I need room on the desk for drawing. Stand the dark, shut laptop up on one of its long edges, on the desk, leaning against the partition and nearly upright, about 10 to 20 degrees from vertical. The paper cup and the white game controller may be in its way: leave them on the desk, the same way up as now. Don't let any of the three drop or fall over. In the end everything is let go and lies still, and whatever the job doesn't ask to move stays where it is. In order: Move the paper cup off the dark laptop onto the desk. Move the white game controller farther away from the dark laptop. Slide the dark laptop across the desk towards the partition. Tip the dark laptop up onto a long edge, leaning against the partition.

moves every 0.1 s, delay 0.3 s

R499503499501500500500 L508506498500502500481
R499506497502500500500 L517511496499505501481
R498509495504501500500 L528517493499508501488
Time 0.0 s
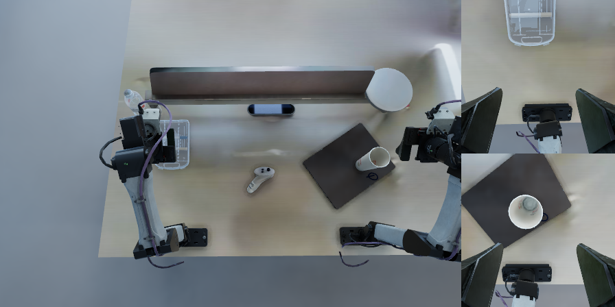C577 R646734307501586551600499500087 L445738306503590544600497500084

R498505494508501499500 L534514490502509501500
R497500495510501499500 L533511490504507501500
R497501496512501499500 L533511491504506502500
R497505498512501499500 L533514493504506502500
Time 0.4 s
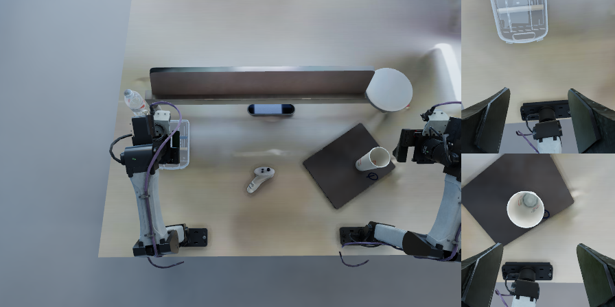C577 R646739305501587549600499500087 L453746304507592538599496490069

R497508497511502500500 L534517493503506501500
R498501501510502500500 L522509496503503501500
R497501502511502500500 L521507497504503501500
R496504501512502500500 L525509496504504501500
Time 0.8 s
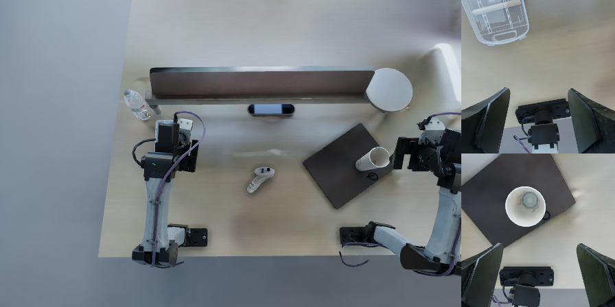C577 R645744301501585553600498500087 L466753300510593535598498478069

R495510496512502500500 L532516492503506501500
R495502499511501500500 L523509494503504500500
R495501501512501500500 L522508496504503500500
R495503502513502500500 L525509496504504499500
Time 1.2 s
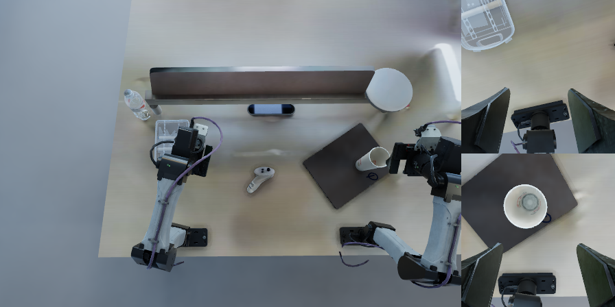C577 R644749299502582558600498499087 L475759298511594533595499470069

R494510498512502500500 L532516493502506500500
R496502500511502500500 L524510494502504499500
R497501502512502500500 L524510497503503500500
R498503502512502500500 L527514497502504500500
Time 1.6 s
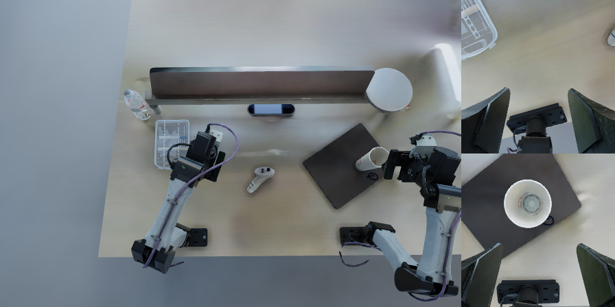C577 R643754296502578563600498499087 L484765296514594532592500461069

R496510498512502500500 L533520495501506501500
R497502501511502500500 L525516497500504501500
R497501502511502500500 L524517498500503501500
R498503502512503500500 L527518498500504501500
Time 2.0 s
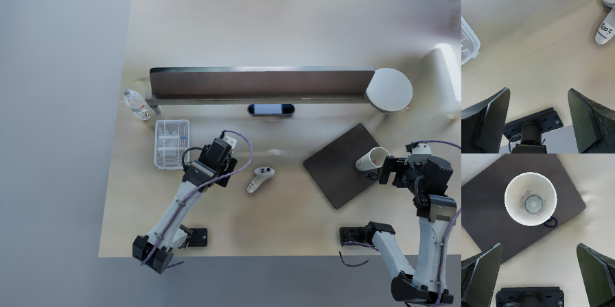C577 R641760294502574568600499498087 L494771293517594530588500452069

R497509499512503500500 L533523495500507501500
R498503500511502500500 L525518496499505501500
R498499502511502500500 L525518497500504501500
R498500503511502500500 L528518497500505501500
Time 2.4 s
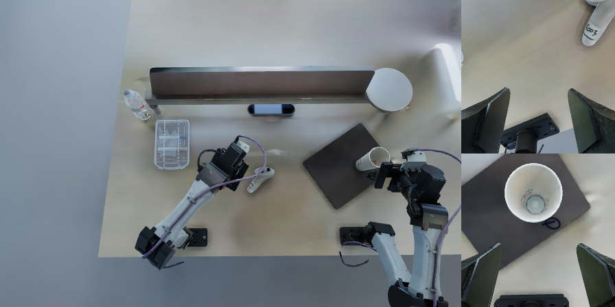C577 R640765292503570571600499497087 L502776291518594528584500446069

R497506500511503500500 L535523494499507501500
R499502501510503500500 L526518495499505501500
R500497503510503500500 L523516497500504501500
R501494505510503500500 L522513497500504500500
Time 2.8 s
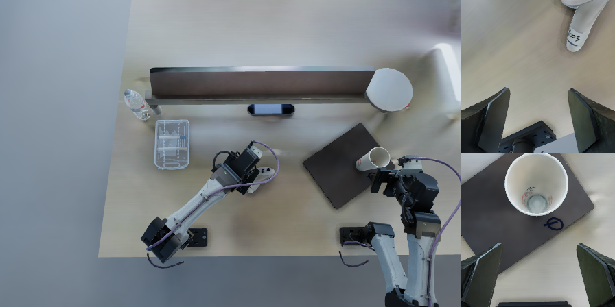C577 R639769290503566575600499497087 L511782289519595525580500439069

R500498504508502500500 L523515496500504500500
R499497503508502500500 L521513496500504500500
R499495504508502500500 L518509498500503500500
R500493505507502501500 L513506499
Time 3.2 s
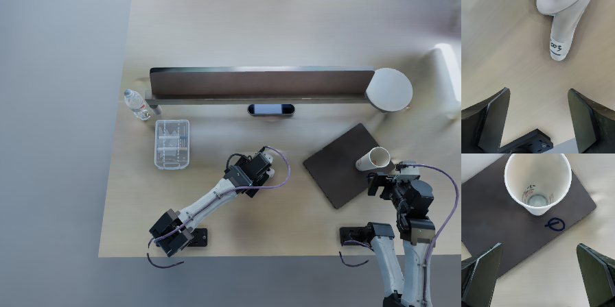C577 R639771288504562578600498496087 L519789287519596522575500434069

R501493505507502501500 L512504500
R501493505507502501500 L512502500500501499500
R500493504507502501500 L512501500
R500493504507502501500 L513501500500501499500
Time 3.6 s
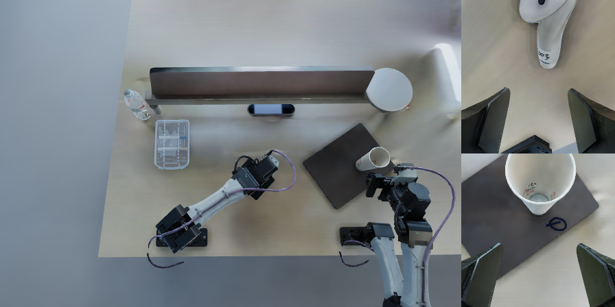C577 R638772288504561579600498496087 L522792286519596521573501432069

R500493504507502501500 L514501500500502499500
R500493504506502500500 L514501500
R500492505506502500500 L513498501
R501491505506502500500 L511495502
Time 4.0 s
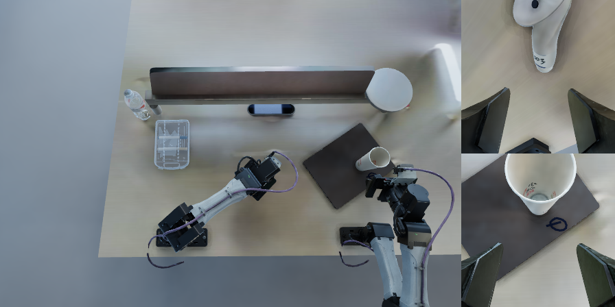C577 R638773288504560580600499496087 L523794285519596520572501431069

R501491505506502501500 L509494502
R501491505506502501500 L508494502
R501491505506502501500 L508494502
R501491505506502501500 L508494502
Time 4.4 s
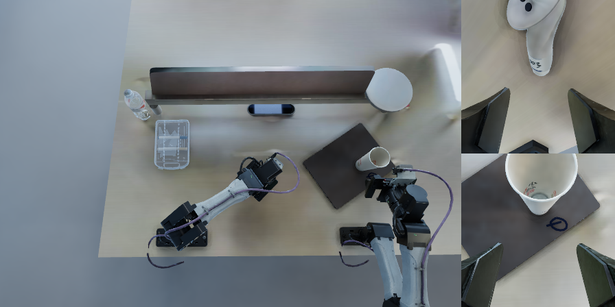C577 R638773288504560580600498496087 L525795285519596520571501430069

R501491505506502501500 L507494501
R501491505506502501500 L507494501
R501491505506502501500 L507494501
R501492505505502500500 L507494501
R501495503503501500500 L507494501
R501498502 L507494501
L505496501
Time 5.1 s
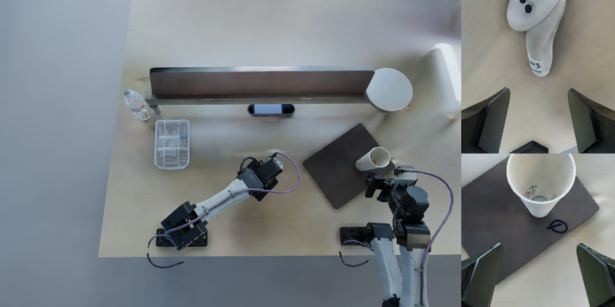C577 R638772288505556583600499495087 L525794285519596520571501430069

L502499499
hold
L499501498
hold
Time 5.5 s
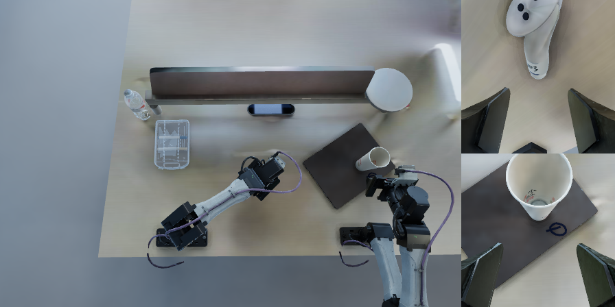C577 R638772289505556583600499494087 L527793286521595521571500430069

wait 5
R500504507 L500506501
R501508513 L502511503
R501515524 L505521507500499501500
R501519532 L508527510
R501513527 L508521510
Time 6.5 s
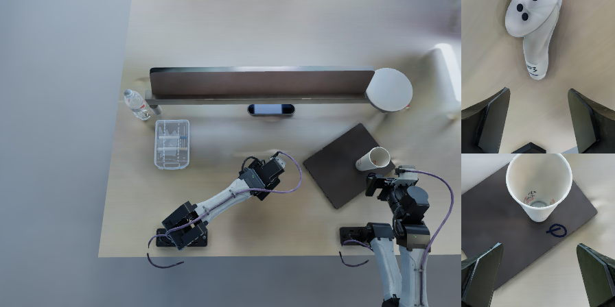C577 R638772290505555584600499494087 L527794286520596521571500430069

R501508527 L507520510502498498500
R501504527504500500500 L505519509502498498500
R501505522 L503518508
R501508519 L501521506
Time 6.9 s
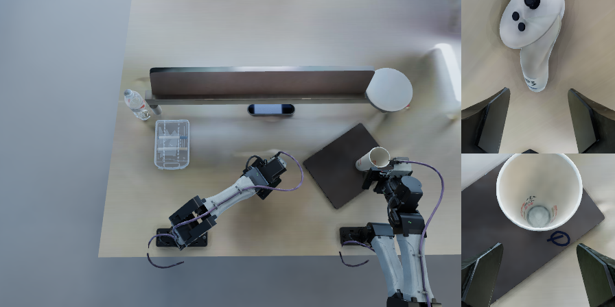C577 R639779297505558582600499494087 L529800287519596520572500430069

R501505518 L500520505
R501505517 L499520505
R500506515 L498519504
R500505512 L498517504
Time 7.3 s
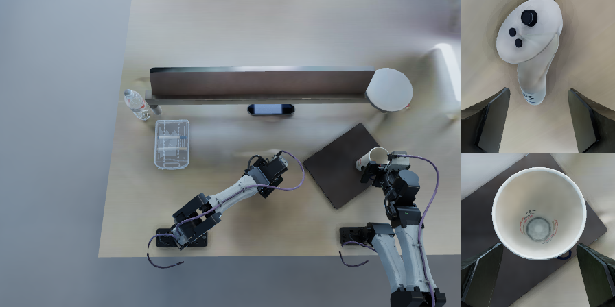C577 R639781303505556583600499494087 L531804289520596520572500430069

R500504511 L497516503
R500505510 L497515503
R500506510 L496516503
R500506509 L496515503
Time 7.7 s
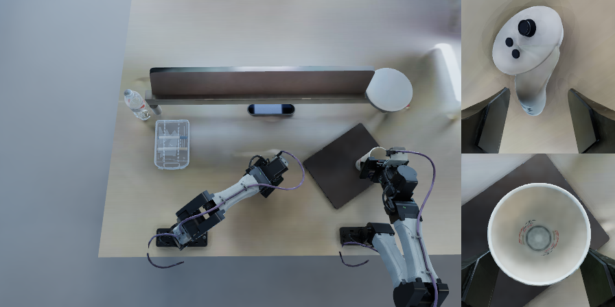C577 R639783307505557582600499494087 L533808290520596520572500430069

R500505506 L495513502
R500503503 L494510502
R500502502 L494508501
R500503501 L494508501
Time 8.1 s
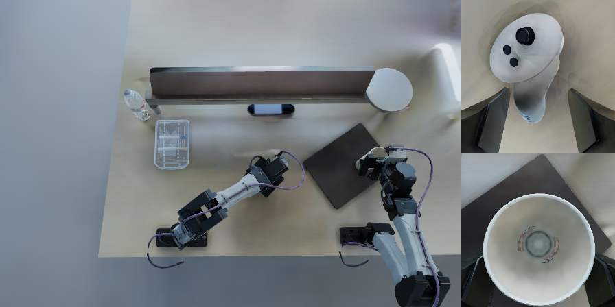C577 R639785309505556583600499494087 L533810290520596521572500430069

R500503500 L494508501
R500504500 L494508501
R499504500 L494508501
R499504500 L494508501
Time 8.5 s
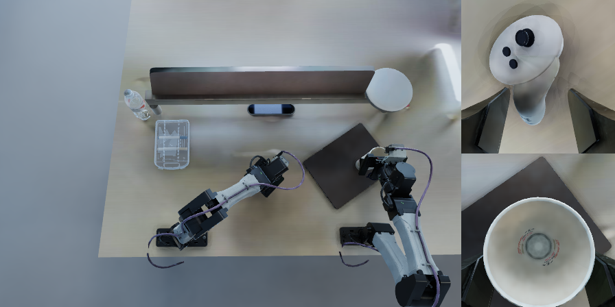C577 R639784309505555583600499494087 L533810290520596521572500430069

R500504500 L494508501
R500504500 L494507501
R500504500 L496505502
R499504500 L497502503
R499504500 L498501502
R499504500 L498501502
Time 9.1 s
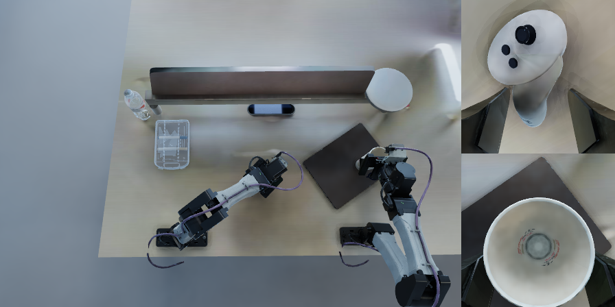C577 R639784309505555583600499494087 L532811290520596520572500431069

R500504500 L498501502
R500504500 L498501502
R500503500 L498501502
R500503500 L498501502
R500503500 L498501502
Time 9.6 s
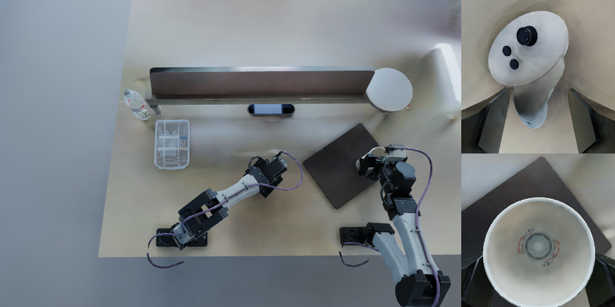C577 R639784309505556583600499494087 L532811290520596521572500431069

R499503500 L498501501
R499503500 L498501501
R499503500
R500503500
R500503500
R500503500
R499503500499500500476 L499500500500500500460
R499503500499500500476 L499500500500500500460
R500502500499500500485 L500500500500500500474
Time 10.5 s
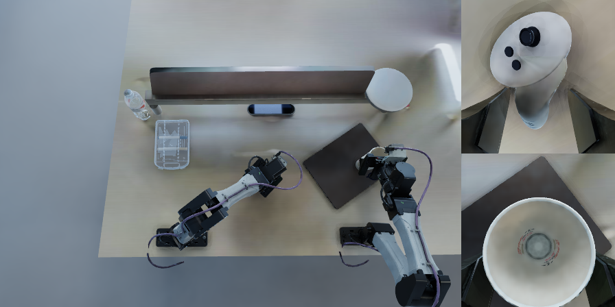C577 R639784309505556583600499494087 L532812290520596521572500431069

R500502500499500500495 L500500500500501500492
R500502500 L500500500500501500492
R500502500 L500499500500501500492
R500502499499500500506
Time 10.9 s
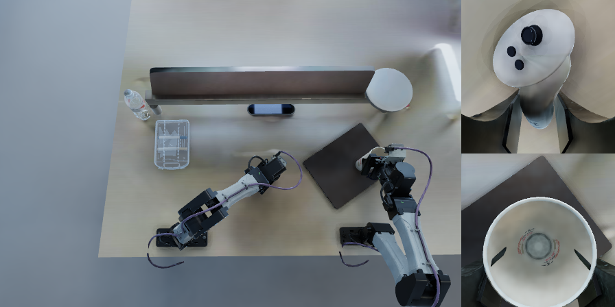C577 R639785309505556583600499494068 L532812290520596521573500431036

R500502499
hold
R500502499
R500502499
hold
R500502499
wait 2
R499502499
hold
R500502499
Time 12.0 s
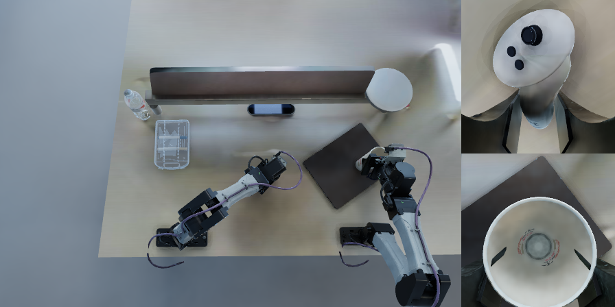C577 R639785310505556583600499494068 L532812290520596521572500431036

R500502499
R500502499
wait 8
R500495499 L500489500
R500489499 L500479500
R501476500 L491461499
R502463500 L482444497
R509458505 L472447496503500497490
R516461508 L465457495503501496490
R521470507 L459475491502501497490
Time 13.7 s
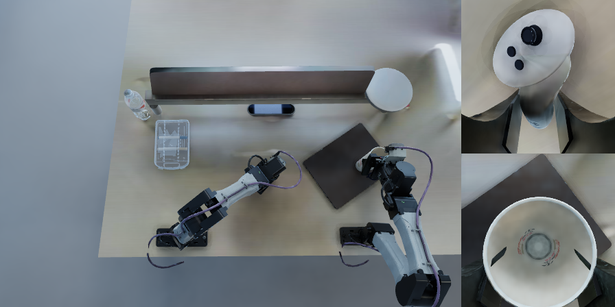C577 R639782309505558582600499494068 L528808289516597519573501431036

R512479505500496499500 L466491488
R512482508501494499500 L467495487499503500490
R516484511502493499500 L469493488500504498490
R523484515503493499500 L463491489501503497490
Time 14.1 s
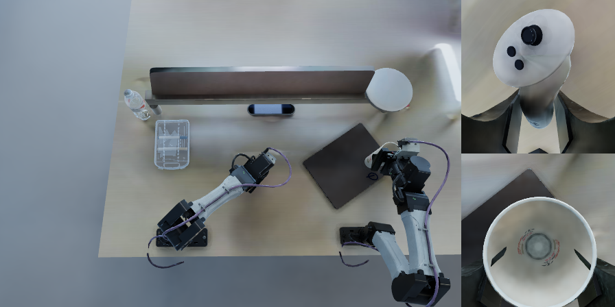C577 R647774311509558581599500489068 L515798289517596522575502433036

R517482513504493499500 L474489493502503496490
R515480516506492498500 L474490492502504497490
R517478519507492498500 L470493490501504497490
R524478521507493498500 L462495488500504498490
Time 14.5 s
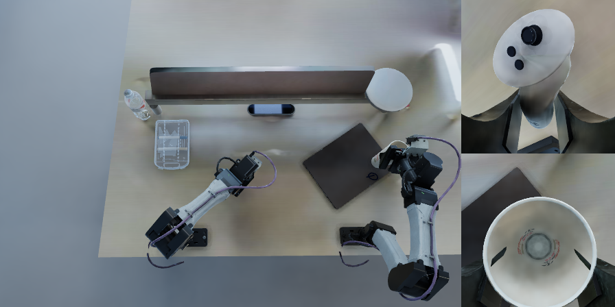C577 R654776313508561579599501489068 L503798287516596521575502434036

R519477519508493497500 L472493491501504497490
R519475521509493496500 L473494490501505498490
R521474523509492496500 L470495488500505497490
R528474526509493496500 L462496487500504498490
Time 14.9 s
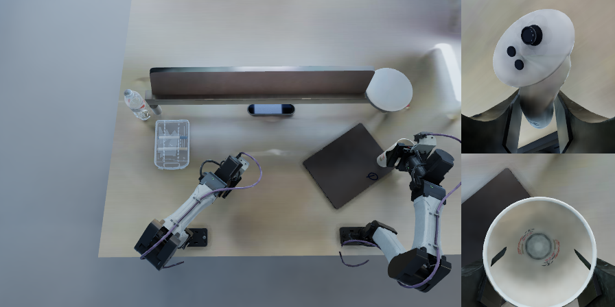C577 R661777315505563577600503491068 L492797285516596522575502434036

R523475522509494495500 L472496489500505498490
R521476521509493495500 L474496488500506498490
R523476522509493495500 L471497487500506498490
R531476525509494496500 L463497486500505498490
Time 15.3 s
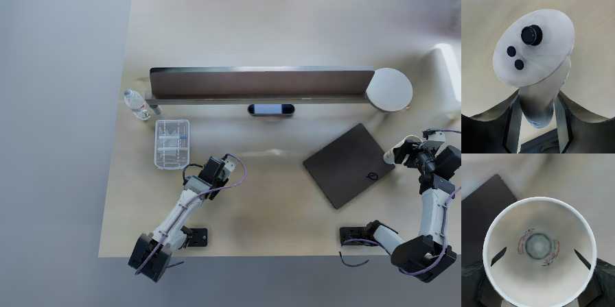C577 R668776318504563578600503493068 L480797283517596523576502435036

R524477521509494496500 L473497487500506498490
R523477521509494495500 L475498487499508498490
R524477521508493495500 L472499486499508497490
R530478524508494495500 L465499486500507497490
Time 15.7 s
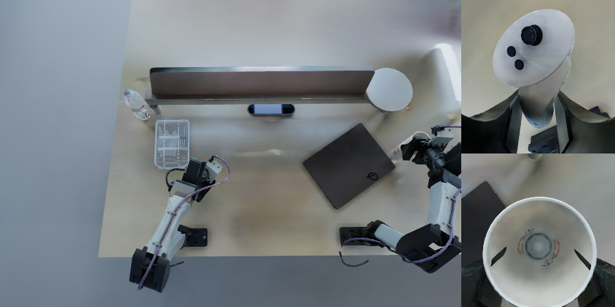C577 R676776321502562578600504494068 L468796281516596523577502437036

R524480520507494496500 L476498487500507498490
R522481518507494496500 L479499487500510497490
R524481519507494496500 L476499487500510497490
R529482521506494496500 L467499487500507497490
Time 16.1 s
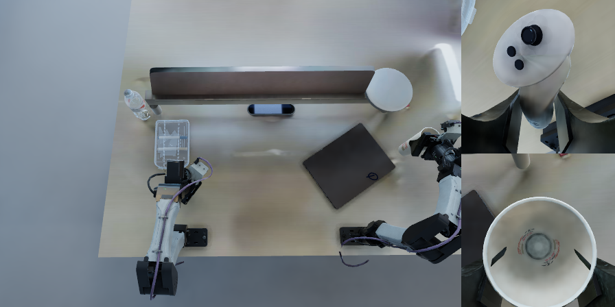C577 R684775326501561580600503496068 L455796279516596522578502437036

R522484517505494497500 L478498490501509497490
R519490515505494498500 L480498491501510497490
R518496513504494498500 L476497493501510496490
R522502514504494499500 L468496493501508496490
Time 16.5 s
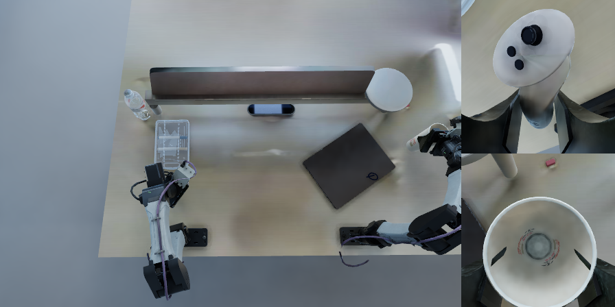C577 R692774330502559581600501497068 L444797275516596522579501438036

R518498513504495498500 L477494498502508497490
R512501512505495497500 L478497501504510498490
R508503512506495496500 L476502500504509498490
R509508512506496496500 L470505498503507497490
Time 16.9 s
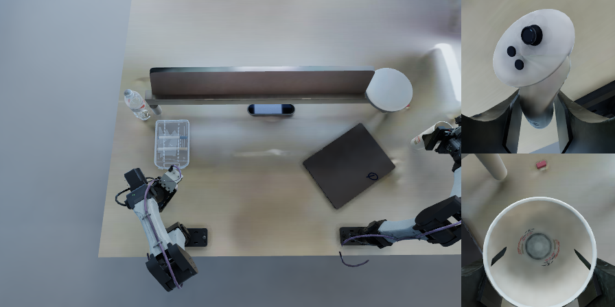C577 R697779331499560580600503499068 L433798271517597519578498438036

R507508510505496497500 L477502502504507498490
R504509507504496498500 L486507508506507500490
R503507506505496498500 L492512510506507501490
R502506506505496498500 L495516509505505500490
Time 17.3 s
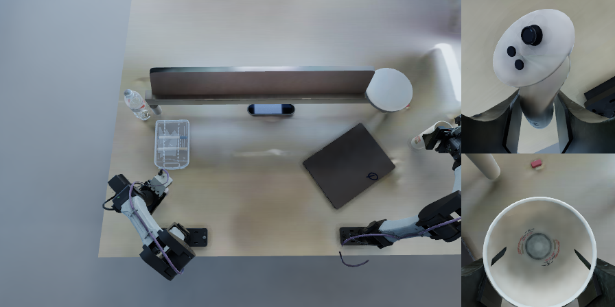C577 R699783333499559581600502500068 L425801268521596517576495436036

R501506505504497498500 L498519506504503498490
R502504505504497498500 L500517505503502498490
R502501505504497498500 L501511506504502499490
R502501505504497498500 L503509506504502499490
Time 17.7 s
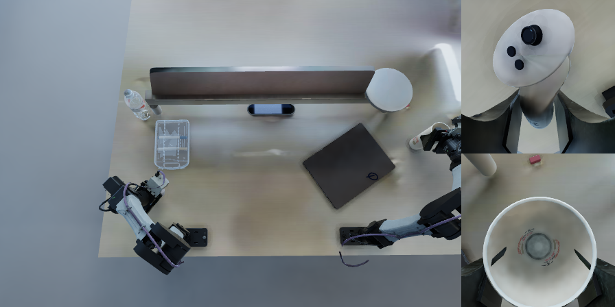C577 R700786333499559581600502500068 L422805269520596518573497432036

R501502505504497498500 L504508505503501498490
R501503504503497499500 L505510504503501497490
R501504505503497499500 L506511503503501497490
R501505504503497499500 L506511503503501497490
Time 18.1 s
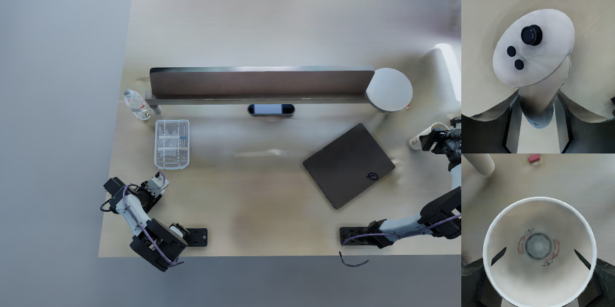C577 R700788333499558581600501500068 L421808270519596519573499431036

R500505503503497499500 L507508504503501497490
R500505502502497499500 L506505505503501497490
R499505502 L506503504503501497490
R499505501 L507502504502501497490
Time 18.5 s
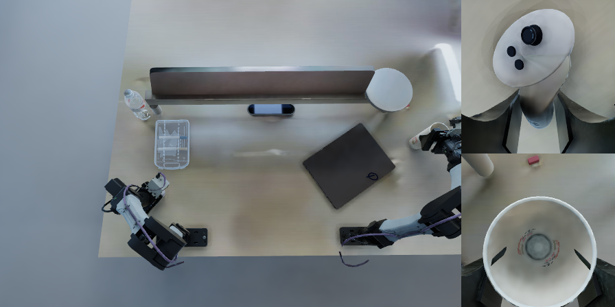C577 R700788334499557582600500501068 L421811269519596519573499432036

R499505501 L507502503502501497490
R499505501 L507502503502501497490
R499505501 L507502503502501497490
R499505501 L507502503502501497490
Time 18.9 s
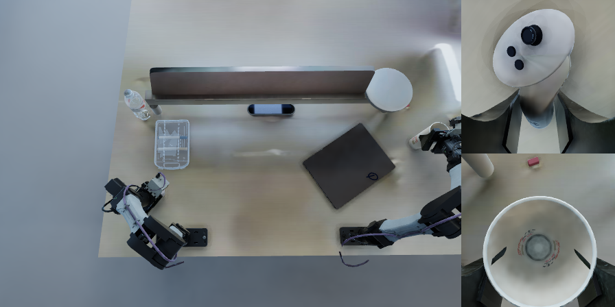C577 R700788334499556583600500501068 L421811270519596519573499432036

R499505501 L507502503502501497490
R499505500 L507502502502501497490
R499505498 L506502501
R500505498 L506501501
R500506498 L506501501
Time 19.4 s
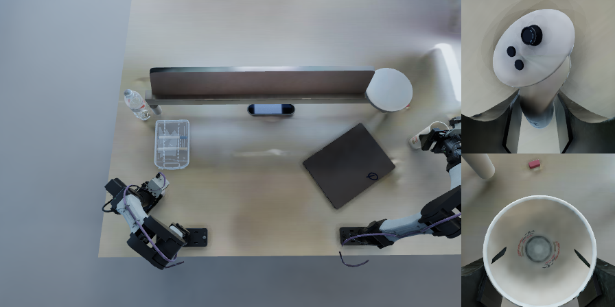C577 R700788335498555584600499503068 L421812270519596520573500432036

R500505498 L506501501
R500505497 L505501501
R500505497 L505501501
R500505497 L505501501
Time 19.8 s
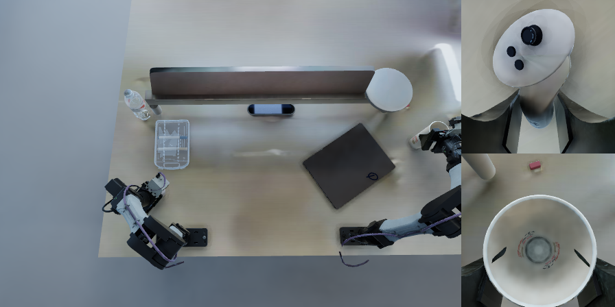C577 R700788335498554584600499503068 L421812270520596520573500432036

R500505497 L505501501
R500505497 L505501501
R500505497 L505501500
R500505497 L504501499
R499505497 L504501499
R499505498 L504501499
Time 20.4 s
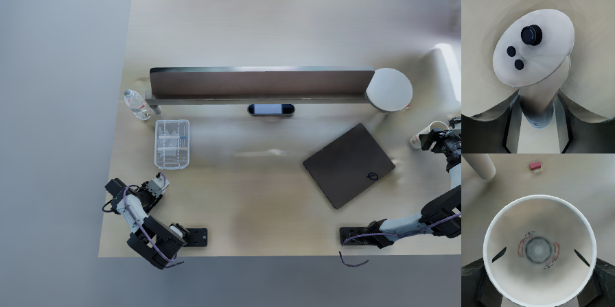C577 R700788335498554584600499504068 L421812270520596521573500431036

R499505498 L504501499
R499505498 L503501499
R500505497 L503501499
R499505498498501501520 L503501499499500499534
R499505498498501501520 L503501499499500499534
R500503498498501501514 L501501498499500500525
R501494500 L499500498
R501490501 L498499498
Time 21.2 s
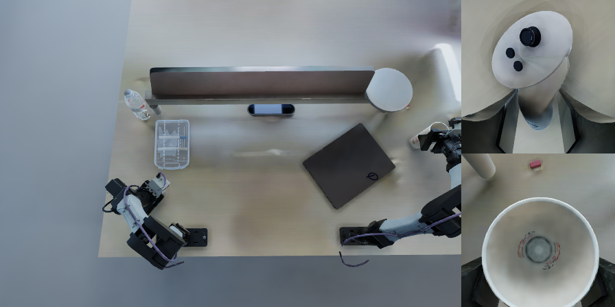C577 R700791334497556583600500503086 L423812271522595522573499431068

R501489501 L496499498
R501489501 L496499499
R501489502 L496499499
R501489502 L496499499
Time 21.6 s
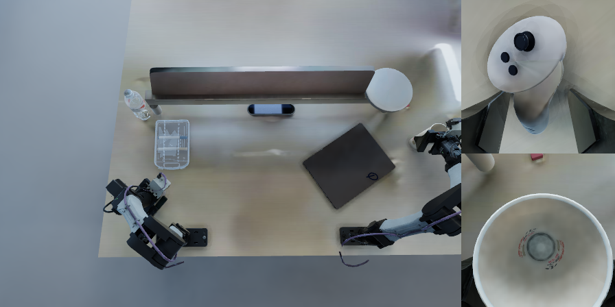C577 R700792334497557582600501503086 L423812271523595522573498431068

R502483493 L494490497
R502476484 L492482495
R502462468 L489465492
R500446456503499498500 L486448490
R495433449505498497500 L491440491500501501500
R490431446506496498500 L503440490499503498500
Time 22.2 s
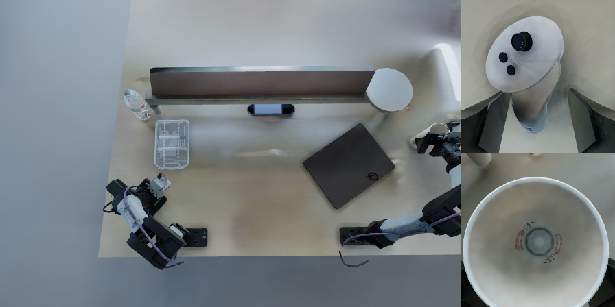C577 R701793329498560580600503501086 L423810270524595521572497431068

R480452460502489498500 L525459496500506491500
R474472475498483498500 L540475503502508487500
R475480490498482497500 L539486505502507487500
R476483497498481495500 L540490510504507487500
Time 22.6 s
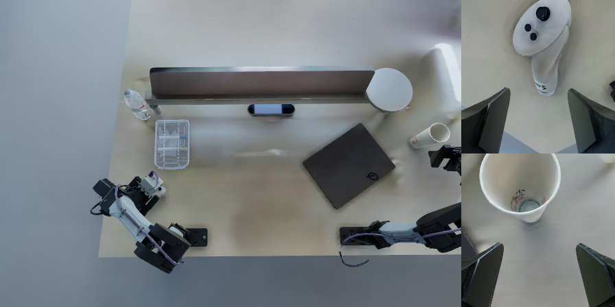C577 R704779310500560580600499500086 L421795271525594525571500429068

R477488500498480494500 L541492513505506487500
R479490502498481495500 L541494513505506488500
R479493503497480495500 L543496513505505487500
R479495503497480494500 L543495514506504487500
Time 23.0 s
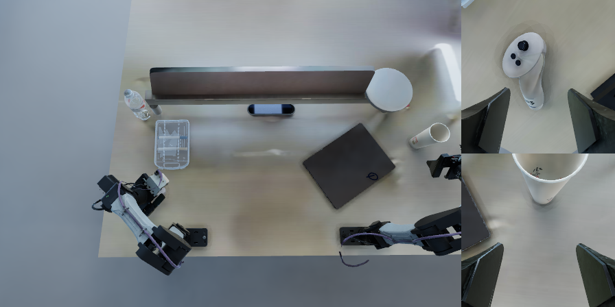C577 R699780307491564576599497514086 L431793275537589526564496423068

R480495503497481494500 L538495515506503488500
R481497501496482494500 L537495519507503489500
R483498500495482493500 L536496522508503489500
R484497500495483493500 L534496521508503489500
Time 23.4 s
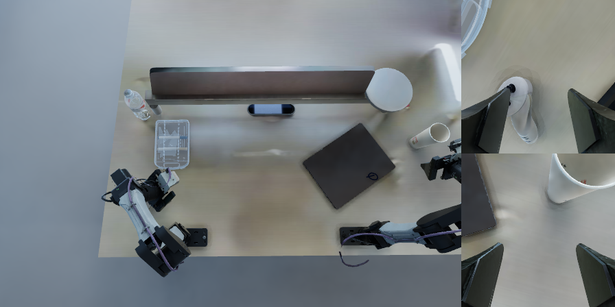C577 R693783307480569570594494533086 L445794279552581525555490417068

R483498500494482493500 L534496523508503488500
R483498499494482493500 L535496525508503488500
R485498499494483494500 L534497524507503488500
R484499498494483494500 L535498524507503487500
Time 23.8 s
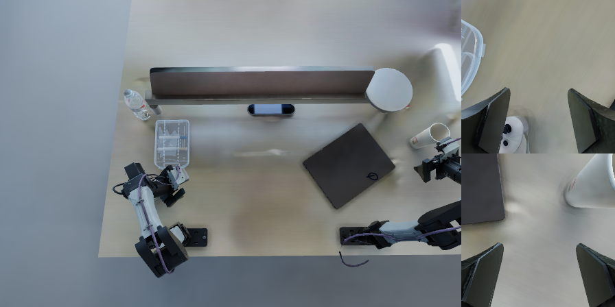C577 R689787307472574561587492549086 L456794284563573526548490413068

R484499498494482493500 L536498526507503486500
R484498498494483494500 L534498525507503487500
R483500498493483494500 L534497527508504487500
R483502496492483494500 L535497529509504486500
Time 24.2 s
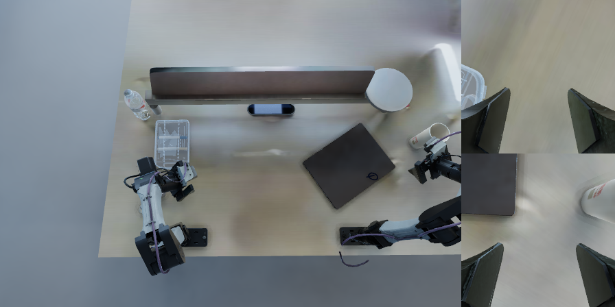C577 R685791306467579551577491563086 L468795290573563525540490409068

R484501496493484494500 L534496527508504487500
R484501495493484495500 L535496528509504487500
R483503494492483495500 L536494530509504486500
R482504493491484496500 L534494529509504487500
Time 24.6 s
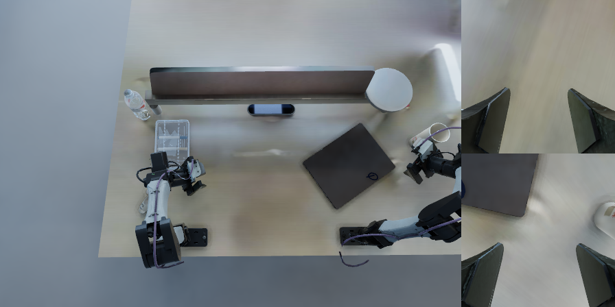C577 R680795307464585540564491576086 L480796295582552522532490406068

R482504492491485496500 L531493529509503488500
R484502491492487497500 L526491527509502489500
R485501490493489497500 L522491524508502490500
R485501490493491498500 L518491522507502492500
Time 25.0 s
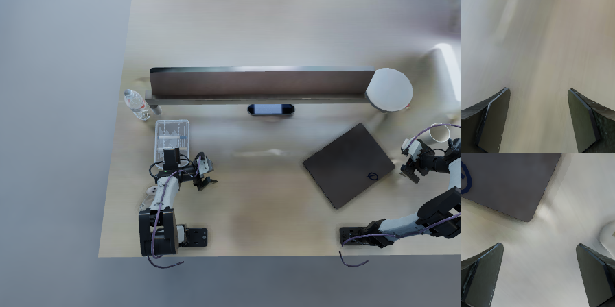C577 R677799307464589529551493586086 L491798300589541519525491404068

R486500490493493499500 L516491519507502493500
R489498491494495500500 L511491515506501495500
R490497491494496500500 L509492513505501495500
R489497491495496501500 L509493511505500496500
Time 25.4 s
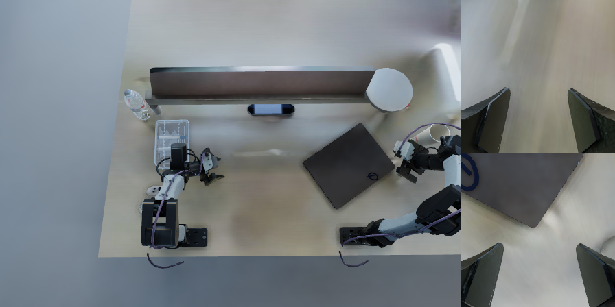C577 R675801306465591522542494591086 L497798304593533518522493403068

R488497491494495501500 L510495511504501496500
R487497491494495501500 L511495510504501496500
R487498490494495501500 L510494512504501496500
R488496491495496501500 L507494511504501497500
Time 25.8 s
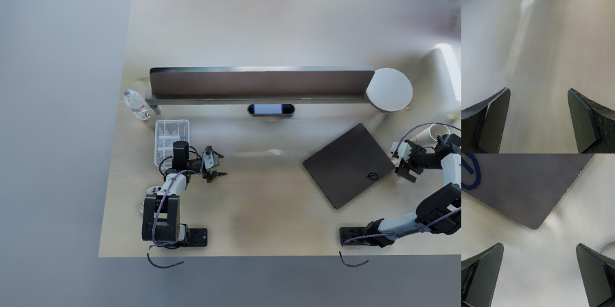C577 R674802306466592519538495592086 L499797306594529518520495402068

R489495490495498501500 L504494509504500498500
R491494491496499501500 L503493508504500499500
R491494491496499502500 L502494507503500499500
R491493492496499502500 L502494506
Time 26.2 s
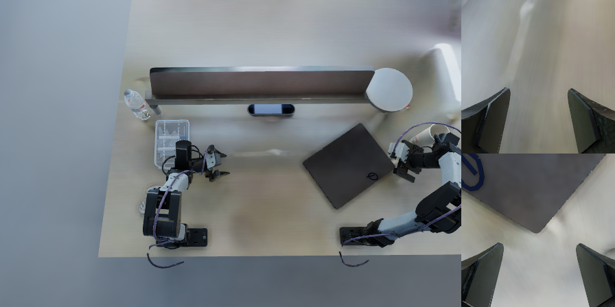C577 R673803306466593517535496594086 L501797307595527517519495402068

R491493492496499502500 L502494506
R491493492496499502500 L502495507
R491493492496499502500 L502495507
R491493492496499502500 L502495507
R493493493497499501500 L502495507
R495493496 L502495507
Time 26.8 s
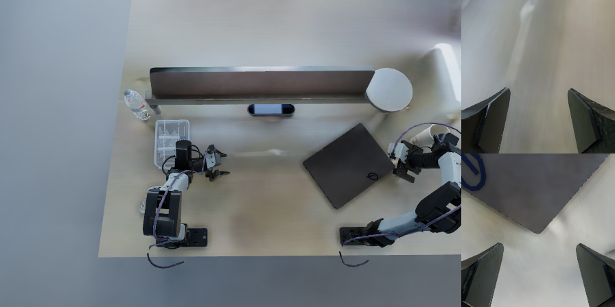C577 R673803306466593516535497594086 L502797307595526517519496402068

R498493498 L502495506
R499493500 L501495506
R500494500 L500496505
R500494501 L500496505
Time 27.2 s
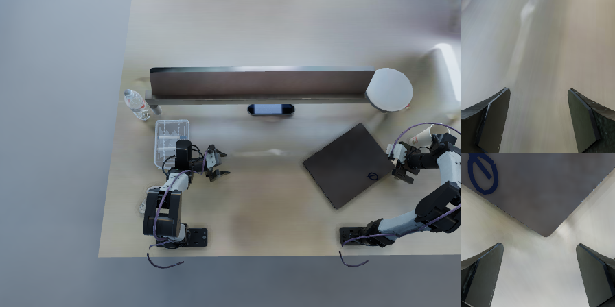C577 R671803304464593512534500594086 L502797308595526517519496402068

R500493501 L500496505
R500493501 L500496505
R500493501 L500496505
R500493501 L500496505
R500493501 L500496505
R501494501 L500497504
R501494501 L500498503
R502494502 L500498503
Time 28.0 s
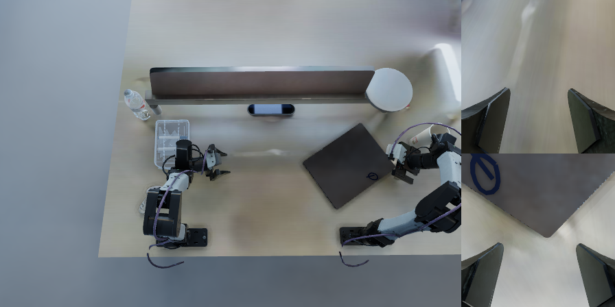C577 R671803304464593512533501594086 L502796308595526517519497402068

R502494502 L500498503
R502494502 L500498503
R500501502 L500498503
R498508503 L500498503
R496517503 L500499502
R494526504
R496526507503502498500
R498524510503502498500
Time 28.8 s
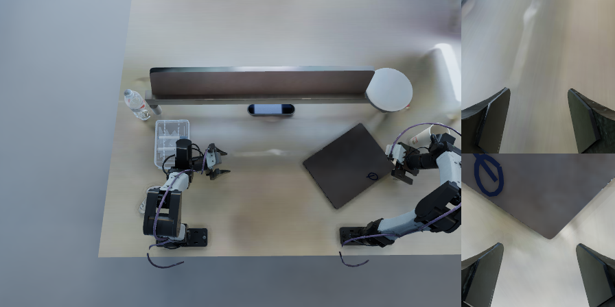C577 R669804303463592510532503595086 L502796309595525518519498402068

R497518512503503498500
R495515511502503499500
R490514506500503502500
R486512503499503504500
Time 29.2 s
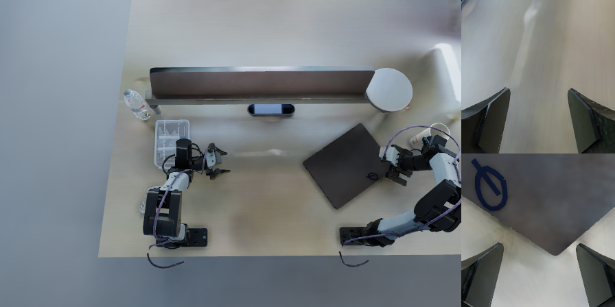C577 R667809303464593511531501595086 L502796309595525518519498402068

R481511499499505505500
R474511496499505506500
R466511493499505508500
R458510490498505510500
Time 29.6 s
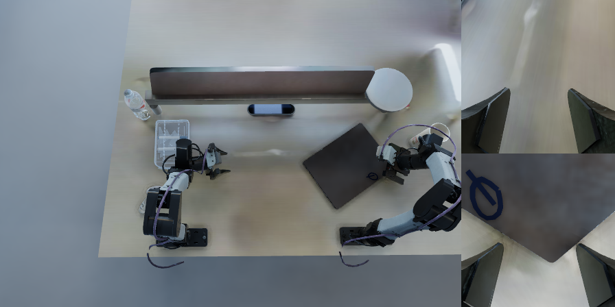C577 R665809304465593511533501595086 L502796309595525518519498402068

R450510488498506512500
R443509486497506513500
R436509484496505516500
R432509483495506518500
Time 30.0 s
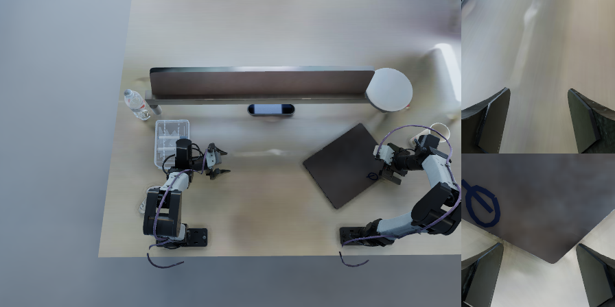C577 R664810305472595516538495592087 L502796309595525518519498402068

R434509487497509519500
R434509492499511520500
R500500500500500500500
R500500500500500500500
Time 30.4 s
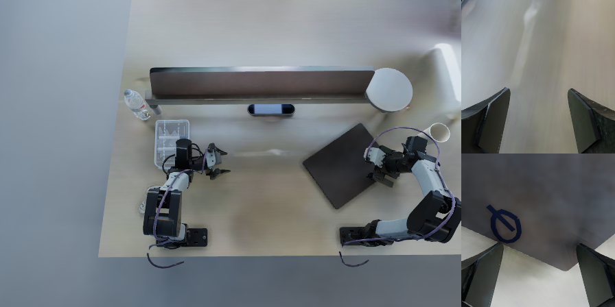C577 R656809301477596513536496593087 L502796309595525518519498402068

R507502501
R504503503
R502503505
R502503505
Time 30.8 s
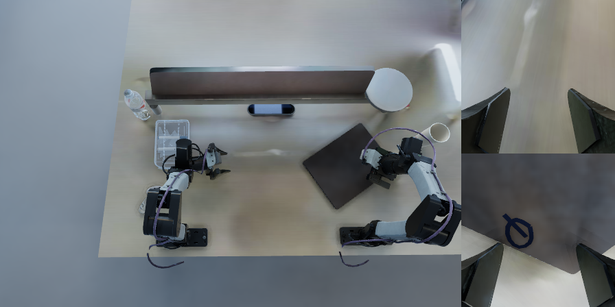C577 R655809299477596513539497592087 L502796309595525518519498402068

R502503505
R503501506502501504500
R503499506503502507500
R504494508506503512500
R504491509508504517500
R503489511510504521500
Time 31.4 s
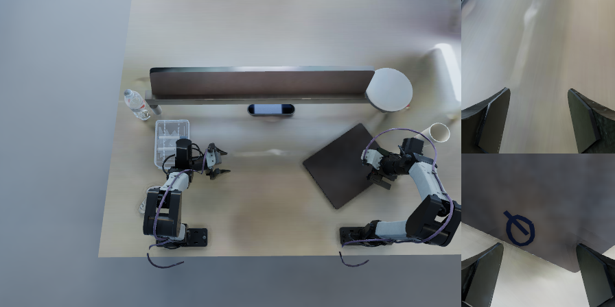C577 R655808299476596513539497592087 L502796309595525518519498402068

R502490511511504523500
R509493512511504525500
R517495513512503526500
R522498515513503525500
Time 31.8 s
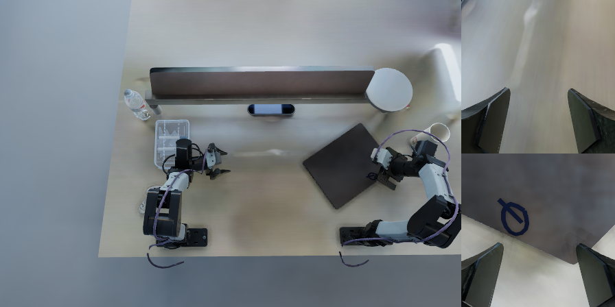C577 R659805300464591522546497589087 L502796309595525518519498402068

R520500514512502522500
R511499512511501518500
R504504510509500514500
R499507507507500511500
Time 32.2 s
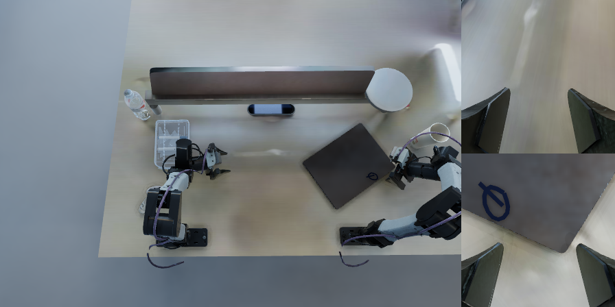C577 R668805302448579531552500586087 L502796309595525518519498402068

R499511506505500509500
R500510506504501507500
R500509506504501506500
R498508507504502505500
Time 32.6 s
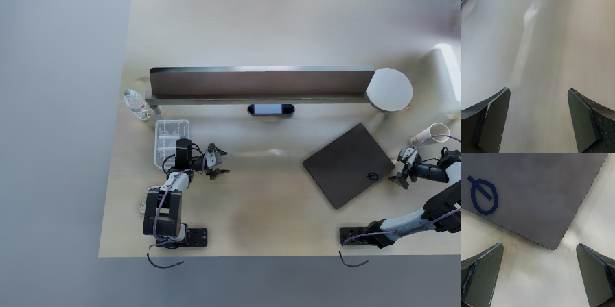C577 R669808303440573534551501586087 L502796309595525518519498402068

R497509507504502504500
R496511507504502504500
R497512507504502503500
R497511505503503504500
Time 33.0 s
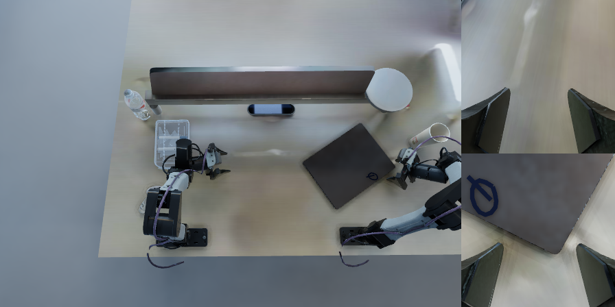C577 R669809303439572534550502586087 L502796309595525518519498402068

R497510505503503504500
R497509505503502504500
R497509505502502504500
R497509505502502504500
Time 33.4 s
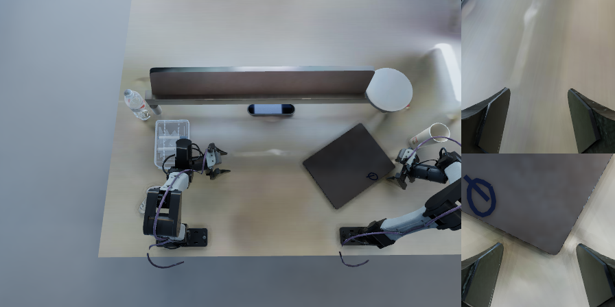C577 R669809303440572535550500586087 L502796309595525518519498402068

R497509505502502504500
R497509505502502504500
R497508505503502504500
R497508505503502504500
R497507504502502503500
R498505503502502503500
R498505503502502503500
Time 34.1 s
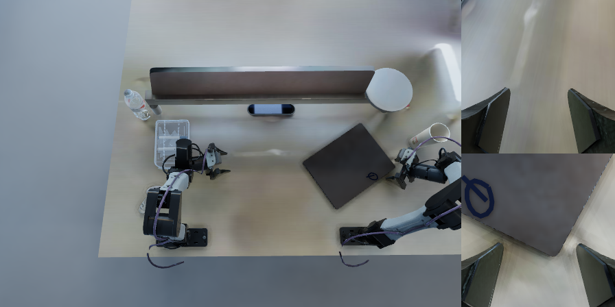C577 R669810304439571536551500586087 L502796309595525518519498402068

R497505502501502503500
R498505502501502503500
R498505502501502503500
R498505502501502503500
R498505502501502503500
R498505502501502503500
R498505502501502502500
R499503501
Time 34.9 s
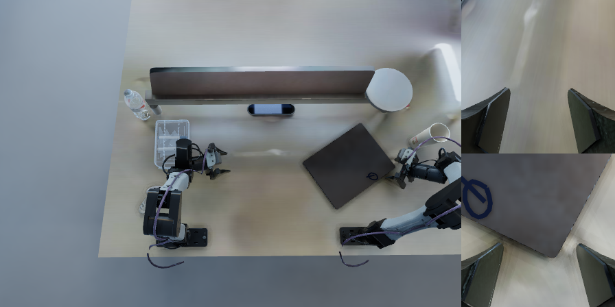C577 R669811304439570536551500586087 L502796309595525518519498402068

R499503500
R500503499
R500503499
R500503498
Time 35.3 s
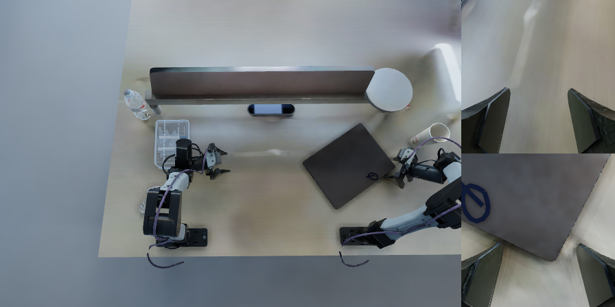C577 R668811305438569538552499585087 L502796309595525518519498402068

R500503498
R496502496
R492502494
R489502494
R488502494
R486501493497499501500
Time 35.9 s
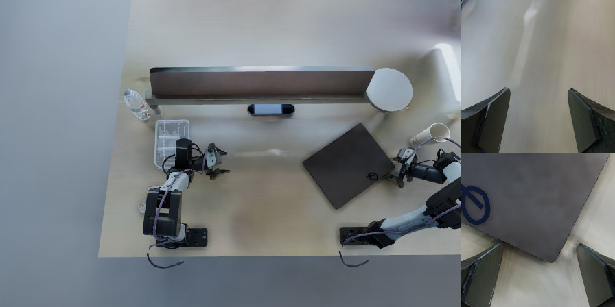C577 R667811305437567539553499585087 L502796309595525518519498402068

R484500491495499503500
R481499489494499505500
R476498487493499508500
R471497485491499510500
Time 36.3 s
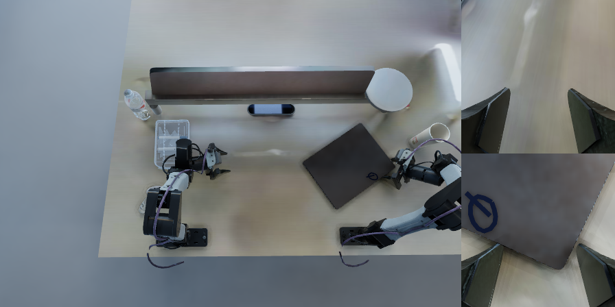C577 R665811304437567540554499584087 L502796309595525518519498402068

R466496482490499513500
R460496480490500513500
R454496479490502513500
R451495480491503512500
R448495480491503512500
R447495480491502513500
R500500500500500500500
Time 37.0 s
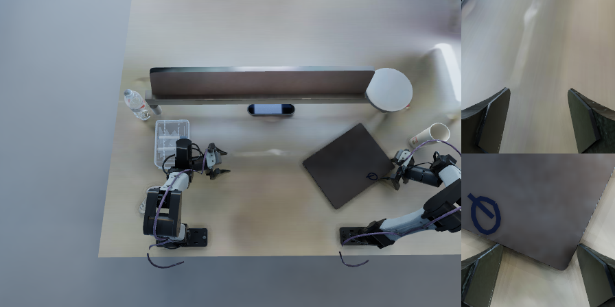C577 R663811303439567542556499583088 L502796309595525518519498402068

R500500500
R500500500
hold
hold
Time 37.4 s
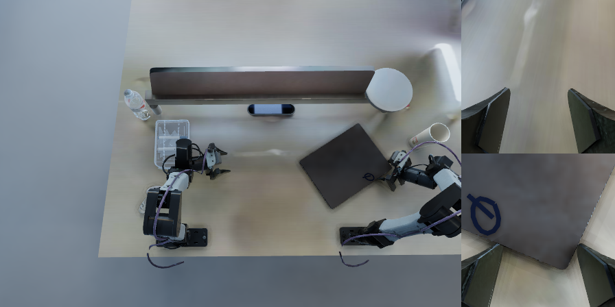C577 R661811303440567543557498582088 L502796309595525518519498402068

R497497498498498502500
R495495497496497503500
R492494495495497505500
R488493493495497506500
R484492491495497507500
R481492488495498508500
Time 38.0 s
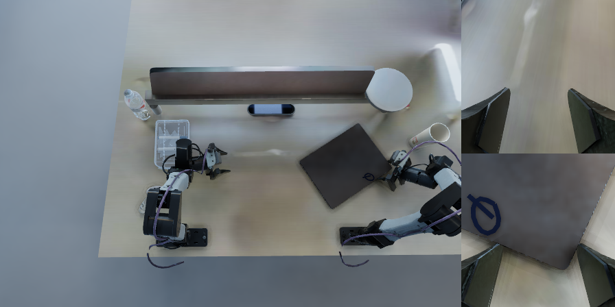C577 R660811303439567542557500582088 L502796309595525518519498402068

R478491487494498510500
R474490485493498511500
R472489484493498513500
R469488482492498514500
R465488481492498514500
R462488480492499514500
R458488479492500514500
R454488477492501514500
R450488478492501514500
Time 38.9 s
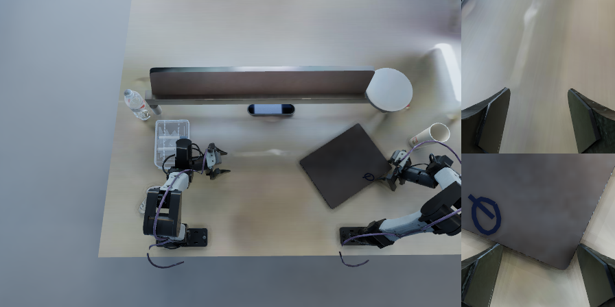C577 R660811303439567543557500582088 L502796309595525518519498402068

R451487477491501514500
R451487478492502514500
R453487479492502514500
R452488480493503514500
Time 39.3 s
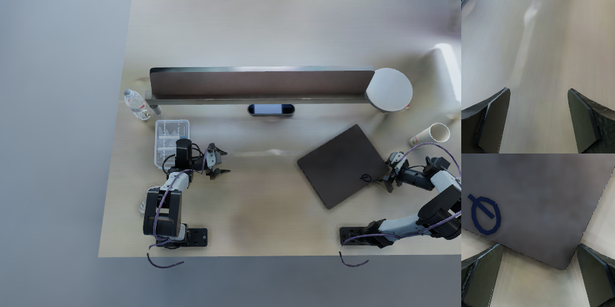C577 R656811301440567544559499581088 L502796309595525518519498402068

R453487482493503514500
R454488483494503513500
R455488485495502513500
R456488486496502512500
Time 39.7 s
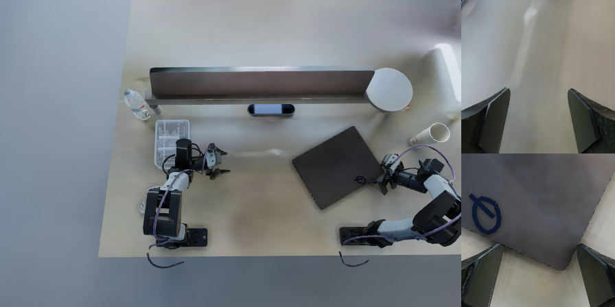C577 R650810298442568544561501579088 L502796309595525518519498402068

R457488487496502512500
R459487487497502512500
R459488488497502512500
R458489489497502512500
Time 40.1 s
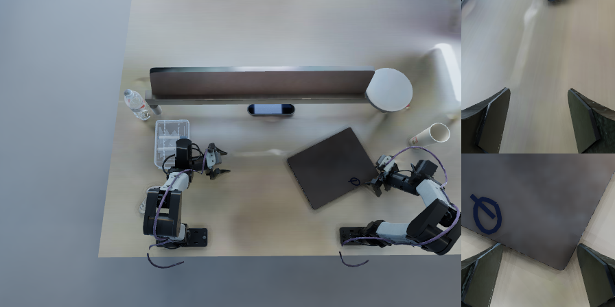C577 R644809297444569546564501577088 L502796309595525518519498402068

R459489489497501512500
R459490489497501512500
R458491489497500513500
R456492489497500513500
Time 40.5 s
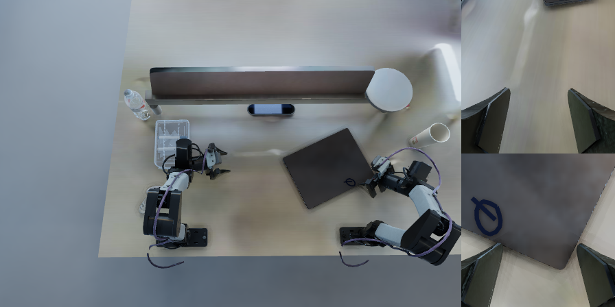C577 R640808296447570548567500574088 L502796309595525518519498402068

R456492489497500513500
R472492492499503507500
R469491495499504505500
R468492496499504502500
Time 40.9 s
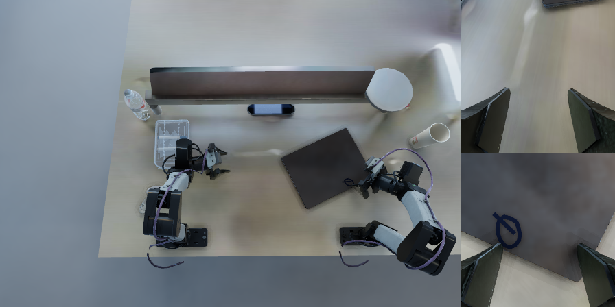C577 R632807295442567547566503575087 L502796309595525518519498402068

R481495505500507500500
R489496513503509497500
R490495515504509496500
R491493514505509496500
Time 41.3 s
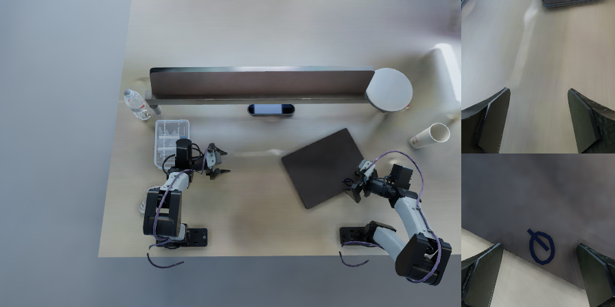C577 R621806290438565544565511575087 L502796309595525518519498402068

R492493516506509496500
R497491515506508496500
R499490516507508497500
R500490517507507497500
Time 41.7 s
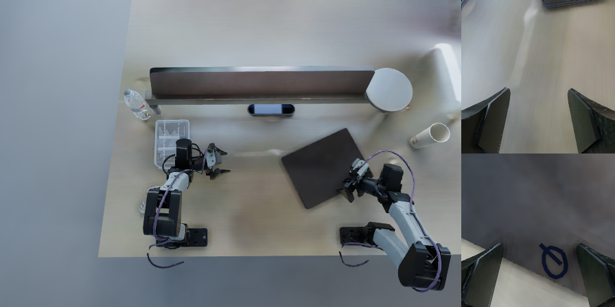C577 R616806291441567545567511573087 L502796309595525518519498402068

R497491518508506497500
R499491518508506497500
R499491519509506497500
R498491519509506497500
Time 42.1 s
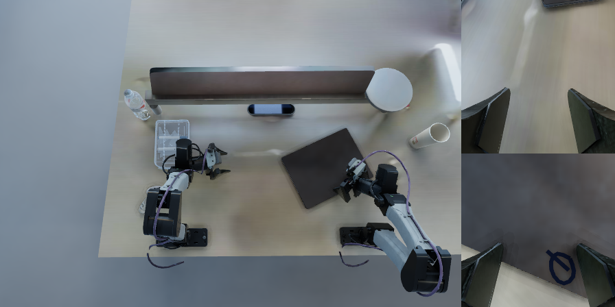C577 R613806291442568545569512571087 L502796309595525518519498402068

R499491519509505497500
R502491518509505497500
R503492518509505497500
R503493518509504497500
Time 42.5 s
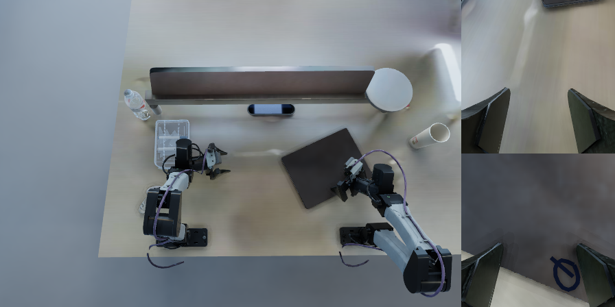C577 R611806292444568547571511570087 L502796309595525518519498402068

R502494519509504498500
R500500500500500500500
R500500500
hold
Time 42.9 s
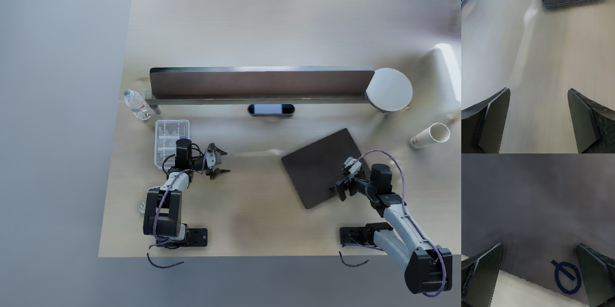C577 R610806292444568548572510569087 L502796309595525518519498402068

hold
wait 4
R507491500500497498461
R514483500500494496461
R527482502500490494476
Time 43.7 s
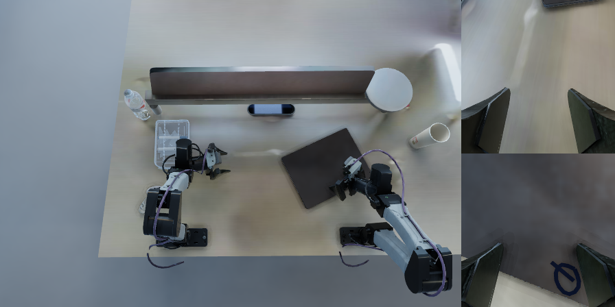C577 R610806292444568548572510569087 L502796309595525518519498402068

R537482509503486493500
R541487509504483492500
R541492505504481491500
R540493504505479491500
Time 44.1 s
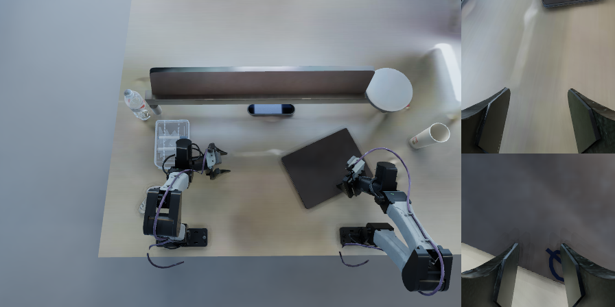C577 R618804292445572542570512571048 L502796309595525518519498402068

R542495505505479491500
R531494505505482492500
R531495504505482492500
R534495504504483492500
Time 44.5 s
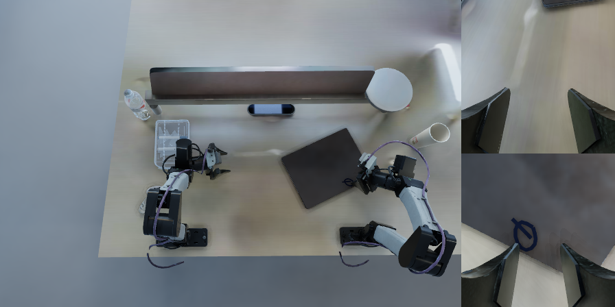C577 R632804294445577534561508579048 L502796309595525518519498402068

R539497505503484492500
R535497504503486491500
R525503500502487492500
R519507498501490493500
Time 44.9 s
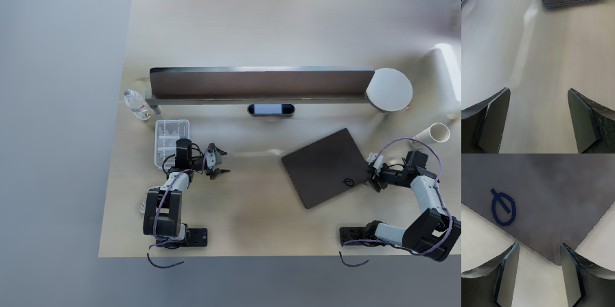C577 R642804296444578529551504586048 L502796309595525518519498402068

R517509498500492494500
R516508500500494494500
R514503502501495494500
R511502504502497494500
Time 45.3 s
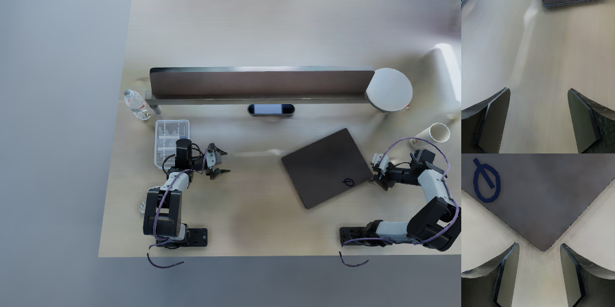C577 R646807296444579524543502590048 L502796309595525518519498402068

R509502505502498494500
R507504506502498494500
R506506506502498494500
R504507505501499495500
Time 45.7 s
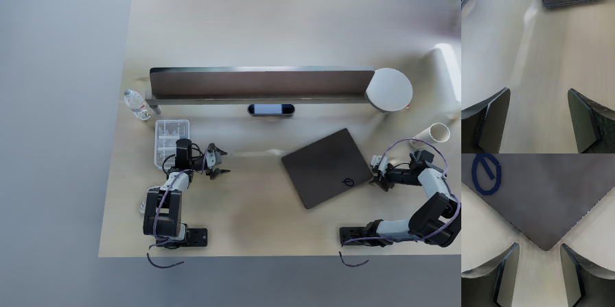C577 R647809295444580522541503591048 L502796309595525518519498402068

R504507503501499495500
R504505501500500496500
R505504501500500496500
R505503501499500496500
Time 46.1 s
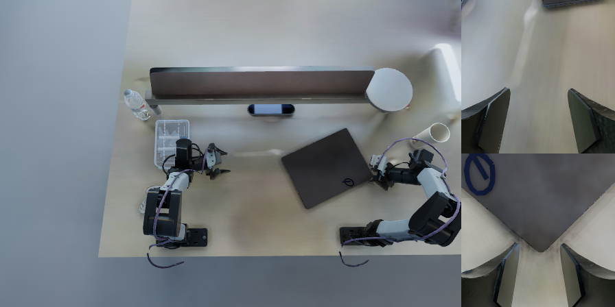C577 R647810296445580523539500592048 L502796309595525518519498402068

R505503500499500496500
R505503500499500496500
R505502500499500496500
R505502500499500496500
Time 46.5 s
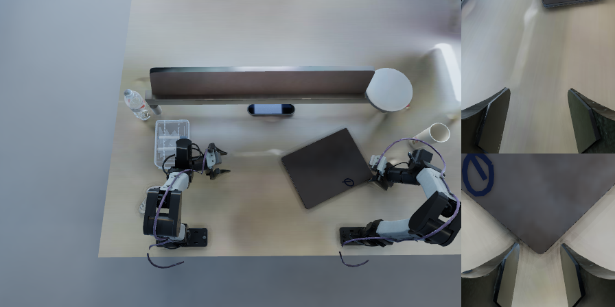C577 R647810296445580523539500592048 L502796309595525518519498402068

R505502500499500496500
R505502500499500496500
R505502500499500496500
R505502501500500496500
R504501501
R503501501
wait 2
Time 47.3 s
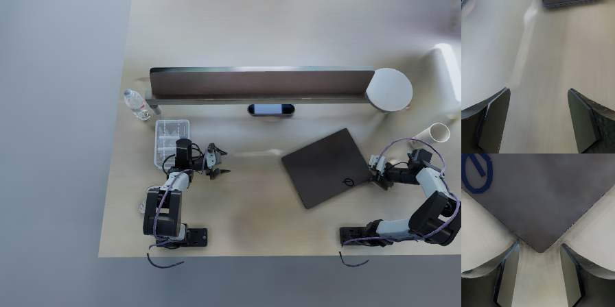C577 R648811296447582523539500592048 L502796309595525518519498402068

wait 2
R498499500
R495500500
R492501502
R491500503
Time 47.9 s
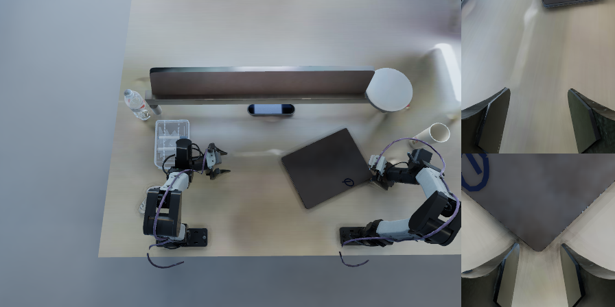C577 R648811297448582523539500592048 L502796309595525518519498402068

R490498497499501502500
R488499491497501504500
R487498487495501506500
R483498484494501508500
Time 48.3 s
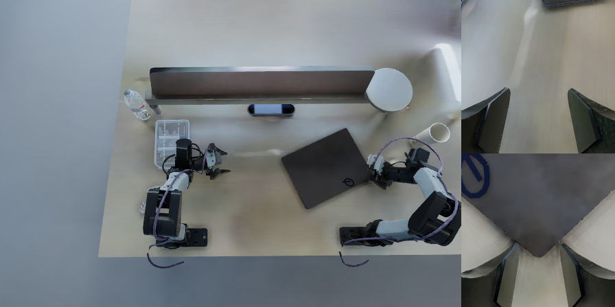C577 R646812297448582523539499592048 L502796309595525518519498402068

R479498481492500510500
R475498478491500512500
R473497474489500513500
R471496472488500514500
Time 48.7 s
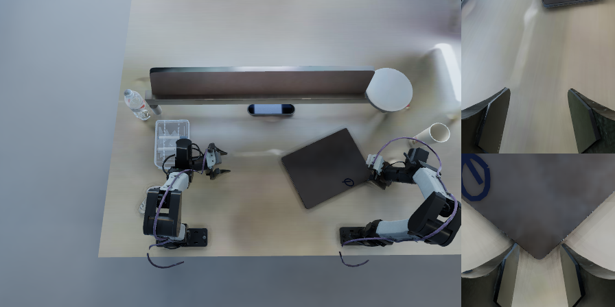C577 R646812297447582523539500592048 L502796309595525518519498402068

R468495469487500516500
R466494466486500518500
R463494464486501517500
R459494462486502517500
R456494461486502517500
R454493461486503517500
R451494459485503518500
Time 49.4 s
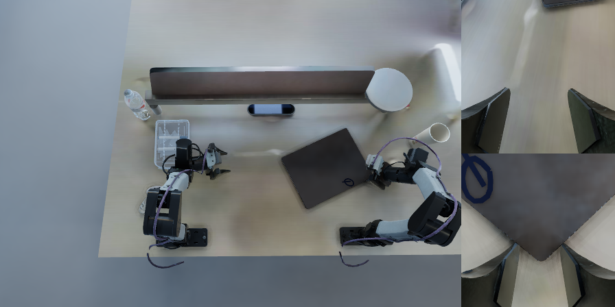C577 R645812297447582523540499592048 L502796309595525518519498402068

R449494458484502519500
R446495459484502519500
R446494458485502520500
R444495458485502520500
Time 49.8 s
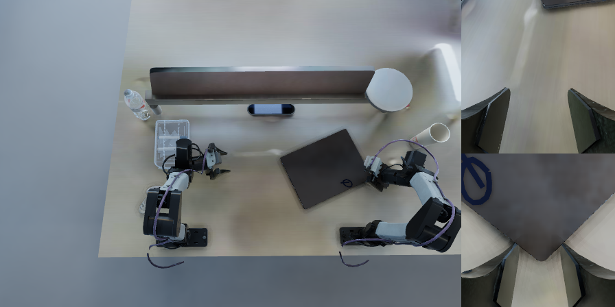C577 R643811295449582526543498590049 L502796309595525518519498402068

R443494457485501522500
R443493456485502521500
R444493459486502522500
R445493460486502521500
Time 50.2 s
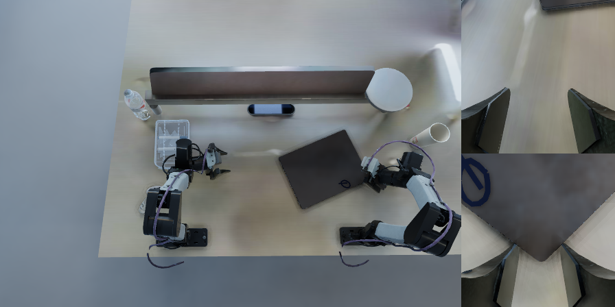C577 R640811294452583528546497589049 L502796309595525518519498402068

R444494461487502521500
R445494464488502520500
R446495467489502519500
R447496469490502519500
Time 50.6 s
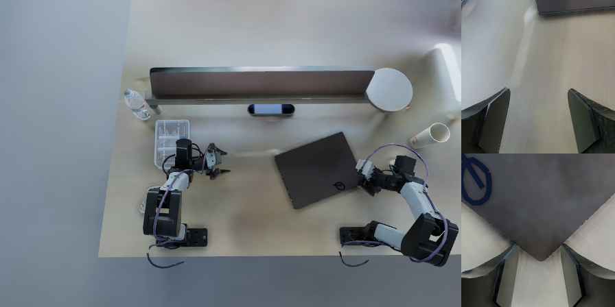C577 R634811291452583528548498587049 L502796309595525518519498402068

R449495472491501518500
R450494473491501519500
R450494476492500518500
R451492478493500518500
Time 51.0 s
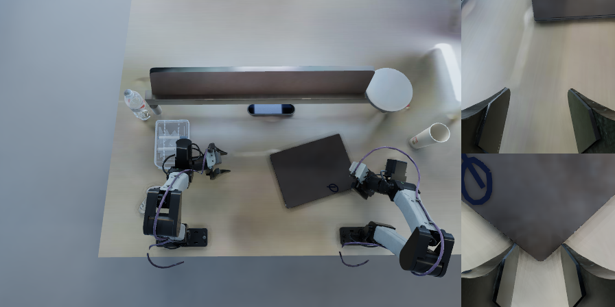C577 R628811288454583531553498585049 L502796309595525518519498402068

R454489480495500517500
R454488483496499517500
R453489488498499517500
R454488492499499516500
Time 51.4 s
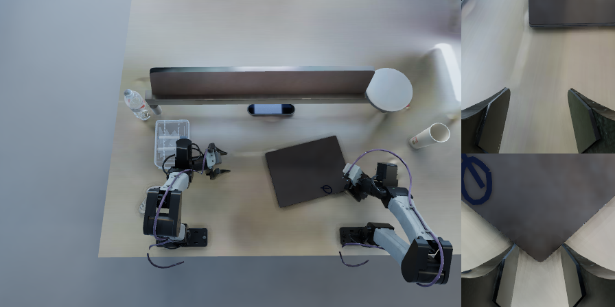C577 R622811285454583531556500583049 L502796309595525518519498402068

R454487495500500516500
R452486496501499516500
R451483500503499517500
R450482503504499517500
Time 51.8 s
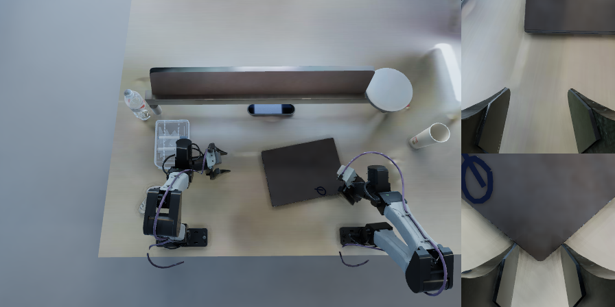C577 R615811283456584532560501580049 L502796309595525518519498402068

R450479506506499517500
R448477509507499518500
R446475511507499519500
R446472512508499520500
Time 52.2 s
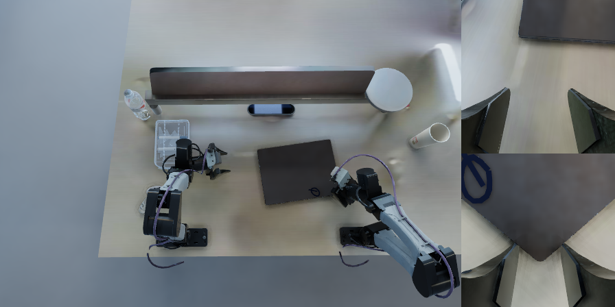C577 R610812281459585534564500577049 L502796309595525518519498402068

R444470514509499521500
R442470518510500520500
R443469522511501520500
R441466522511500521500
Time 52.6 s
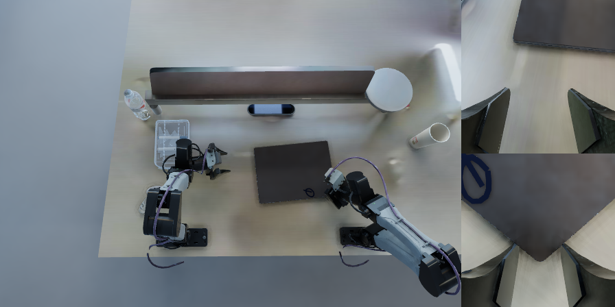C577 R604812279461585535568501574049 L502796309595525518519498402068

R442463522511497524500
R439461521511497524500
R441462522511497524500
R439461523511495525500
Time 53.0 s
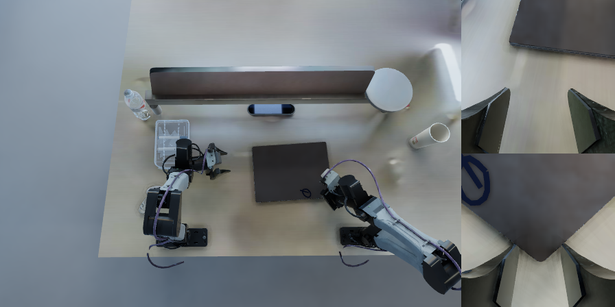C577 R602812279464586537571499571049 L502796309595525518519498402068

R438462523511497524500
R442462525511496524500
R443460524512496524500
R441458523512495525500
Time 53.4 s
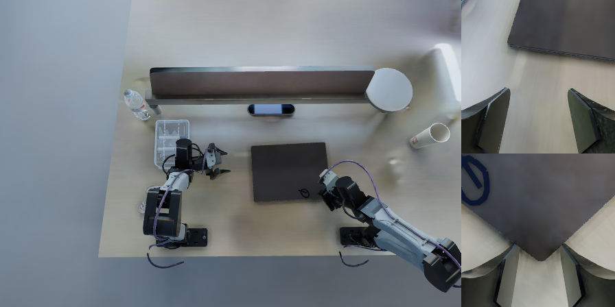C577 R600812278466586538573499569049 L502796309595525518519498402068

R444458523512495524500
R443458524512495525500
R444458524512494525500
R445458524512494525500
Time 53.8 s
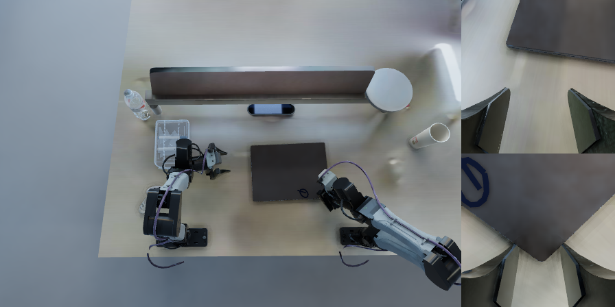C577 R599812278467586539574498567049 L502796309595525518519498402068

R446458524511493525500
R446458524511493525500
R446458525512493525500
R446458524512493525500
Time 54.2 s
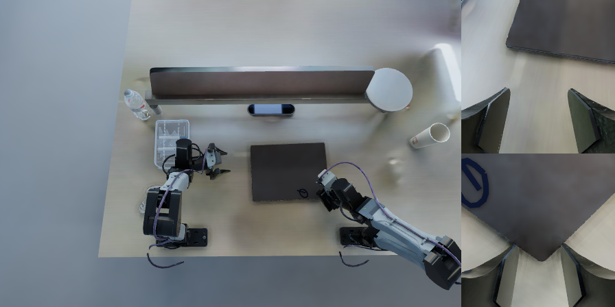C577 R599812278467586540575498567049 L502796309595525518519498402068

R446458524511493525500
R446458524511493525500
R446458524511493525500
R446458524512493525500
R446457524512493525500
R446457524511493525500
R446457524511493525500
R500500500500500500500
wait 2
R498499501
R501489500 L502500499500500500460
R505478499 L503500499500501500460
R510467508503498504500 L506500499500502500460
R512458519506496508500 L508500499500502500478
R509462522507495508500 L507500499500502500485
R507470527509490510500 L507500500500502500500
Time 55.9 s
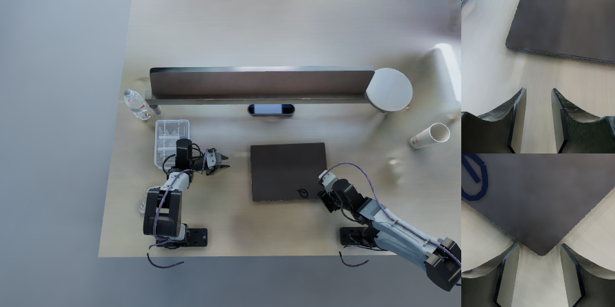C577 R601810276468586539575499566048 L503796309595525517518498402024

R506475532512486512500 L508500501500502500500
R506476537514486513500 L509499502500503500500
R501474544518484516500 L511499502501504500500
R496473549522482518500 L512497503501504500500
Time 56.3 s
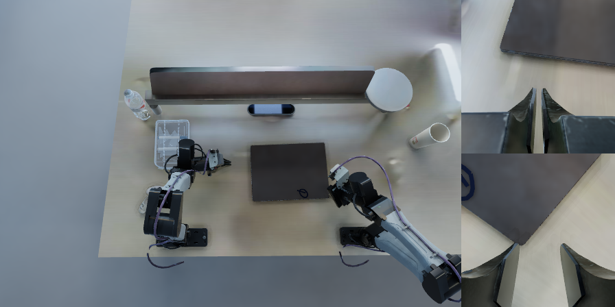C577 R608803283462582542577503564048 L505796307596525514515497401006

R494471547523483516500 L511497503501503500500
R492470545526483518500 L512498502501504500500
R491469543529482519500 L513498503501504500500
R494472542530483521500 L514498503501504500500
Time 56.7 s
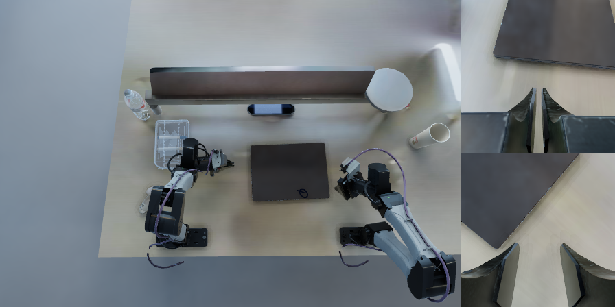C577 R613804290449575543573510567048 L508796306596525510511497401006

R495475537530484520500 L513497503501504500500
R493478528526485516500 L509498504
R493478524525486513500 L507498505
R494478522523488511500 L506498504500501500500
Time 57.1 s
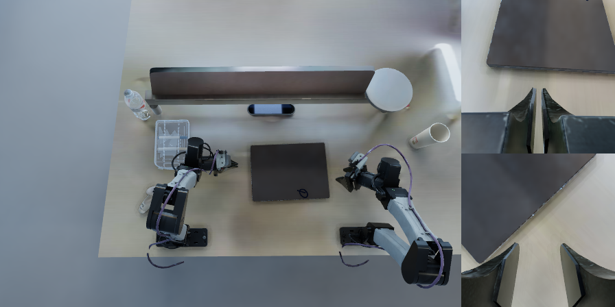C577 R612801300433556548565512575048 L512796305597525505506498400006

R497481520521490511500 L506498504
R498484518520491510500 L506498505501502500500
R499484515517492507500 L504498505
R499484514517492507500 L505498505
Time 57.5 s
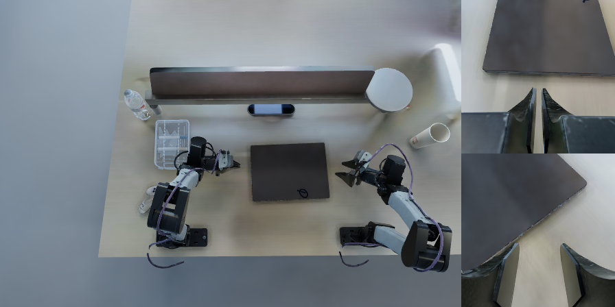C577 R611800304423542549557510581048 L514796305597525503504497400006

R500484515517493507500 L505499502
R501486513515494506500 L505499502
R500486511514495503500 L503499503
R500485508512496502500 L502499504
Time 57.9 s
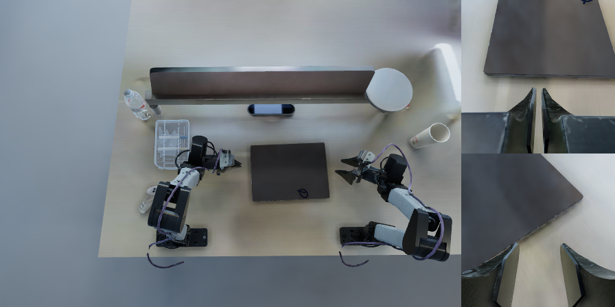C577 R611799307418531548553509584048 L515796305597525502503498400006

R500488506510497501500 L502499504
R500490505508497501500 L502499504
R500491504507497501500 L502499504
R500491503507497501500 L502499504
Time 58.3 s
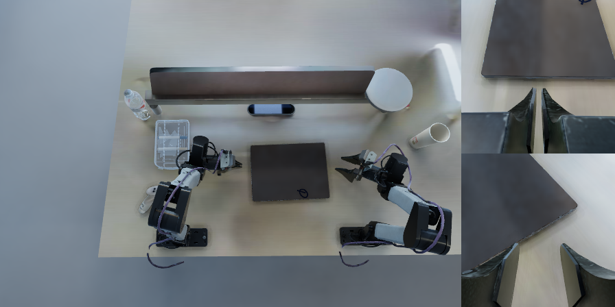C577 R611798308417528548551505586048 L515796305597525502502498400006

R500491504507498501500 L501499504
R500491504507498501500 L501499504
R501492504506498501500 L501499504
R501492503506498501500 L501499504
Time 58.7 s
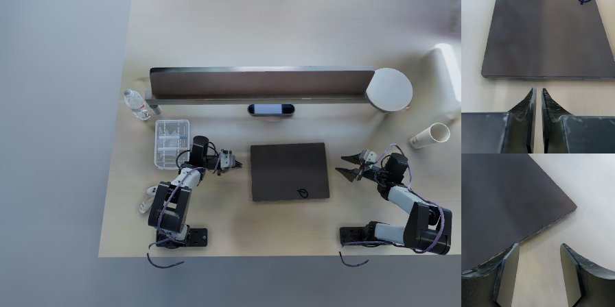C577 R611798308417527548551505586048 L515796305597525502502497400006

R500492503506498501500 L501499504
R500492503506498501500 L501499504
R501492503506498501500 L501499504
R500492503506498501500 L501499503
R500492503506498501500 L500499503
R500492503506498501500 L500499502
R500492503506498501500
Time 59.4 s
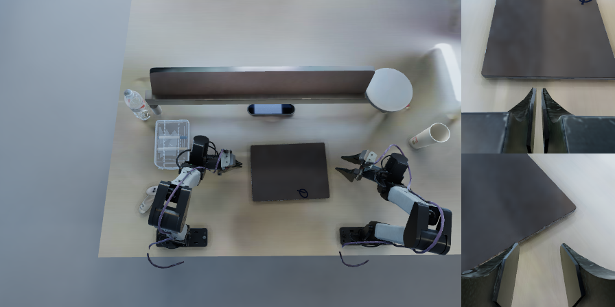C577 R611798308417527548551504586048 L515796306597525502503497400006

R501492503506498501500
R501493503505498501500
R501493503504498501500
R501494503504498501500
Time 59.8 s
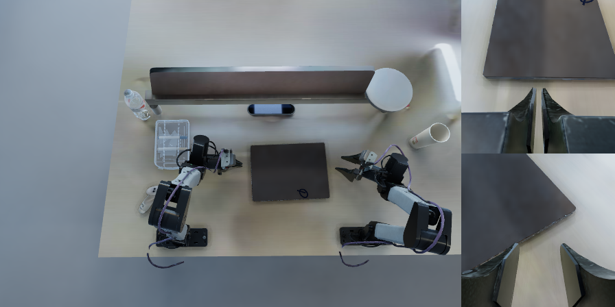C577 R611797309416526548551503586048 L516796306597525502503498400006

R501494503504498501500
R501494503504499500500
R501494503504499500500
R501499504504498500460 L502504500500501500500
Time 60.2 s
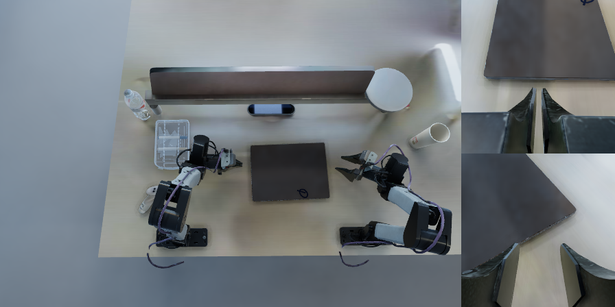C577 R611797308416526548550503586048 L516796306597525502503498400006

R500503504504498500460 L504508500
R498511505504497500477 L507516499500503500500
R497514507505497499500 L510521499501504500500
R497516506506496499500 L511522499501504500500
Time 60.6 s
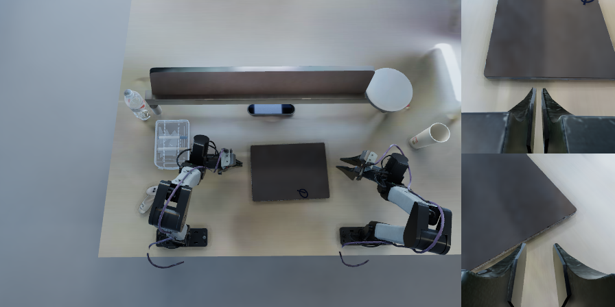C577 R611798308416526548550505586008 L516797306597525502502497400006

R496515506507496499500 L511521500503504499500
R496513506508496499500 L509517502504503499500
R496511506509496499500 L507515503504502498500
R496509506510497500500 L505513503504502498500
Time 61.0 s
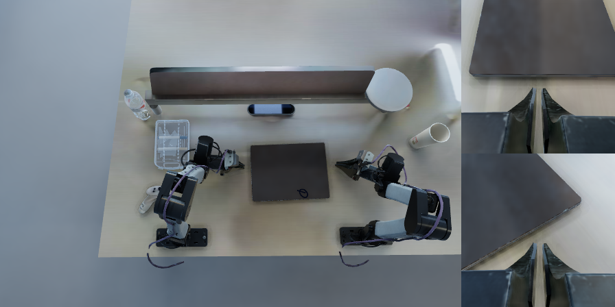C577 R610805309415527546550508586006 L519805305596526497499494400006

R496508506510497500500 L505513502504502498500
R496507505508497500500 L504512501503501498500
R497510503504498500500 L503515498
R494513502501498499500 L504517496498501500500
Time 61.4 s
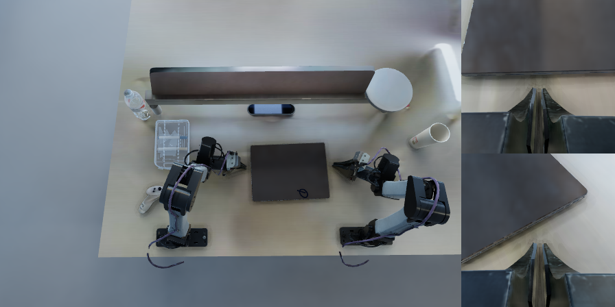C577 R609810310414523545547503588006 L521810307597524496496499400006

R492515502499498499500 L506520496496501501500
R489514501498498500500 L509519495495501501500
R488513501496498500500 L510518493494501502500
R488511500495499501500 L510517491493501503500
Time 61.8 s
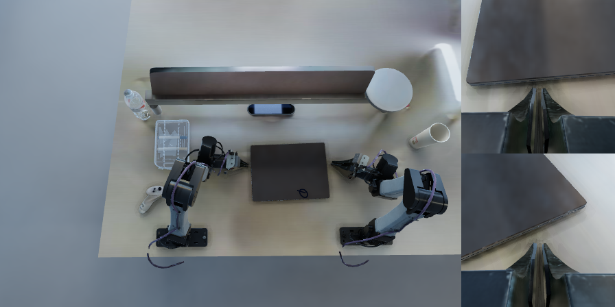C577 R608810310411519543543496590006 L523809308598519494493504400006

R488509499494499501500 L510515491492501503500
R489505493490499502500 L509511489492500504500
R490502486486499503500 L509507487492499505500
R486500480486495504500 L513503487496501503500
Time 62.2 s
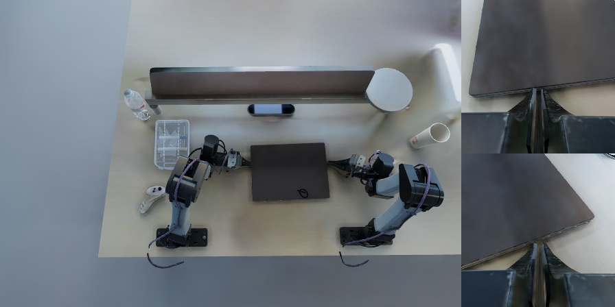C577 R604810311409515538538495592006 L525809309598516492491504401006

R482497476487491506500 L516500487498503502500
R479496473488489507500 L517498486501504501500
R477494470489487509500 L520496486503505500500
R475493467489485510500 L521494486504506500500
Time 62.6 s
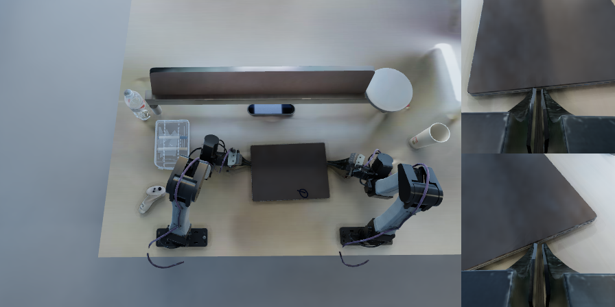C577 R604810310410517540540499592005 L525809309598516492492500400006

R474492465489484510500 L523493486505507499500
R473491464490482511500 L524491486507507499500
R471490462490481512500 L526489485507508498500
R470488460490479512500 L527488485508508497500
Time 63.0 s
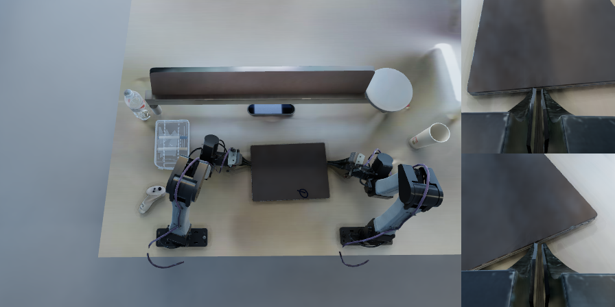C577 R604810310410517540541501591005 L525809309598516492492499400006

R468488458490478513500 L529486485509509497500
R468488458490478513500 L528487485510509497500
R468488458490478513500 L528487485510509497500
R468488458490478513500 L528487485510509497500
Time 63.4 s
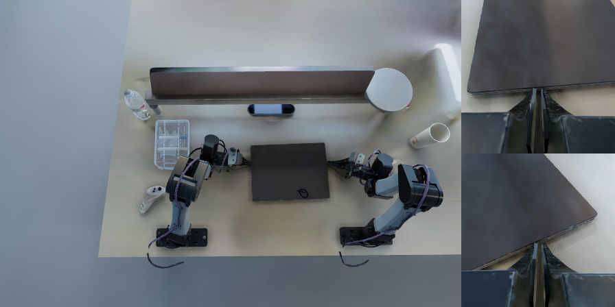C577 R604810310410517540541502591005 L525809309598516493493498400006

R468488458491477513500 L528487485510509497500
R468488458491477513500 L528487485510509497500
R468488458491477513500 L528487485510509497500
R468488458491477513500 L528487485510509497500
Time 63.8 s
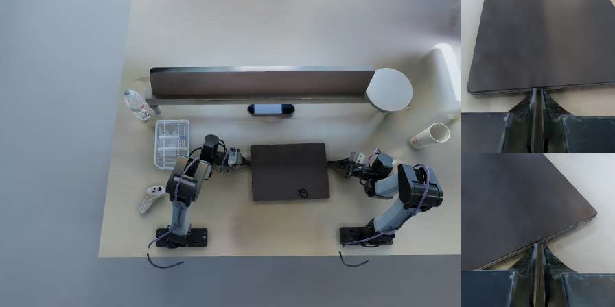C577 R604810310410517541542503591005 L525809309598516493493498400006

R468488458491477513500 L528487485510509497500
R468483463497477512500 L525479486511509494500
R468479468502476512500 L523471488511509492500
R469475470505476513500 L523466489513510490500
R469472471507475513500 L523461490516511488500
R468470475509474512500 L520460494518511488500
R468469479511473510500 L518459498520510487500
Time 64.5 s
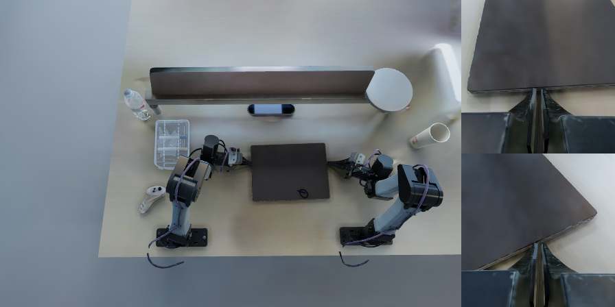C577 R604810310411517542543504590004 L525809309598517494495495400006

R465471482511471509500 L515461499520511488500
R461473485511470508500 L512464499518511489500
R458474488510469507500 L510467499517511491500
R457475488509469506500 L509468500516511491500
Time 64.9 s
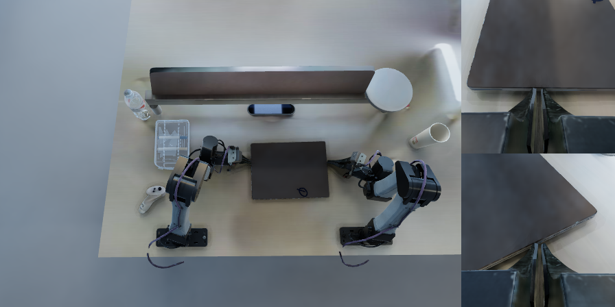C577 R603808312411513544544503590004 L525807312599514499499497400006

R457477488508469506500 L509469502516510491500
R456477488508469506500 L509470504515510492500
R456477488508470506500 L509470506515510492500
R455478488508470506500 L509469508516510492500
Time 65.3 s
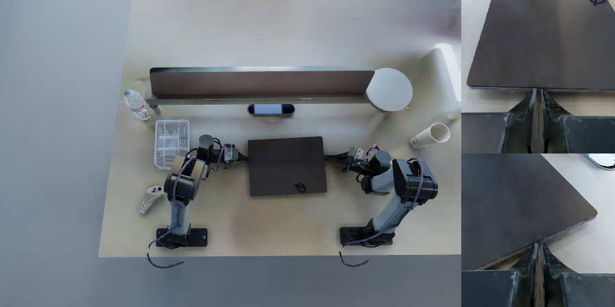C577 R599807318408512538539499592004 L521807315599513503503497400006

R455479487508470506500 L510470508515510493500
R456480485507471506500 L511471507515510493500
R458480482507472506500 L513472504514511494500
R459479480507472506500 L514473502514511494500
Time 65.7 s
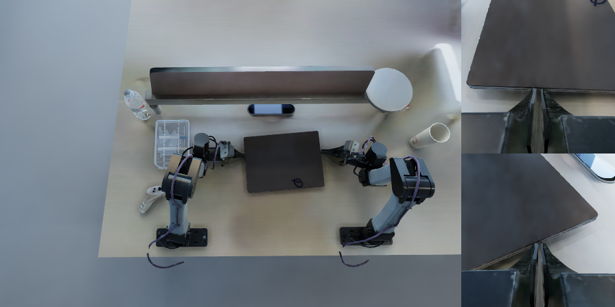C577 R596806323407512535535497594004 L518806318599512505506497400006

R459479479508472506500 L515474500513511494500
R459477480508472506500 L515474500513511494500
R459477479509473506500 L516475499513511495500
R459476479509473507500 L516474501514511495500
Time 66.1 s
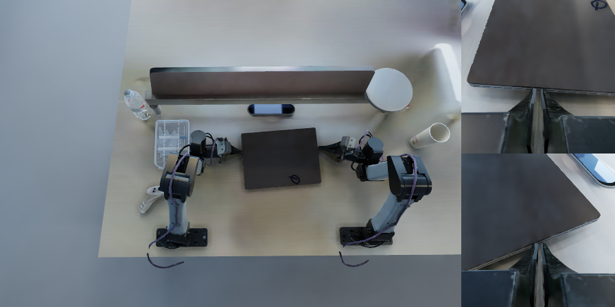C577 R594806326406512532533498595004 L515806321599512507508497400006

R458476479509473507500 L516473501514511495500
R459476479509473507500 L517474500514511495500
R461474477509473507500 L518474497514511495500
R463475475509474507500 L520475495514512495500
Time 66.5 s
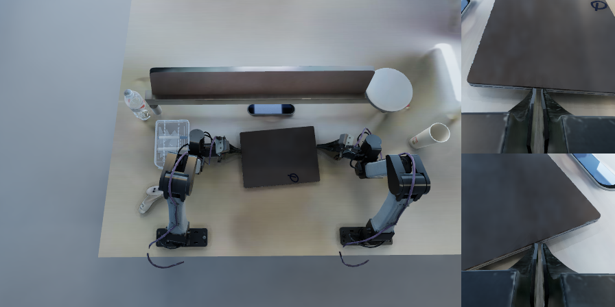C577 R592807328406512531531498595004 L514806323599511508509496400006

R463475474508474507500 L521475494513512495500
R463475474508474507500 L521475494513512495500
R463475474509474507500 L521475494514512495500
R463475474509474507500 L521475494514512495500
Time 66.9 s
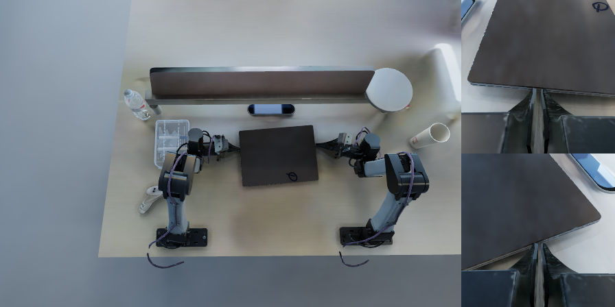C577 R592806329406512531530498595004 L513806324599511509509497400006

R463475474508474507500 L521475494514512495500
R463475474509474507500 L521475494514512495500
R463475476509474507500 L521475496513512495500
R462475478509474507500 L520475499513512495500
R461474481509474507500 L520475503513512495500
R461472483510474506500 L520474505513512495500
R460472485510474506500 L521474507512512495500
R460473486510475506500 L522475506511513495500
R460473487511475506500 L523475505510513495500
R459473487511475506500 L523476502509514495500
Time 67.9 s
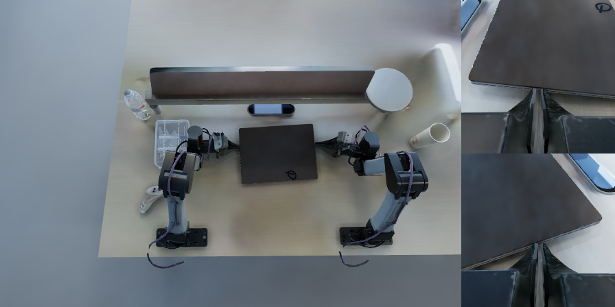C577 R591806331405512530530498595004 L513806328599511510511498401006

R460473486511475506500 L524477498509514495500
R460473485511476506500 L525477494508514495500
R462481483508477504500 L524485489505514497500
R464487482505479503500 L523491486502513499500
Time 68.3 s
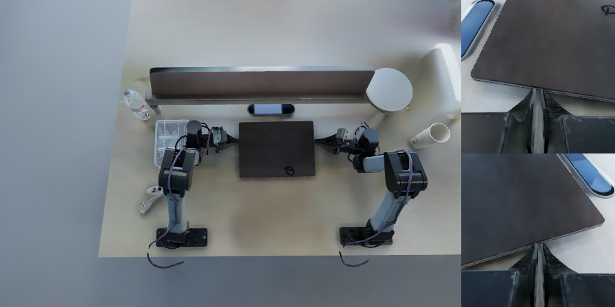C577 R591806333405512529529497596004 L512805334599510512512499401006

R465490481504480502500 L523494485501512500500
R465487481505480503500 L523491484503512499500
R467487482505481503500 L522491484503512498500
R469486484506482504500 L522489484504512497500
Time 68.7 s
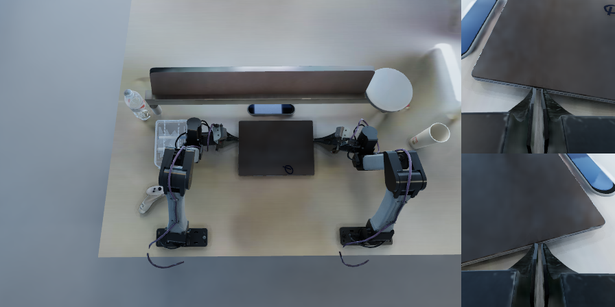C577 R590808334405515528528500596004 L512807335598513512512495401006

R470487485505483504500 L522490484503511498500
R471490485504484503500 L521493484502511498500
R472493486502485502500 L520496484501510499500
R473495486501486501500 L519499484500509500500
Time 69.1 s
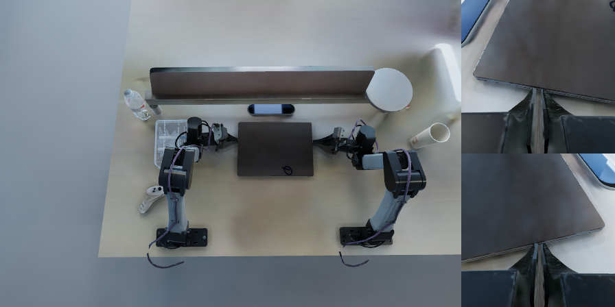C577 R590809333405516527527501596004 L511809335598515512513494401006

R473496486501487501500 L519499484500508500500
R473495486501488501500 L519499484500508500500
R473495486501488502500 L519499484500508500500
R473495486500489502500 L519499484500508500500
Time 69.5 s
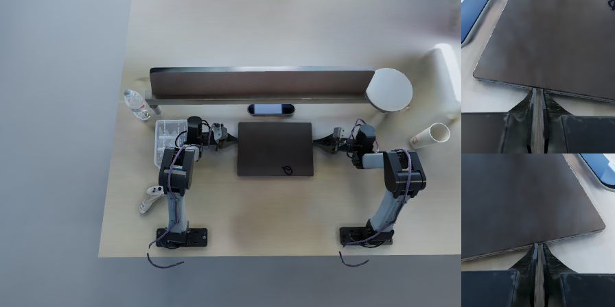C577 R590809333404516525525500597004 L511809335598515511512494401006

R473495486500489502500 L519499484499507500500
R473495486500489502500 L519499484499507500500
R473495486500489502500 L519499484499507500500
R473495486500488502500 L519499485499507500500
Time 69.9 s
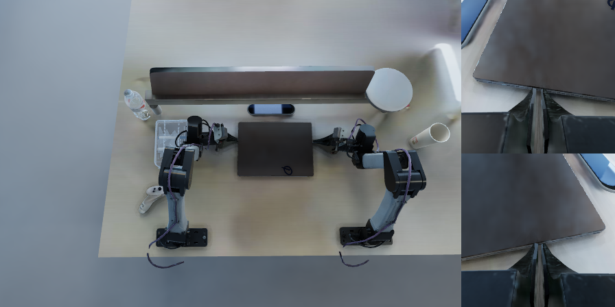C577 R590809333404516525525499597004 L511809335598515510511495401006

R473495486500488502500 L519499484499507500500
R482496490500492502500 L513500489500504501500
R490497494500495503500 L506502493501501503500
R504492493499500500500 L494495491501497507500
R517487492498504497500 L482488489501494511500
R519486492498505497500 L481486488500494511500
R516485484501504497500 L484489474500496507500
R511490474502503498500 L488498460499498505500
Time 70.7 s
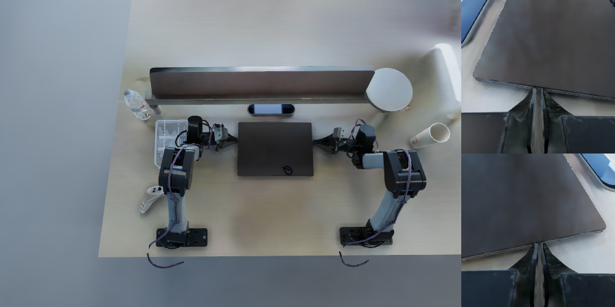C577 R590810331405517524525502597005 L511809334597519512513496401006

R506494462502501498500 L490504447497499503500
R505492477504501498500 L493499463
R504489481508501498500 L496493468502501501500
R504489479509501498500 L497491467505501500500
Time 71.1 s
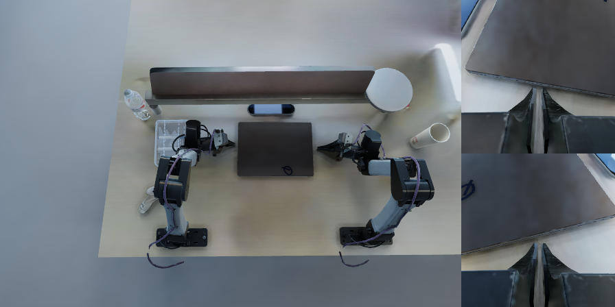C577 R594808320405520526528508596004 L508808324596525514515495401006

R504490474508501499500 L498492461504501500500
R502496484510501499500 L499499467505501499500
R501503494511500500500 L501506478506502499500
R500510502511500500500 L503512487505502498500
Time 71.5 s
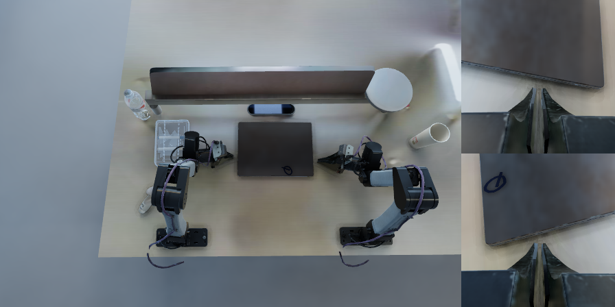C577 R594808309405521525528510596005 L506808313596526513515493401006

R499516506509500501500 L504518491504502498500
R495513508508499501500 L507519493501503498500
R494514508503500500500 L508518491499503499500
R492513507499500499500 L510517490496503500500
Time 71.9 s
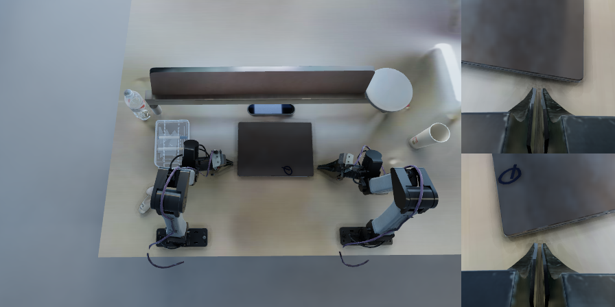C577 R593810306404516524525501597005 L507810310597522513513501401006

R489513506497500499500 L512516489493502500500
R488511505496500499500 L512514488492502501500
R488509504495500500500 L511512488491501501500
R492506500492501500500 L508510485488500502500
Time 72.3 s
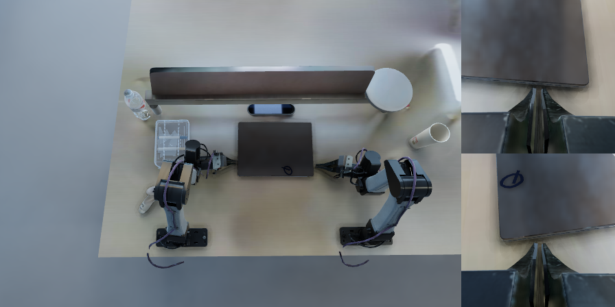C577 R591810307403512521521495598005 L510809311598517509508507401006

R494503496489501499500 L507507482487500503500
R491501493491499500500 L510504480489503502500
R488499491493497500500 L513502478491505501500
R488498490495495501500 L514501478493505500500
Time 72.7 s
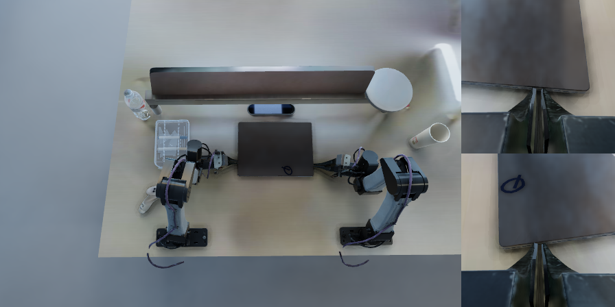C577 R589810307403511520520498598005 L511809311598517509508503400006

R486498488495494501500 L515500477494507500500
R485496486496492502500 L517498474494509499500
R483495484496491502500 L519496473496510498500
R481494482496489503500 L521495472496511498500
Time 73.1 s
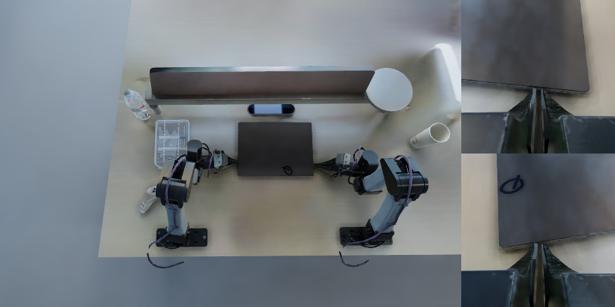C577 R589810307403511521521501598005 L511809311598517509509501400006

R480493480496488503500 L522494470497512497500
R480493480496488503500 L522494470497512497500
R480493480497488503500 L522494471497513497500
R480493480497488503500 L522494471498513497500
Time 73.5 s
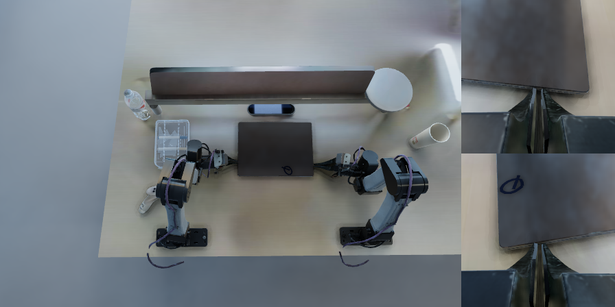C577 R589810307403511521521501598005 L511809311598517510510500400006

R480493480497488503500 L522494470498513497500
R480493480497488503500 L522494470498513497500
R480493480497488503500 L522494471498513497500
R480493480497488503500 L522494470498513497500
R480493480497488503500 L522494470498513497500
R477484480500486504500 L525483468500516495500
R475475478504484505500 L527473465503519493500
R474466477508481506500 L529463463506521491500
R472457477512478507500 L530453460508524489500
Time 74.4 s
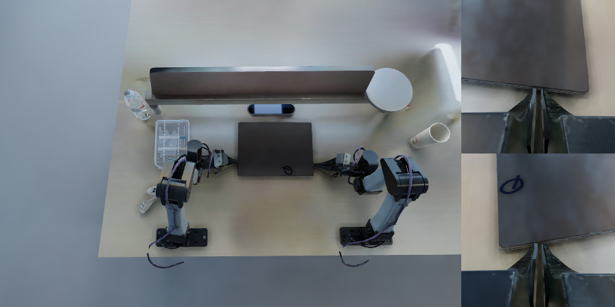C577 R589810307403511521521502598005 L511809311598517510510499401006

R472452478513477508500 L529450462508524489500
R473451479513478507500 L528449463509524488500
R475449481512478507500 L526449465508523488500
R477447483512478507500 L524448467508522488500
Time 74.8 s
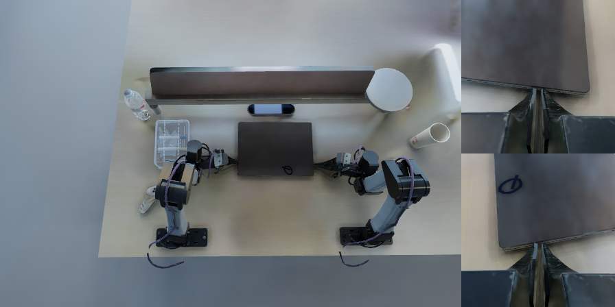C577 R589807308403512523523502597005 L511807311598518512512500401006

R477446484512478507500 L523445469509522489500
R476446486512479506500 L523443471510522489500
R475445490512479506500 L524444473510522490500
R475447491512480506500 L523446474508522491500
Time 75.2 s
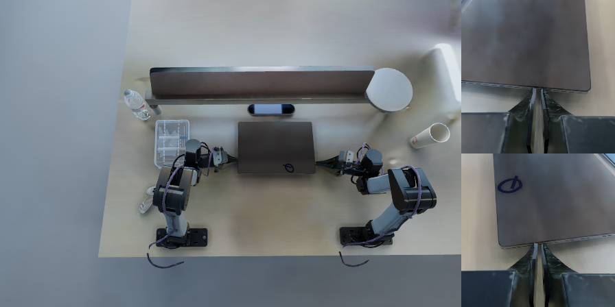C577 R589800308404512524524502597005 L511801312598515513513499401006

R476448493512480506500 L524447476508521492500
R476447495512481506500 L524446478508521492500
R477446496512481506500 L524445480508520492500
R478445498512482506500 L524444481508520492500
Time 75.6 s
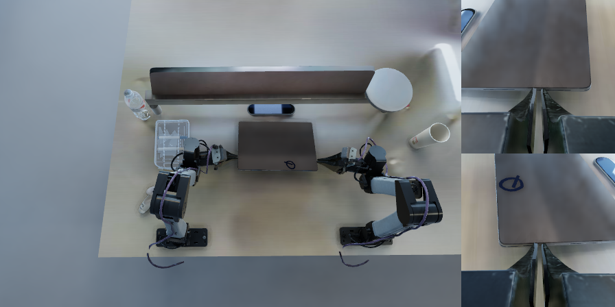C577 R589794310404512523524502597005 L511794314598514514514501401006

R479445499512483506500 L524444483509520493500
R480445500512484505500 L524444484510519493500
R480446502512484505500 L524445485510519493500
R480448502511485505500 L523446486511518493500
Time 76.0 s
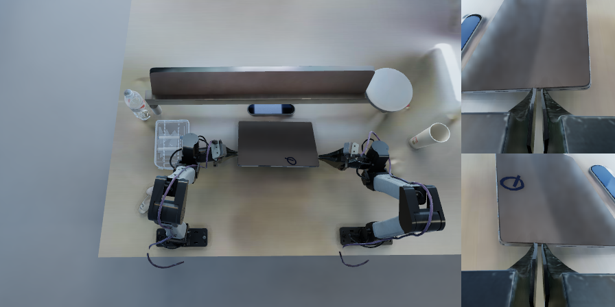C577 R589788313403512523523503597005 L511789317598514515515499401006

R479450503510487505500 L524448487509516492500
R479452505509489506500 L524450489508515491500
R479452507508490507500 L523450491507513491500
R480452510508491507500 L523450494507512490500
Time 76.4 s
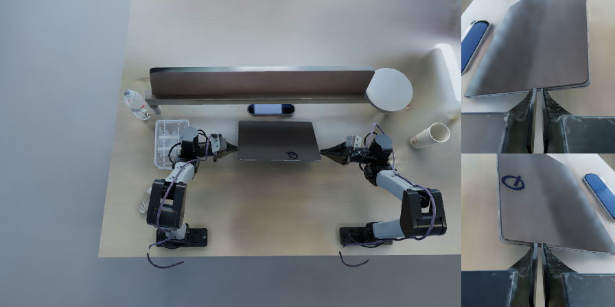C577 R589782317403511522523505597005 L511783321598514515516497401006

R479452512509492507500 L524450496508512490500
R479455513508492507500 L524452497507512490500
R479457514507492508500 L525454498506512490500
R478458515506492508500 L525455500506511490500
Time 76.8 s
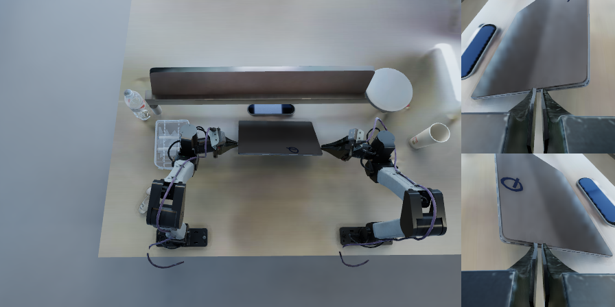C577 R589777321404509526526510596005 L511779325597511520521492402006

R478460519506493508500 L525457503506510490500
R478462521506494508500 L525459505505509490500
R478465523506494508500 L525462507505509491500
R478468524505495507500 L525465508504508491500
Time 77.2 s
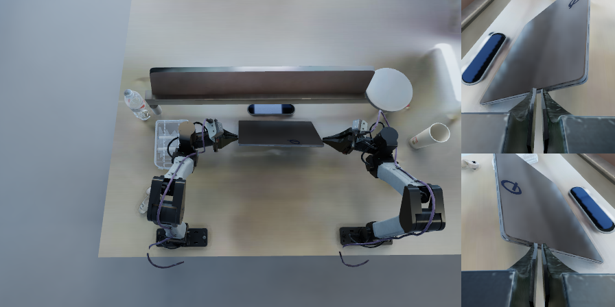C577 R589772327404504528529517594005 L511774331597506523524486404006

R478472525506495506500 L524469509505508492500
R476476525506496506500 L524474509505508493500
R476481525506496506500 L524479509506507493500
R476486525506497505500 L524483509505507494500
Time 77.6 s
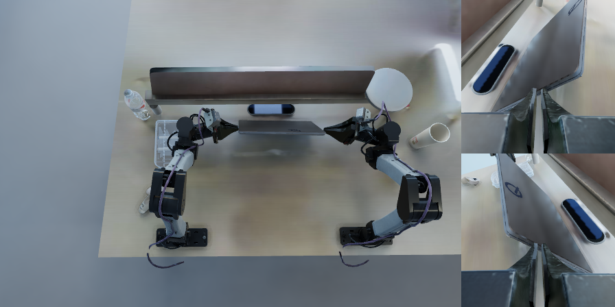C577 R590767336404499529528520594005 L510769339597499525525481405006

R475491524505497505500 L524488509505506494500
R475495525504497505500 L523492510503506495500
R474499524505497504500 L524496509505505496500
R473503523506497503500 L524500508505505497500
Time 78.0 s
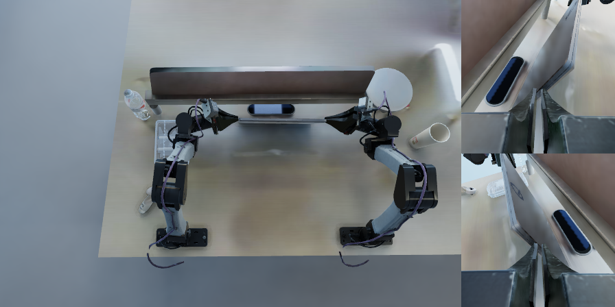C577 R590764345405493530528518594005 L510766347596493526524483405006

R472506521506497501500 L524504507506505499500
R471509520506497500500 L525507506506506500500
R471512520506496500500 L526509506506507501500
R469514520507496499500 L526512506507507501500
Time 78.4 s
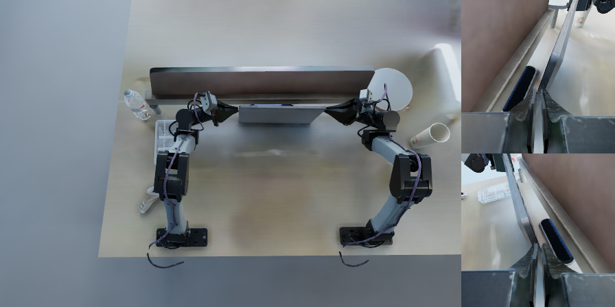C577 R590763355406489531529511595005 L510765357595488528527490404006

R469516516506495499500 L527514503505507501500
R468517511504495499500 L526515498504507501500
R468517506502494499500 L527515493501508502500
R468517503500494499500 L527516490499509502500
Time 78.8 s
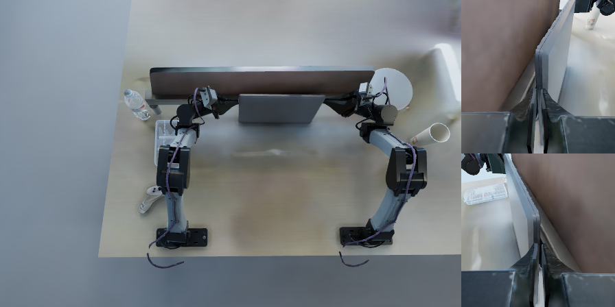C577 R590763363406486532532504595005 L510765364595485529529497404006

R468516499499493499500 L528515488498510503500
R468516496498493499500 L528515486497510503500
R480514501499497499500 L517514490496507502500
R492511507499501500500 L505514495495503501500
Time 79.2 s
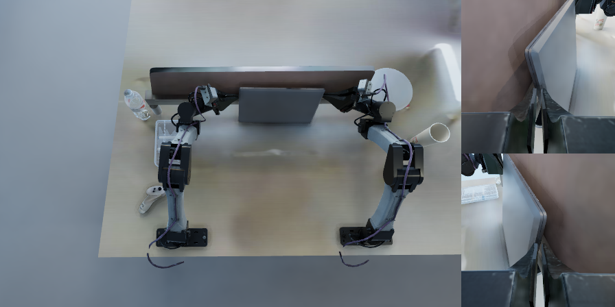C577 R591764367407485533533501594005 L510766367594483530531501405006

R496510510499503500500 L502514498495501501500
R507504510499507501500 L492509503495498501500
R518497510500510501500 L482503508495494500500
R526491511500513501500 L475499513495491500500
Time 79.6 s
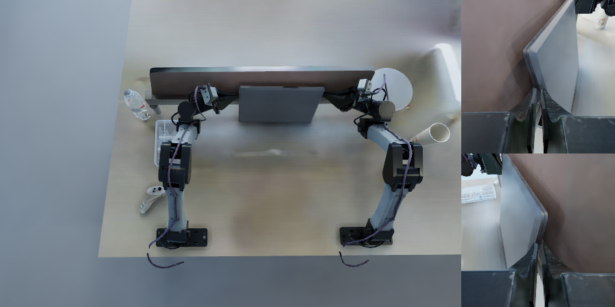C577 R591765368407485534534501594005 L510766367594483530531502405006

R521486512502512501500 L480497512496492500500
R524476511504512501500 L478492508497492500500
R522469507506511501500 L480487504499492499500
R520468505506510501500 L482483502500492499500
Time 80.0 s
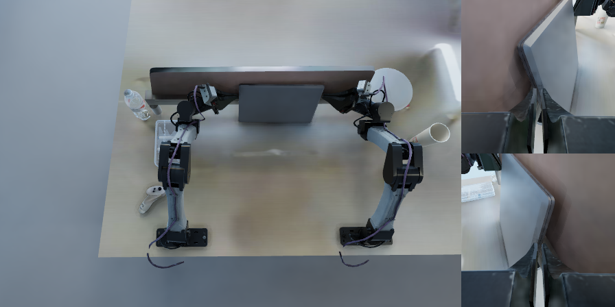C577 R594769368409487538538506592005 L508768369594485532532499405006

R516470507506509501500 L486481501500493499500
R513474506506508500500 L488478500501493499500
R510477505505508500500 L490478499502494499500
R511477504505508500500 L491480499501494500500
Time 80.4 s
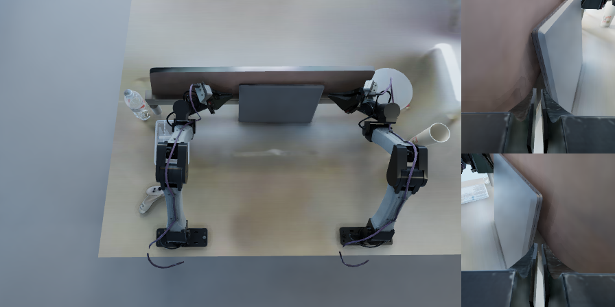C577 R598765368411486543542505590005 L504768369593486535535496406006

R511475504506508500500 L491482499501494500500
R512475504506507500500 L490482499501493500500
R512476504506507500500 L490482499501493499500
R511477505505507500500 L491483500501494499500
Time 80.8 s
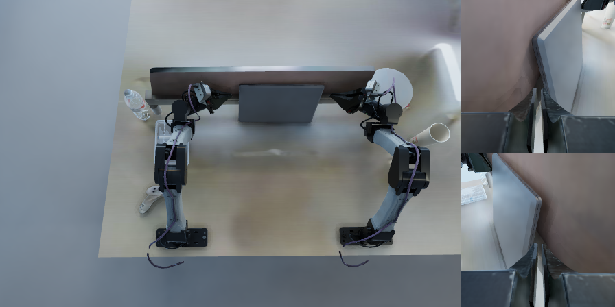C577 R598764367411486544544506590005 L504766369592486536536496407006

R509478505505507500500 L492484501501494499500
R507479507505507500500 L494485502501494499500
R505479508505506500500 L496484503501494499500
R504480508505506500500 L498484503501495500500
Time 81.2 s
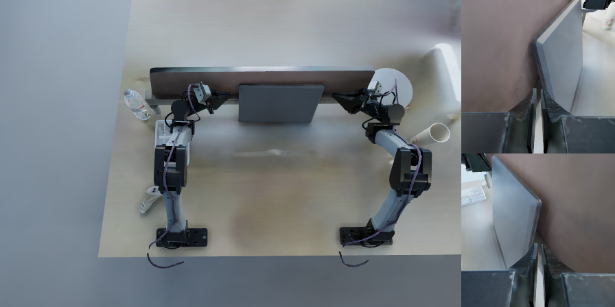C577 R599763367412486545544505589005 L504765368592486537537497407006

R500500500500500500500 L500500500500500500500
R500500500 L500500500
L499498500
R501499501 L499498500
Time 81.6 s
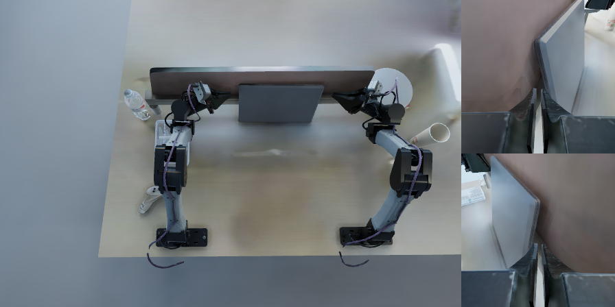C577 R599763367412487546545506589005 L504766369591487538538495408006

R501498502 L499498500
R501498502 L499498500
R502498502 L499498500
R501498502
R501498502
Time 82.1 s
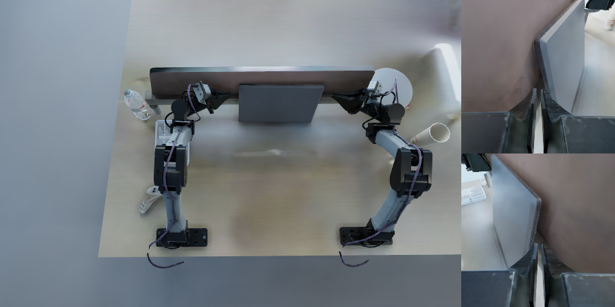C577 R599764367412487545545506589005 L504766369591487538538496408006

R501497502
R501497502
R502497502
R501497502
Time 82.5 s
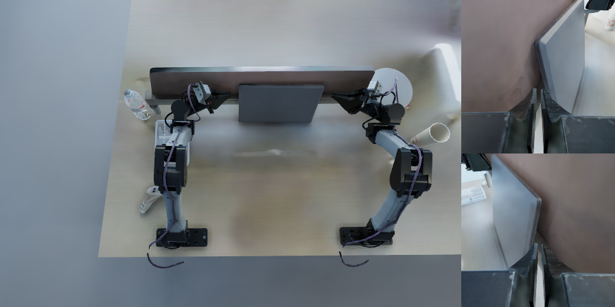C577 R599764367412487545545506589005 L504765369591486538538497408006

R501497502
R501498502
R502497502
R501497502
R501498502
R502497502
R502497502
R502498502
R502498502
R502497502
R502497502
R502497502
R502497502
R501497502
R502498502
R502498502
R504494495500501499540 L497497494499500501540
R507491489500501498540 L494494487498500502540
R512484477500501497540 L490487475498500504540
R515471470502500495540 L487476467499501505540
R516467474504501495536 L486470470502501505536
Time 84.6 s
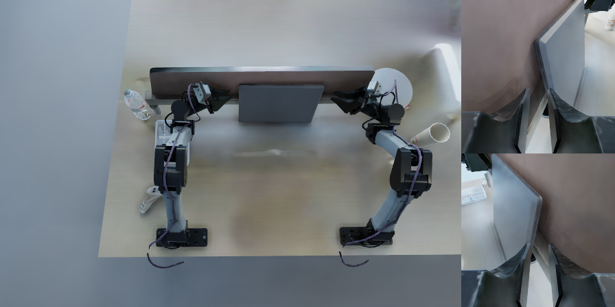C577 R599766365411489545544510589044 L503767368591487539538494408045

R514470477505500495517 L486473473503501505518
R511481479502500495500 L489485476500501505500
R509489480500500496500 L492493477498502504500
R509488483500500496500 L493493479498502504500
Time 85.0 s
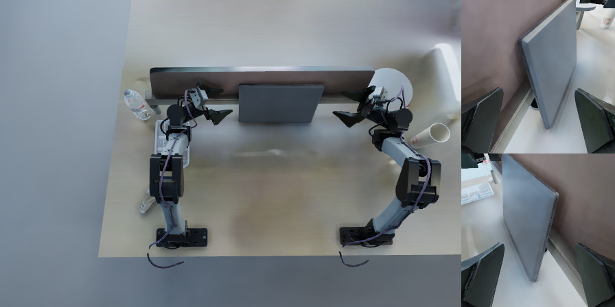C577 R603759357412491546545508589086 L500760360591490540540496408086

R508487486502500497500 L493492482499502503500
R506488490502500497500 L494492485499502503500
R506490491502500497500 L495492486500502503500
R506489491502500497500 L496493486499502502500
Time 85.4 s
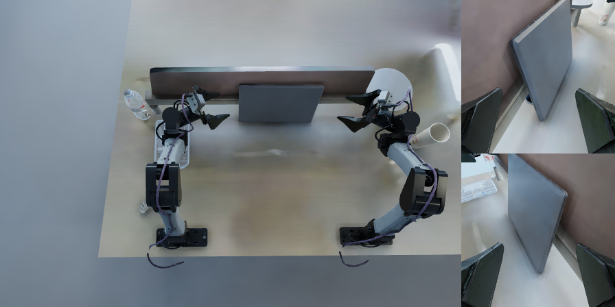C577 R605757352411494545545508589086 L498758355591493540540495408086

R506488490502500497500 L496493485500502502500
R506487489502501498500 L495492485500502502500
R505488490503501498500 L495492486500502502500
R504490492503500498500 L496492488500502502500
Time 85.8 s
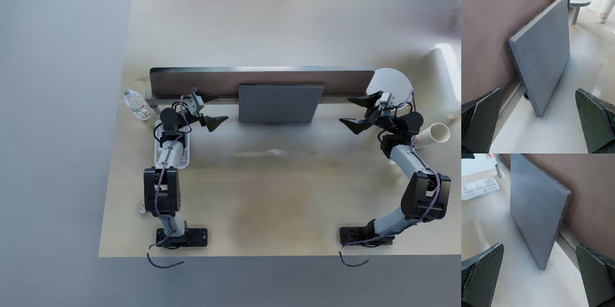C577 R606757350411496545545509589086 L497757353591495540540495409086

R504491496503500498500 L498494490
R504491497503500498500 L499496491
R503490497503500498500 L499497492
R503490497504500499500 L499496492
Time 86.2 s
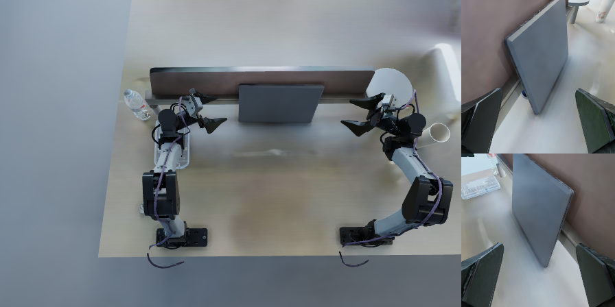C577 R607756348411497545545509589086 L496756351591496540540495409086

R503489498504501499500 L499495492
R503488498504501499500 L499495492
R503488498504501499500 L499495492
R503488498504501499500 L499495492
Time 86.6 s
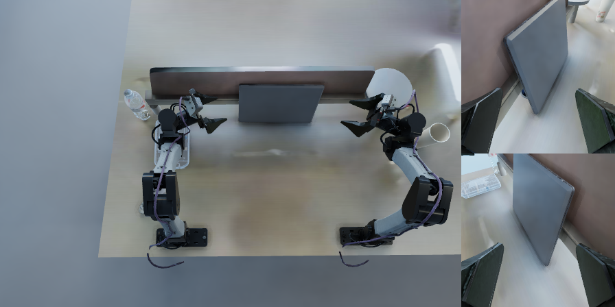C577 R607756347411497545545510589086 L496756351591496540540494409086

R503488498504501499500 L499495494
R503488498504501499500 L499497496
R503488498504501499500 L499500498
R503488498504501499500
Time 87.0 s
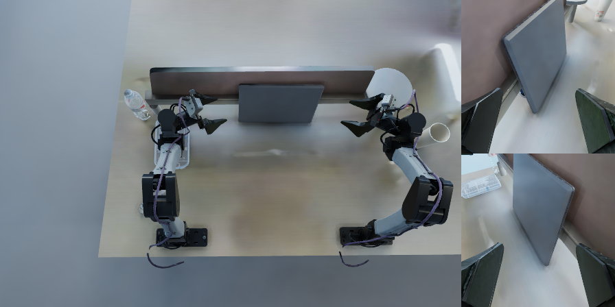C577 R607756347411497545545510589086 L496755350592496539539495408086

R502490498504501499500
R502494499
hold
hold
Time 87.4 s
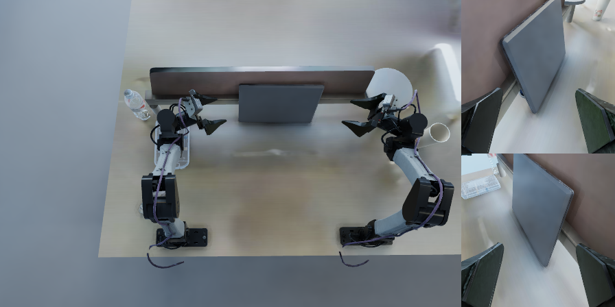C577 R607754347411497545545507589086 L495755349592496539539496408086

hold
hold
hold
hold
hold
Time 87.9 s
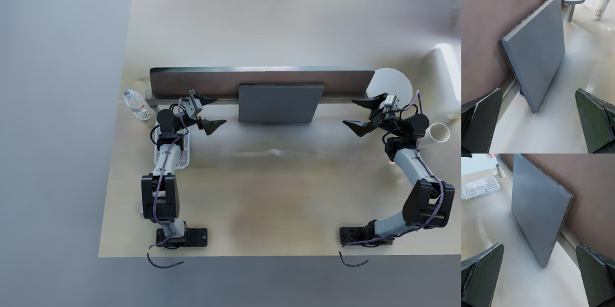C577 R608753347411496546545506589086 L495755349592497539539495408086

hold
hold
hold
hold
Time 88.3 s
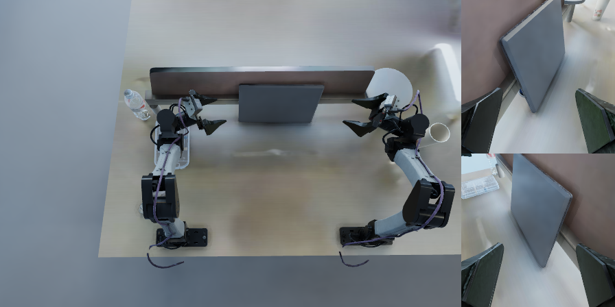C577 R608753347411496546545506589086 L495755349592497539539495408086

hold
hold
hold
hold
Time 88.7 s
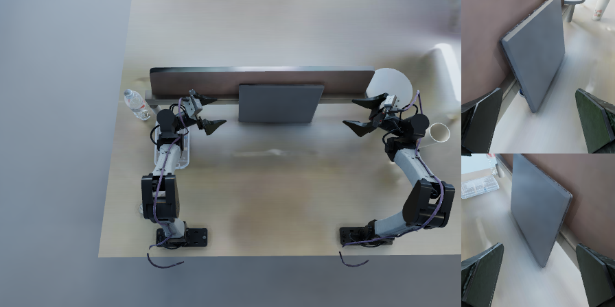C577 R608753347411496546545506589086 L495755349592497539539495408086

done
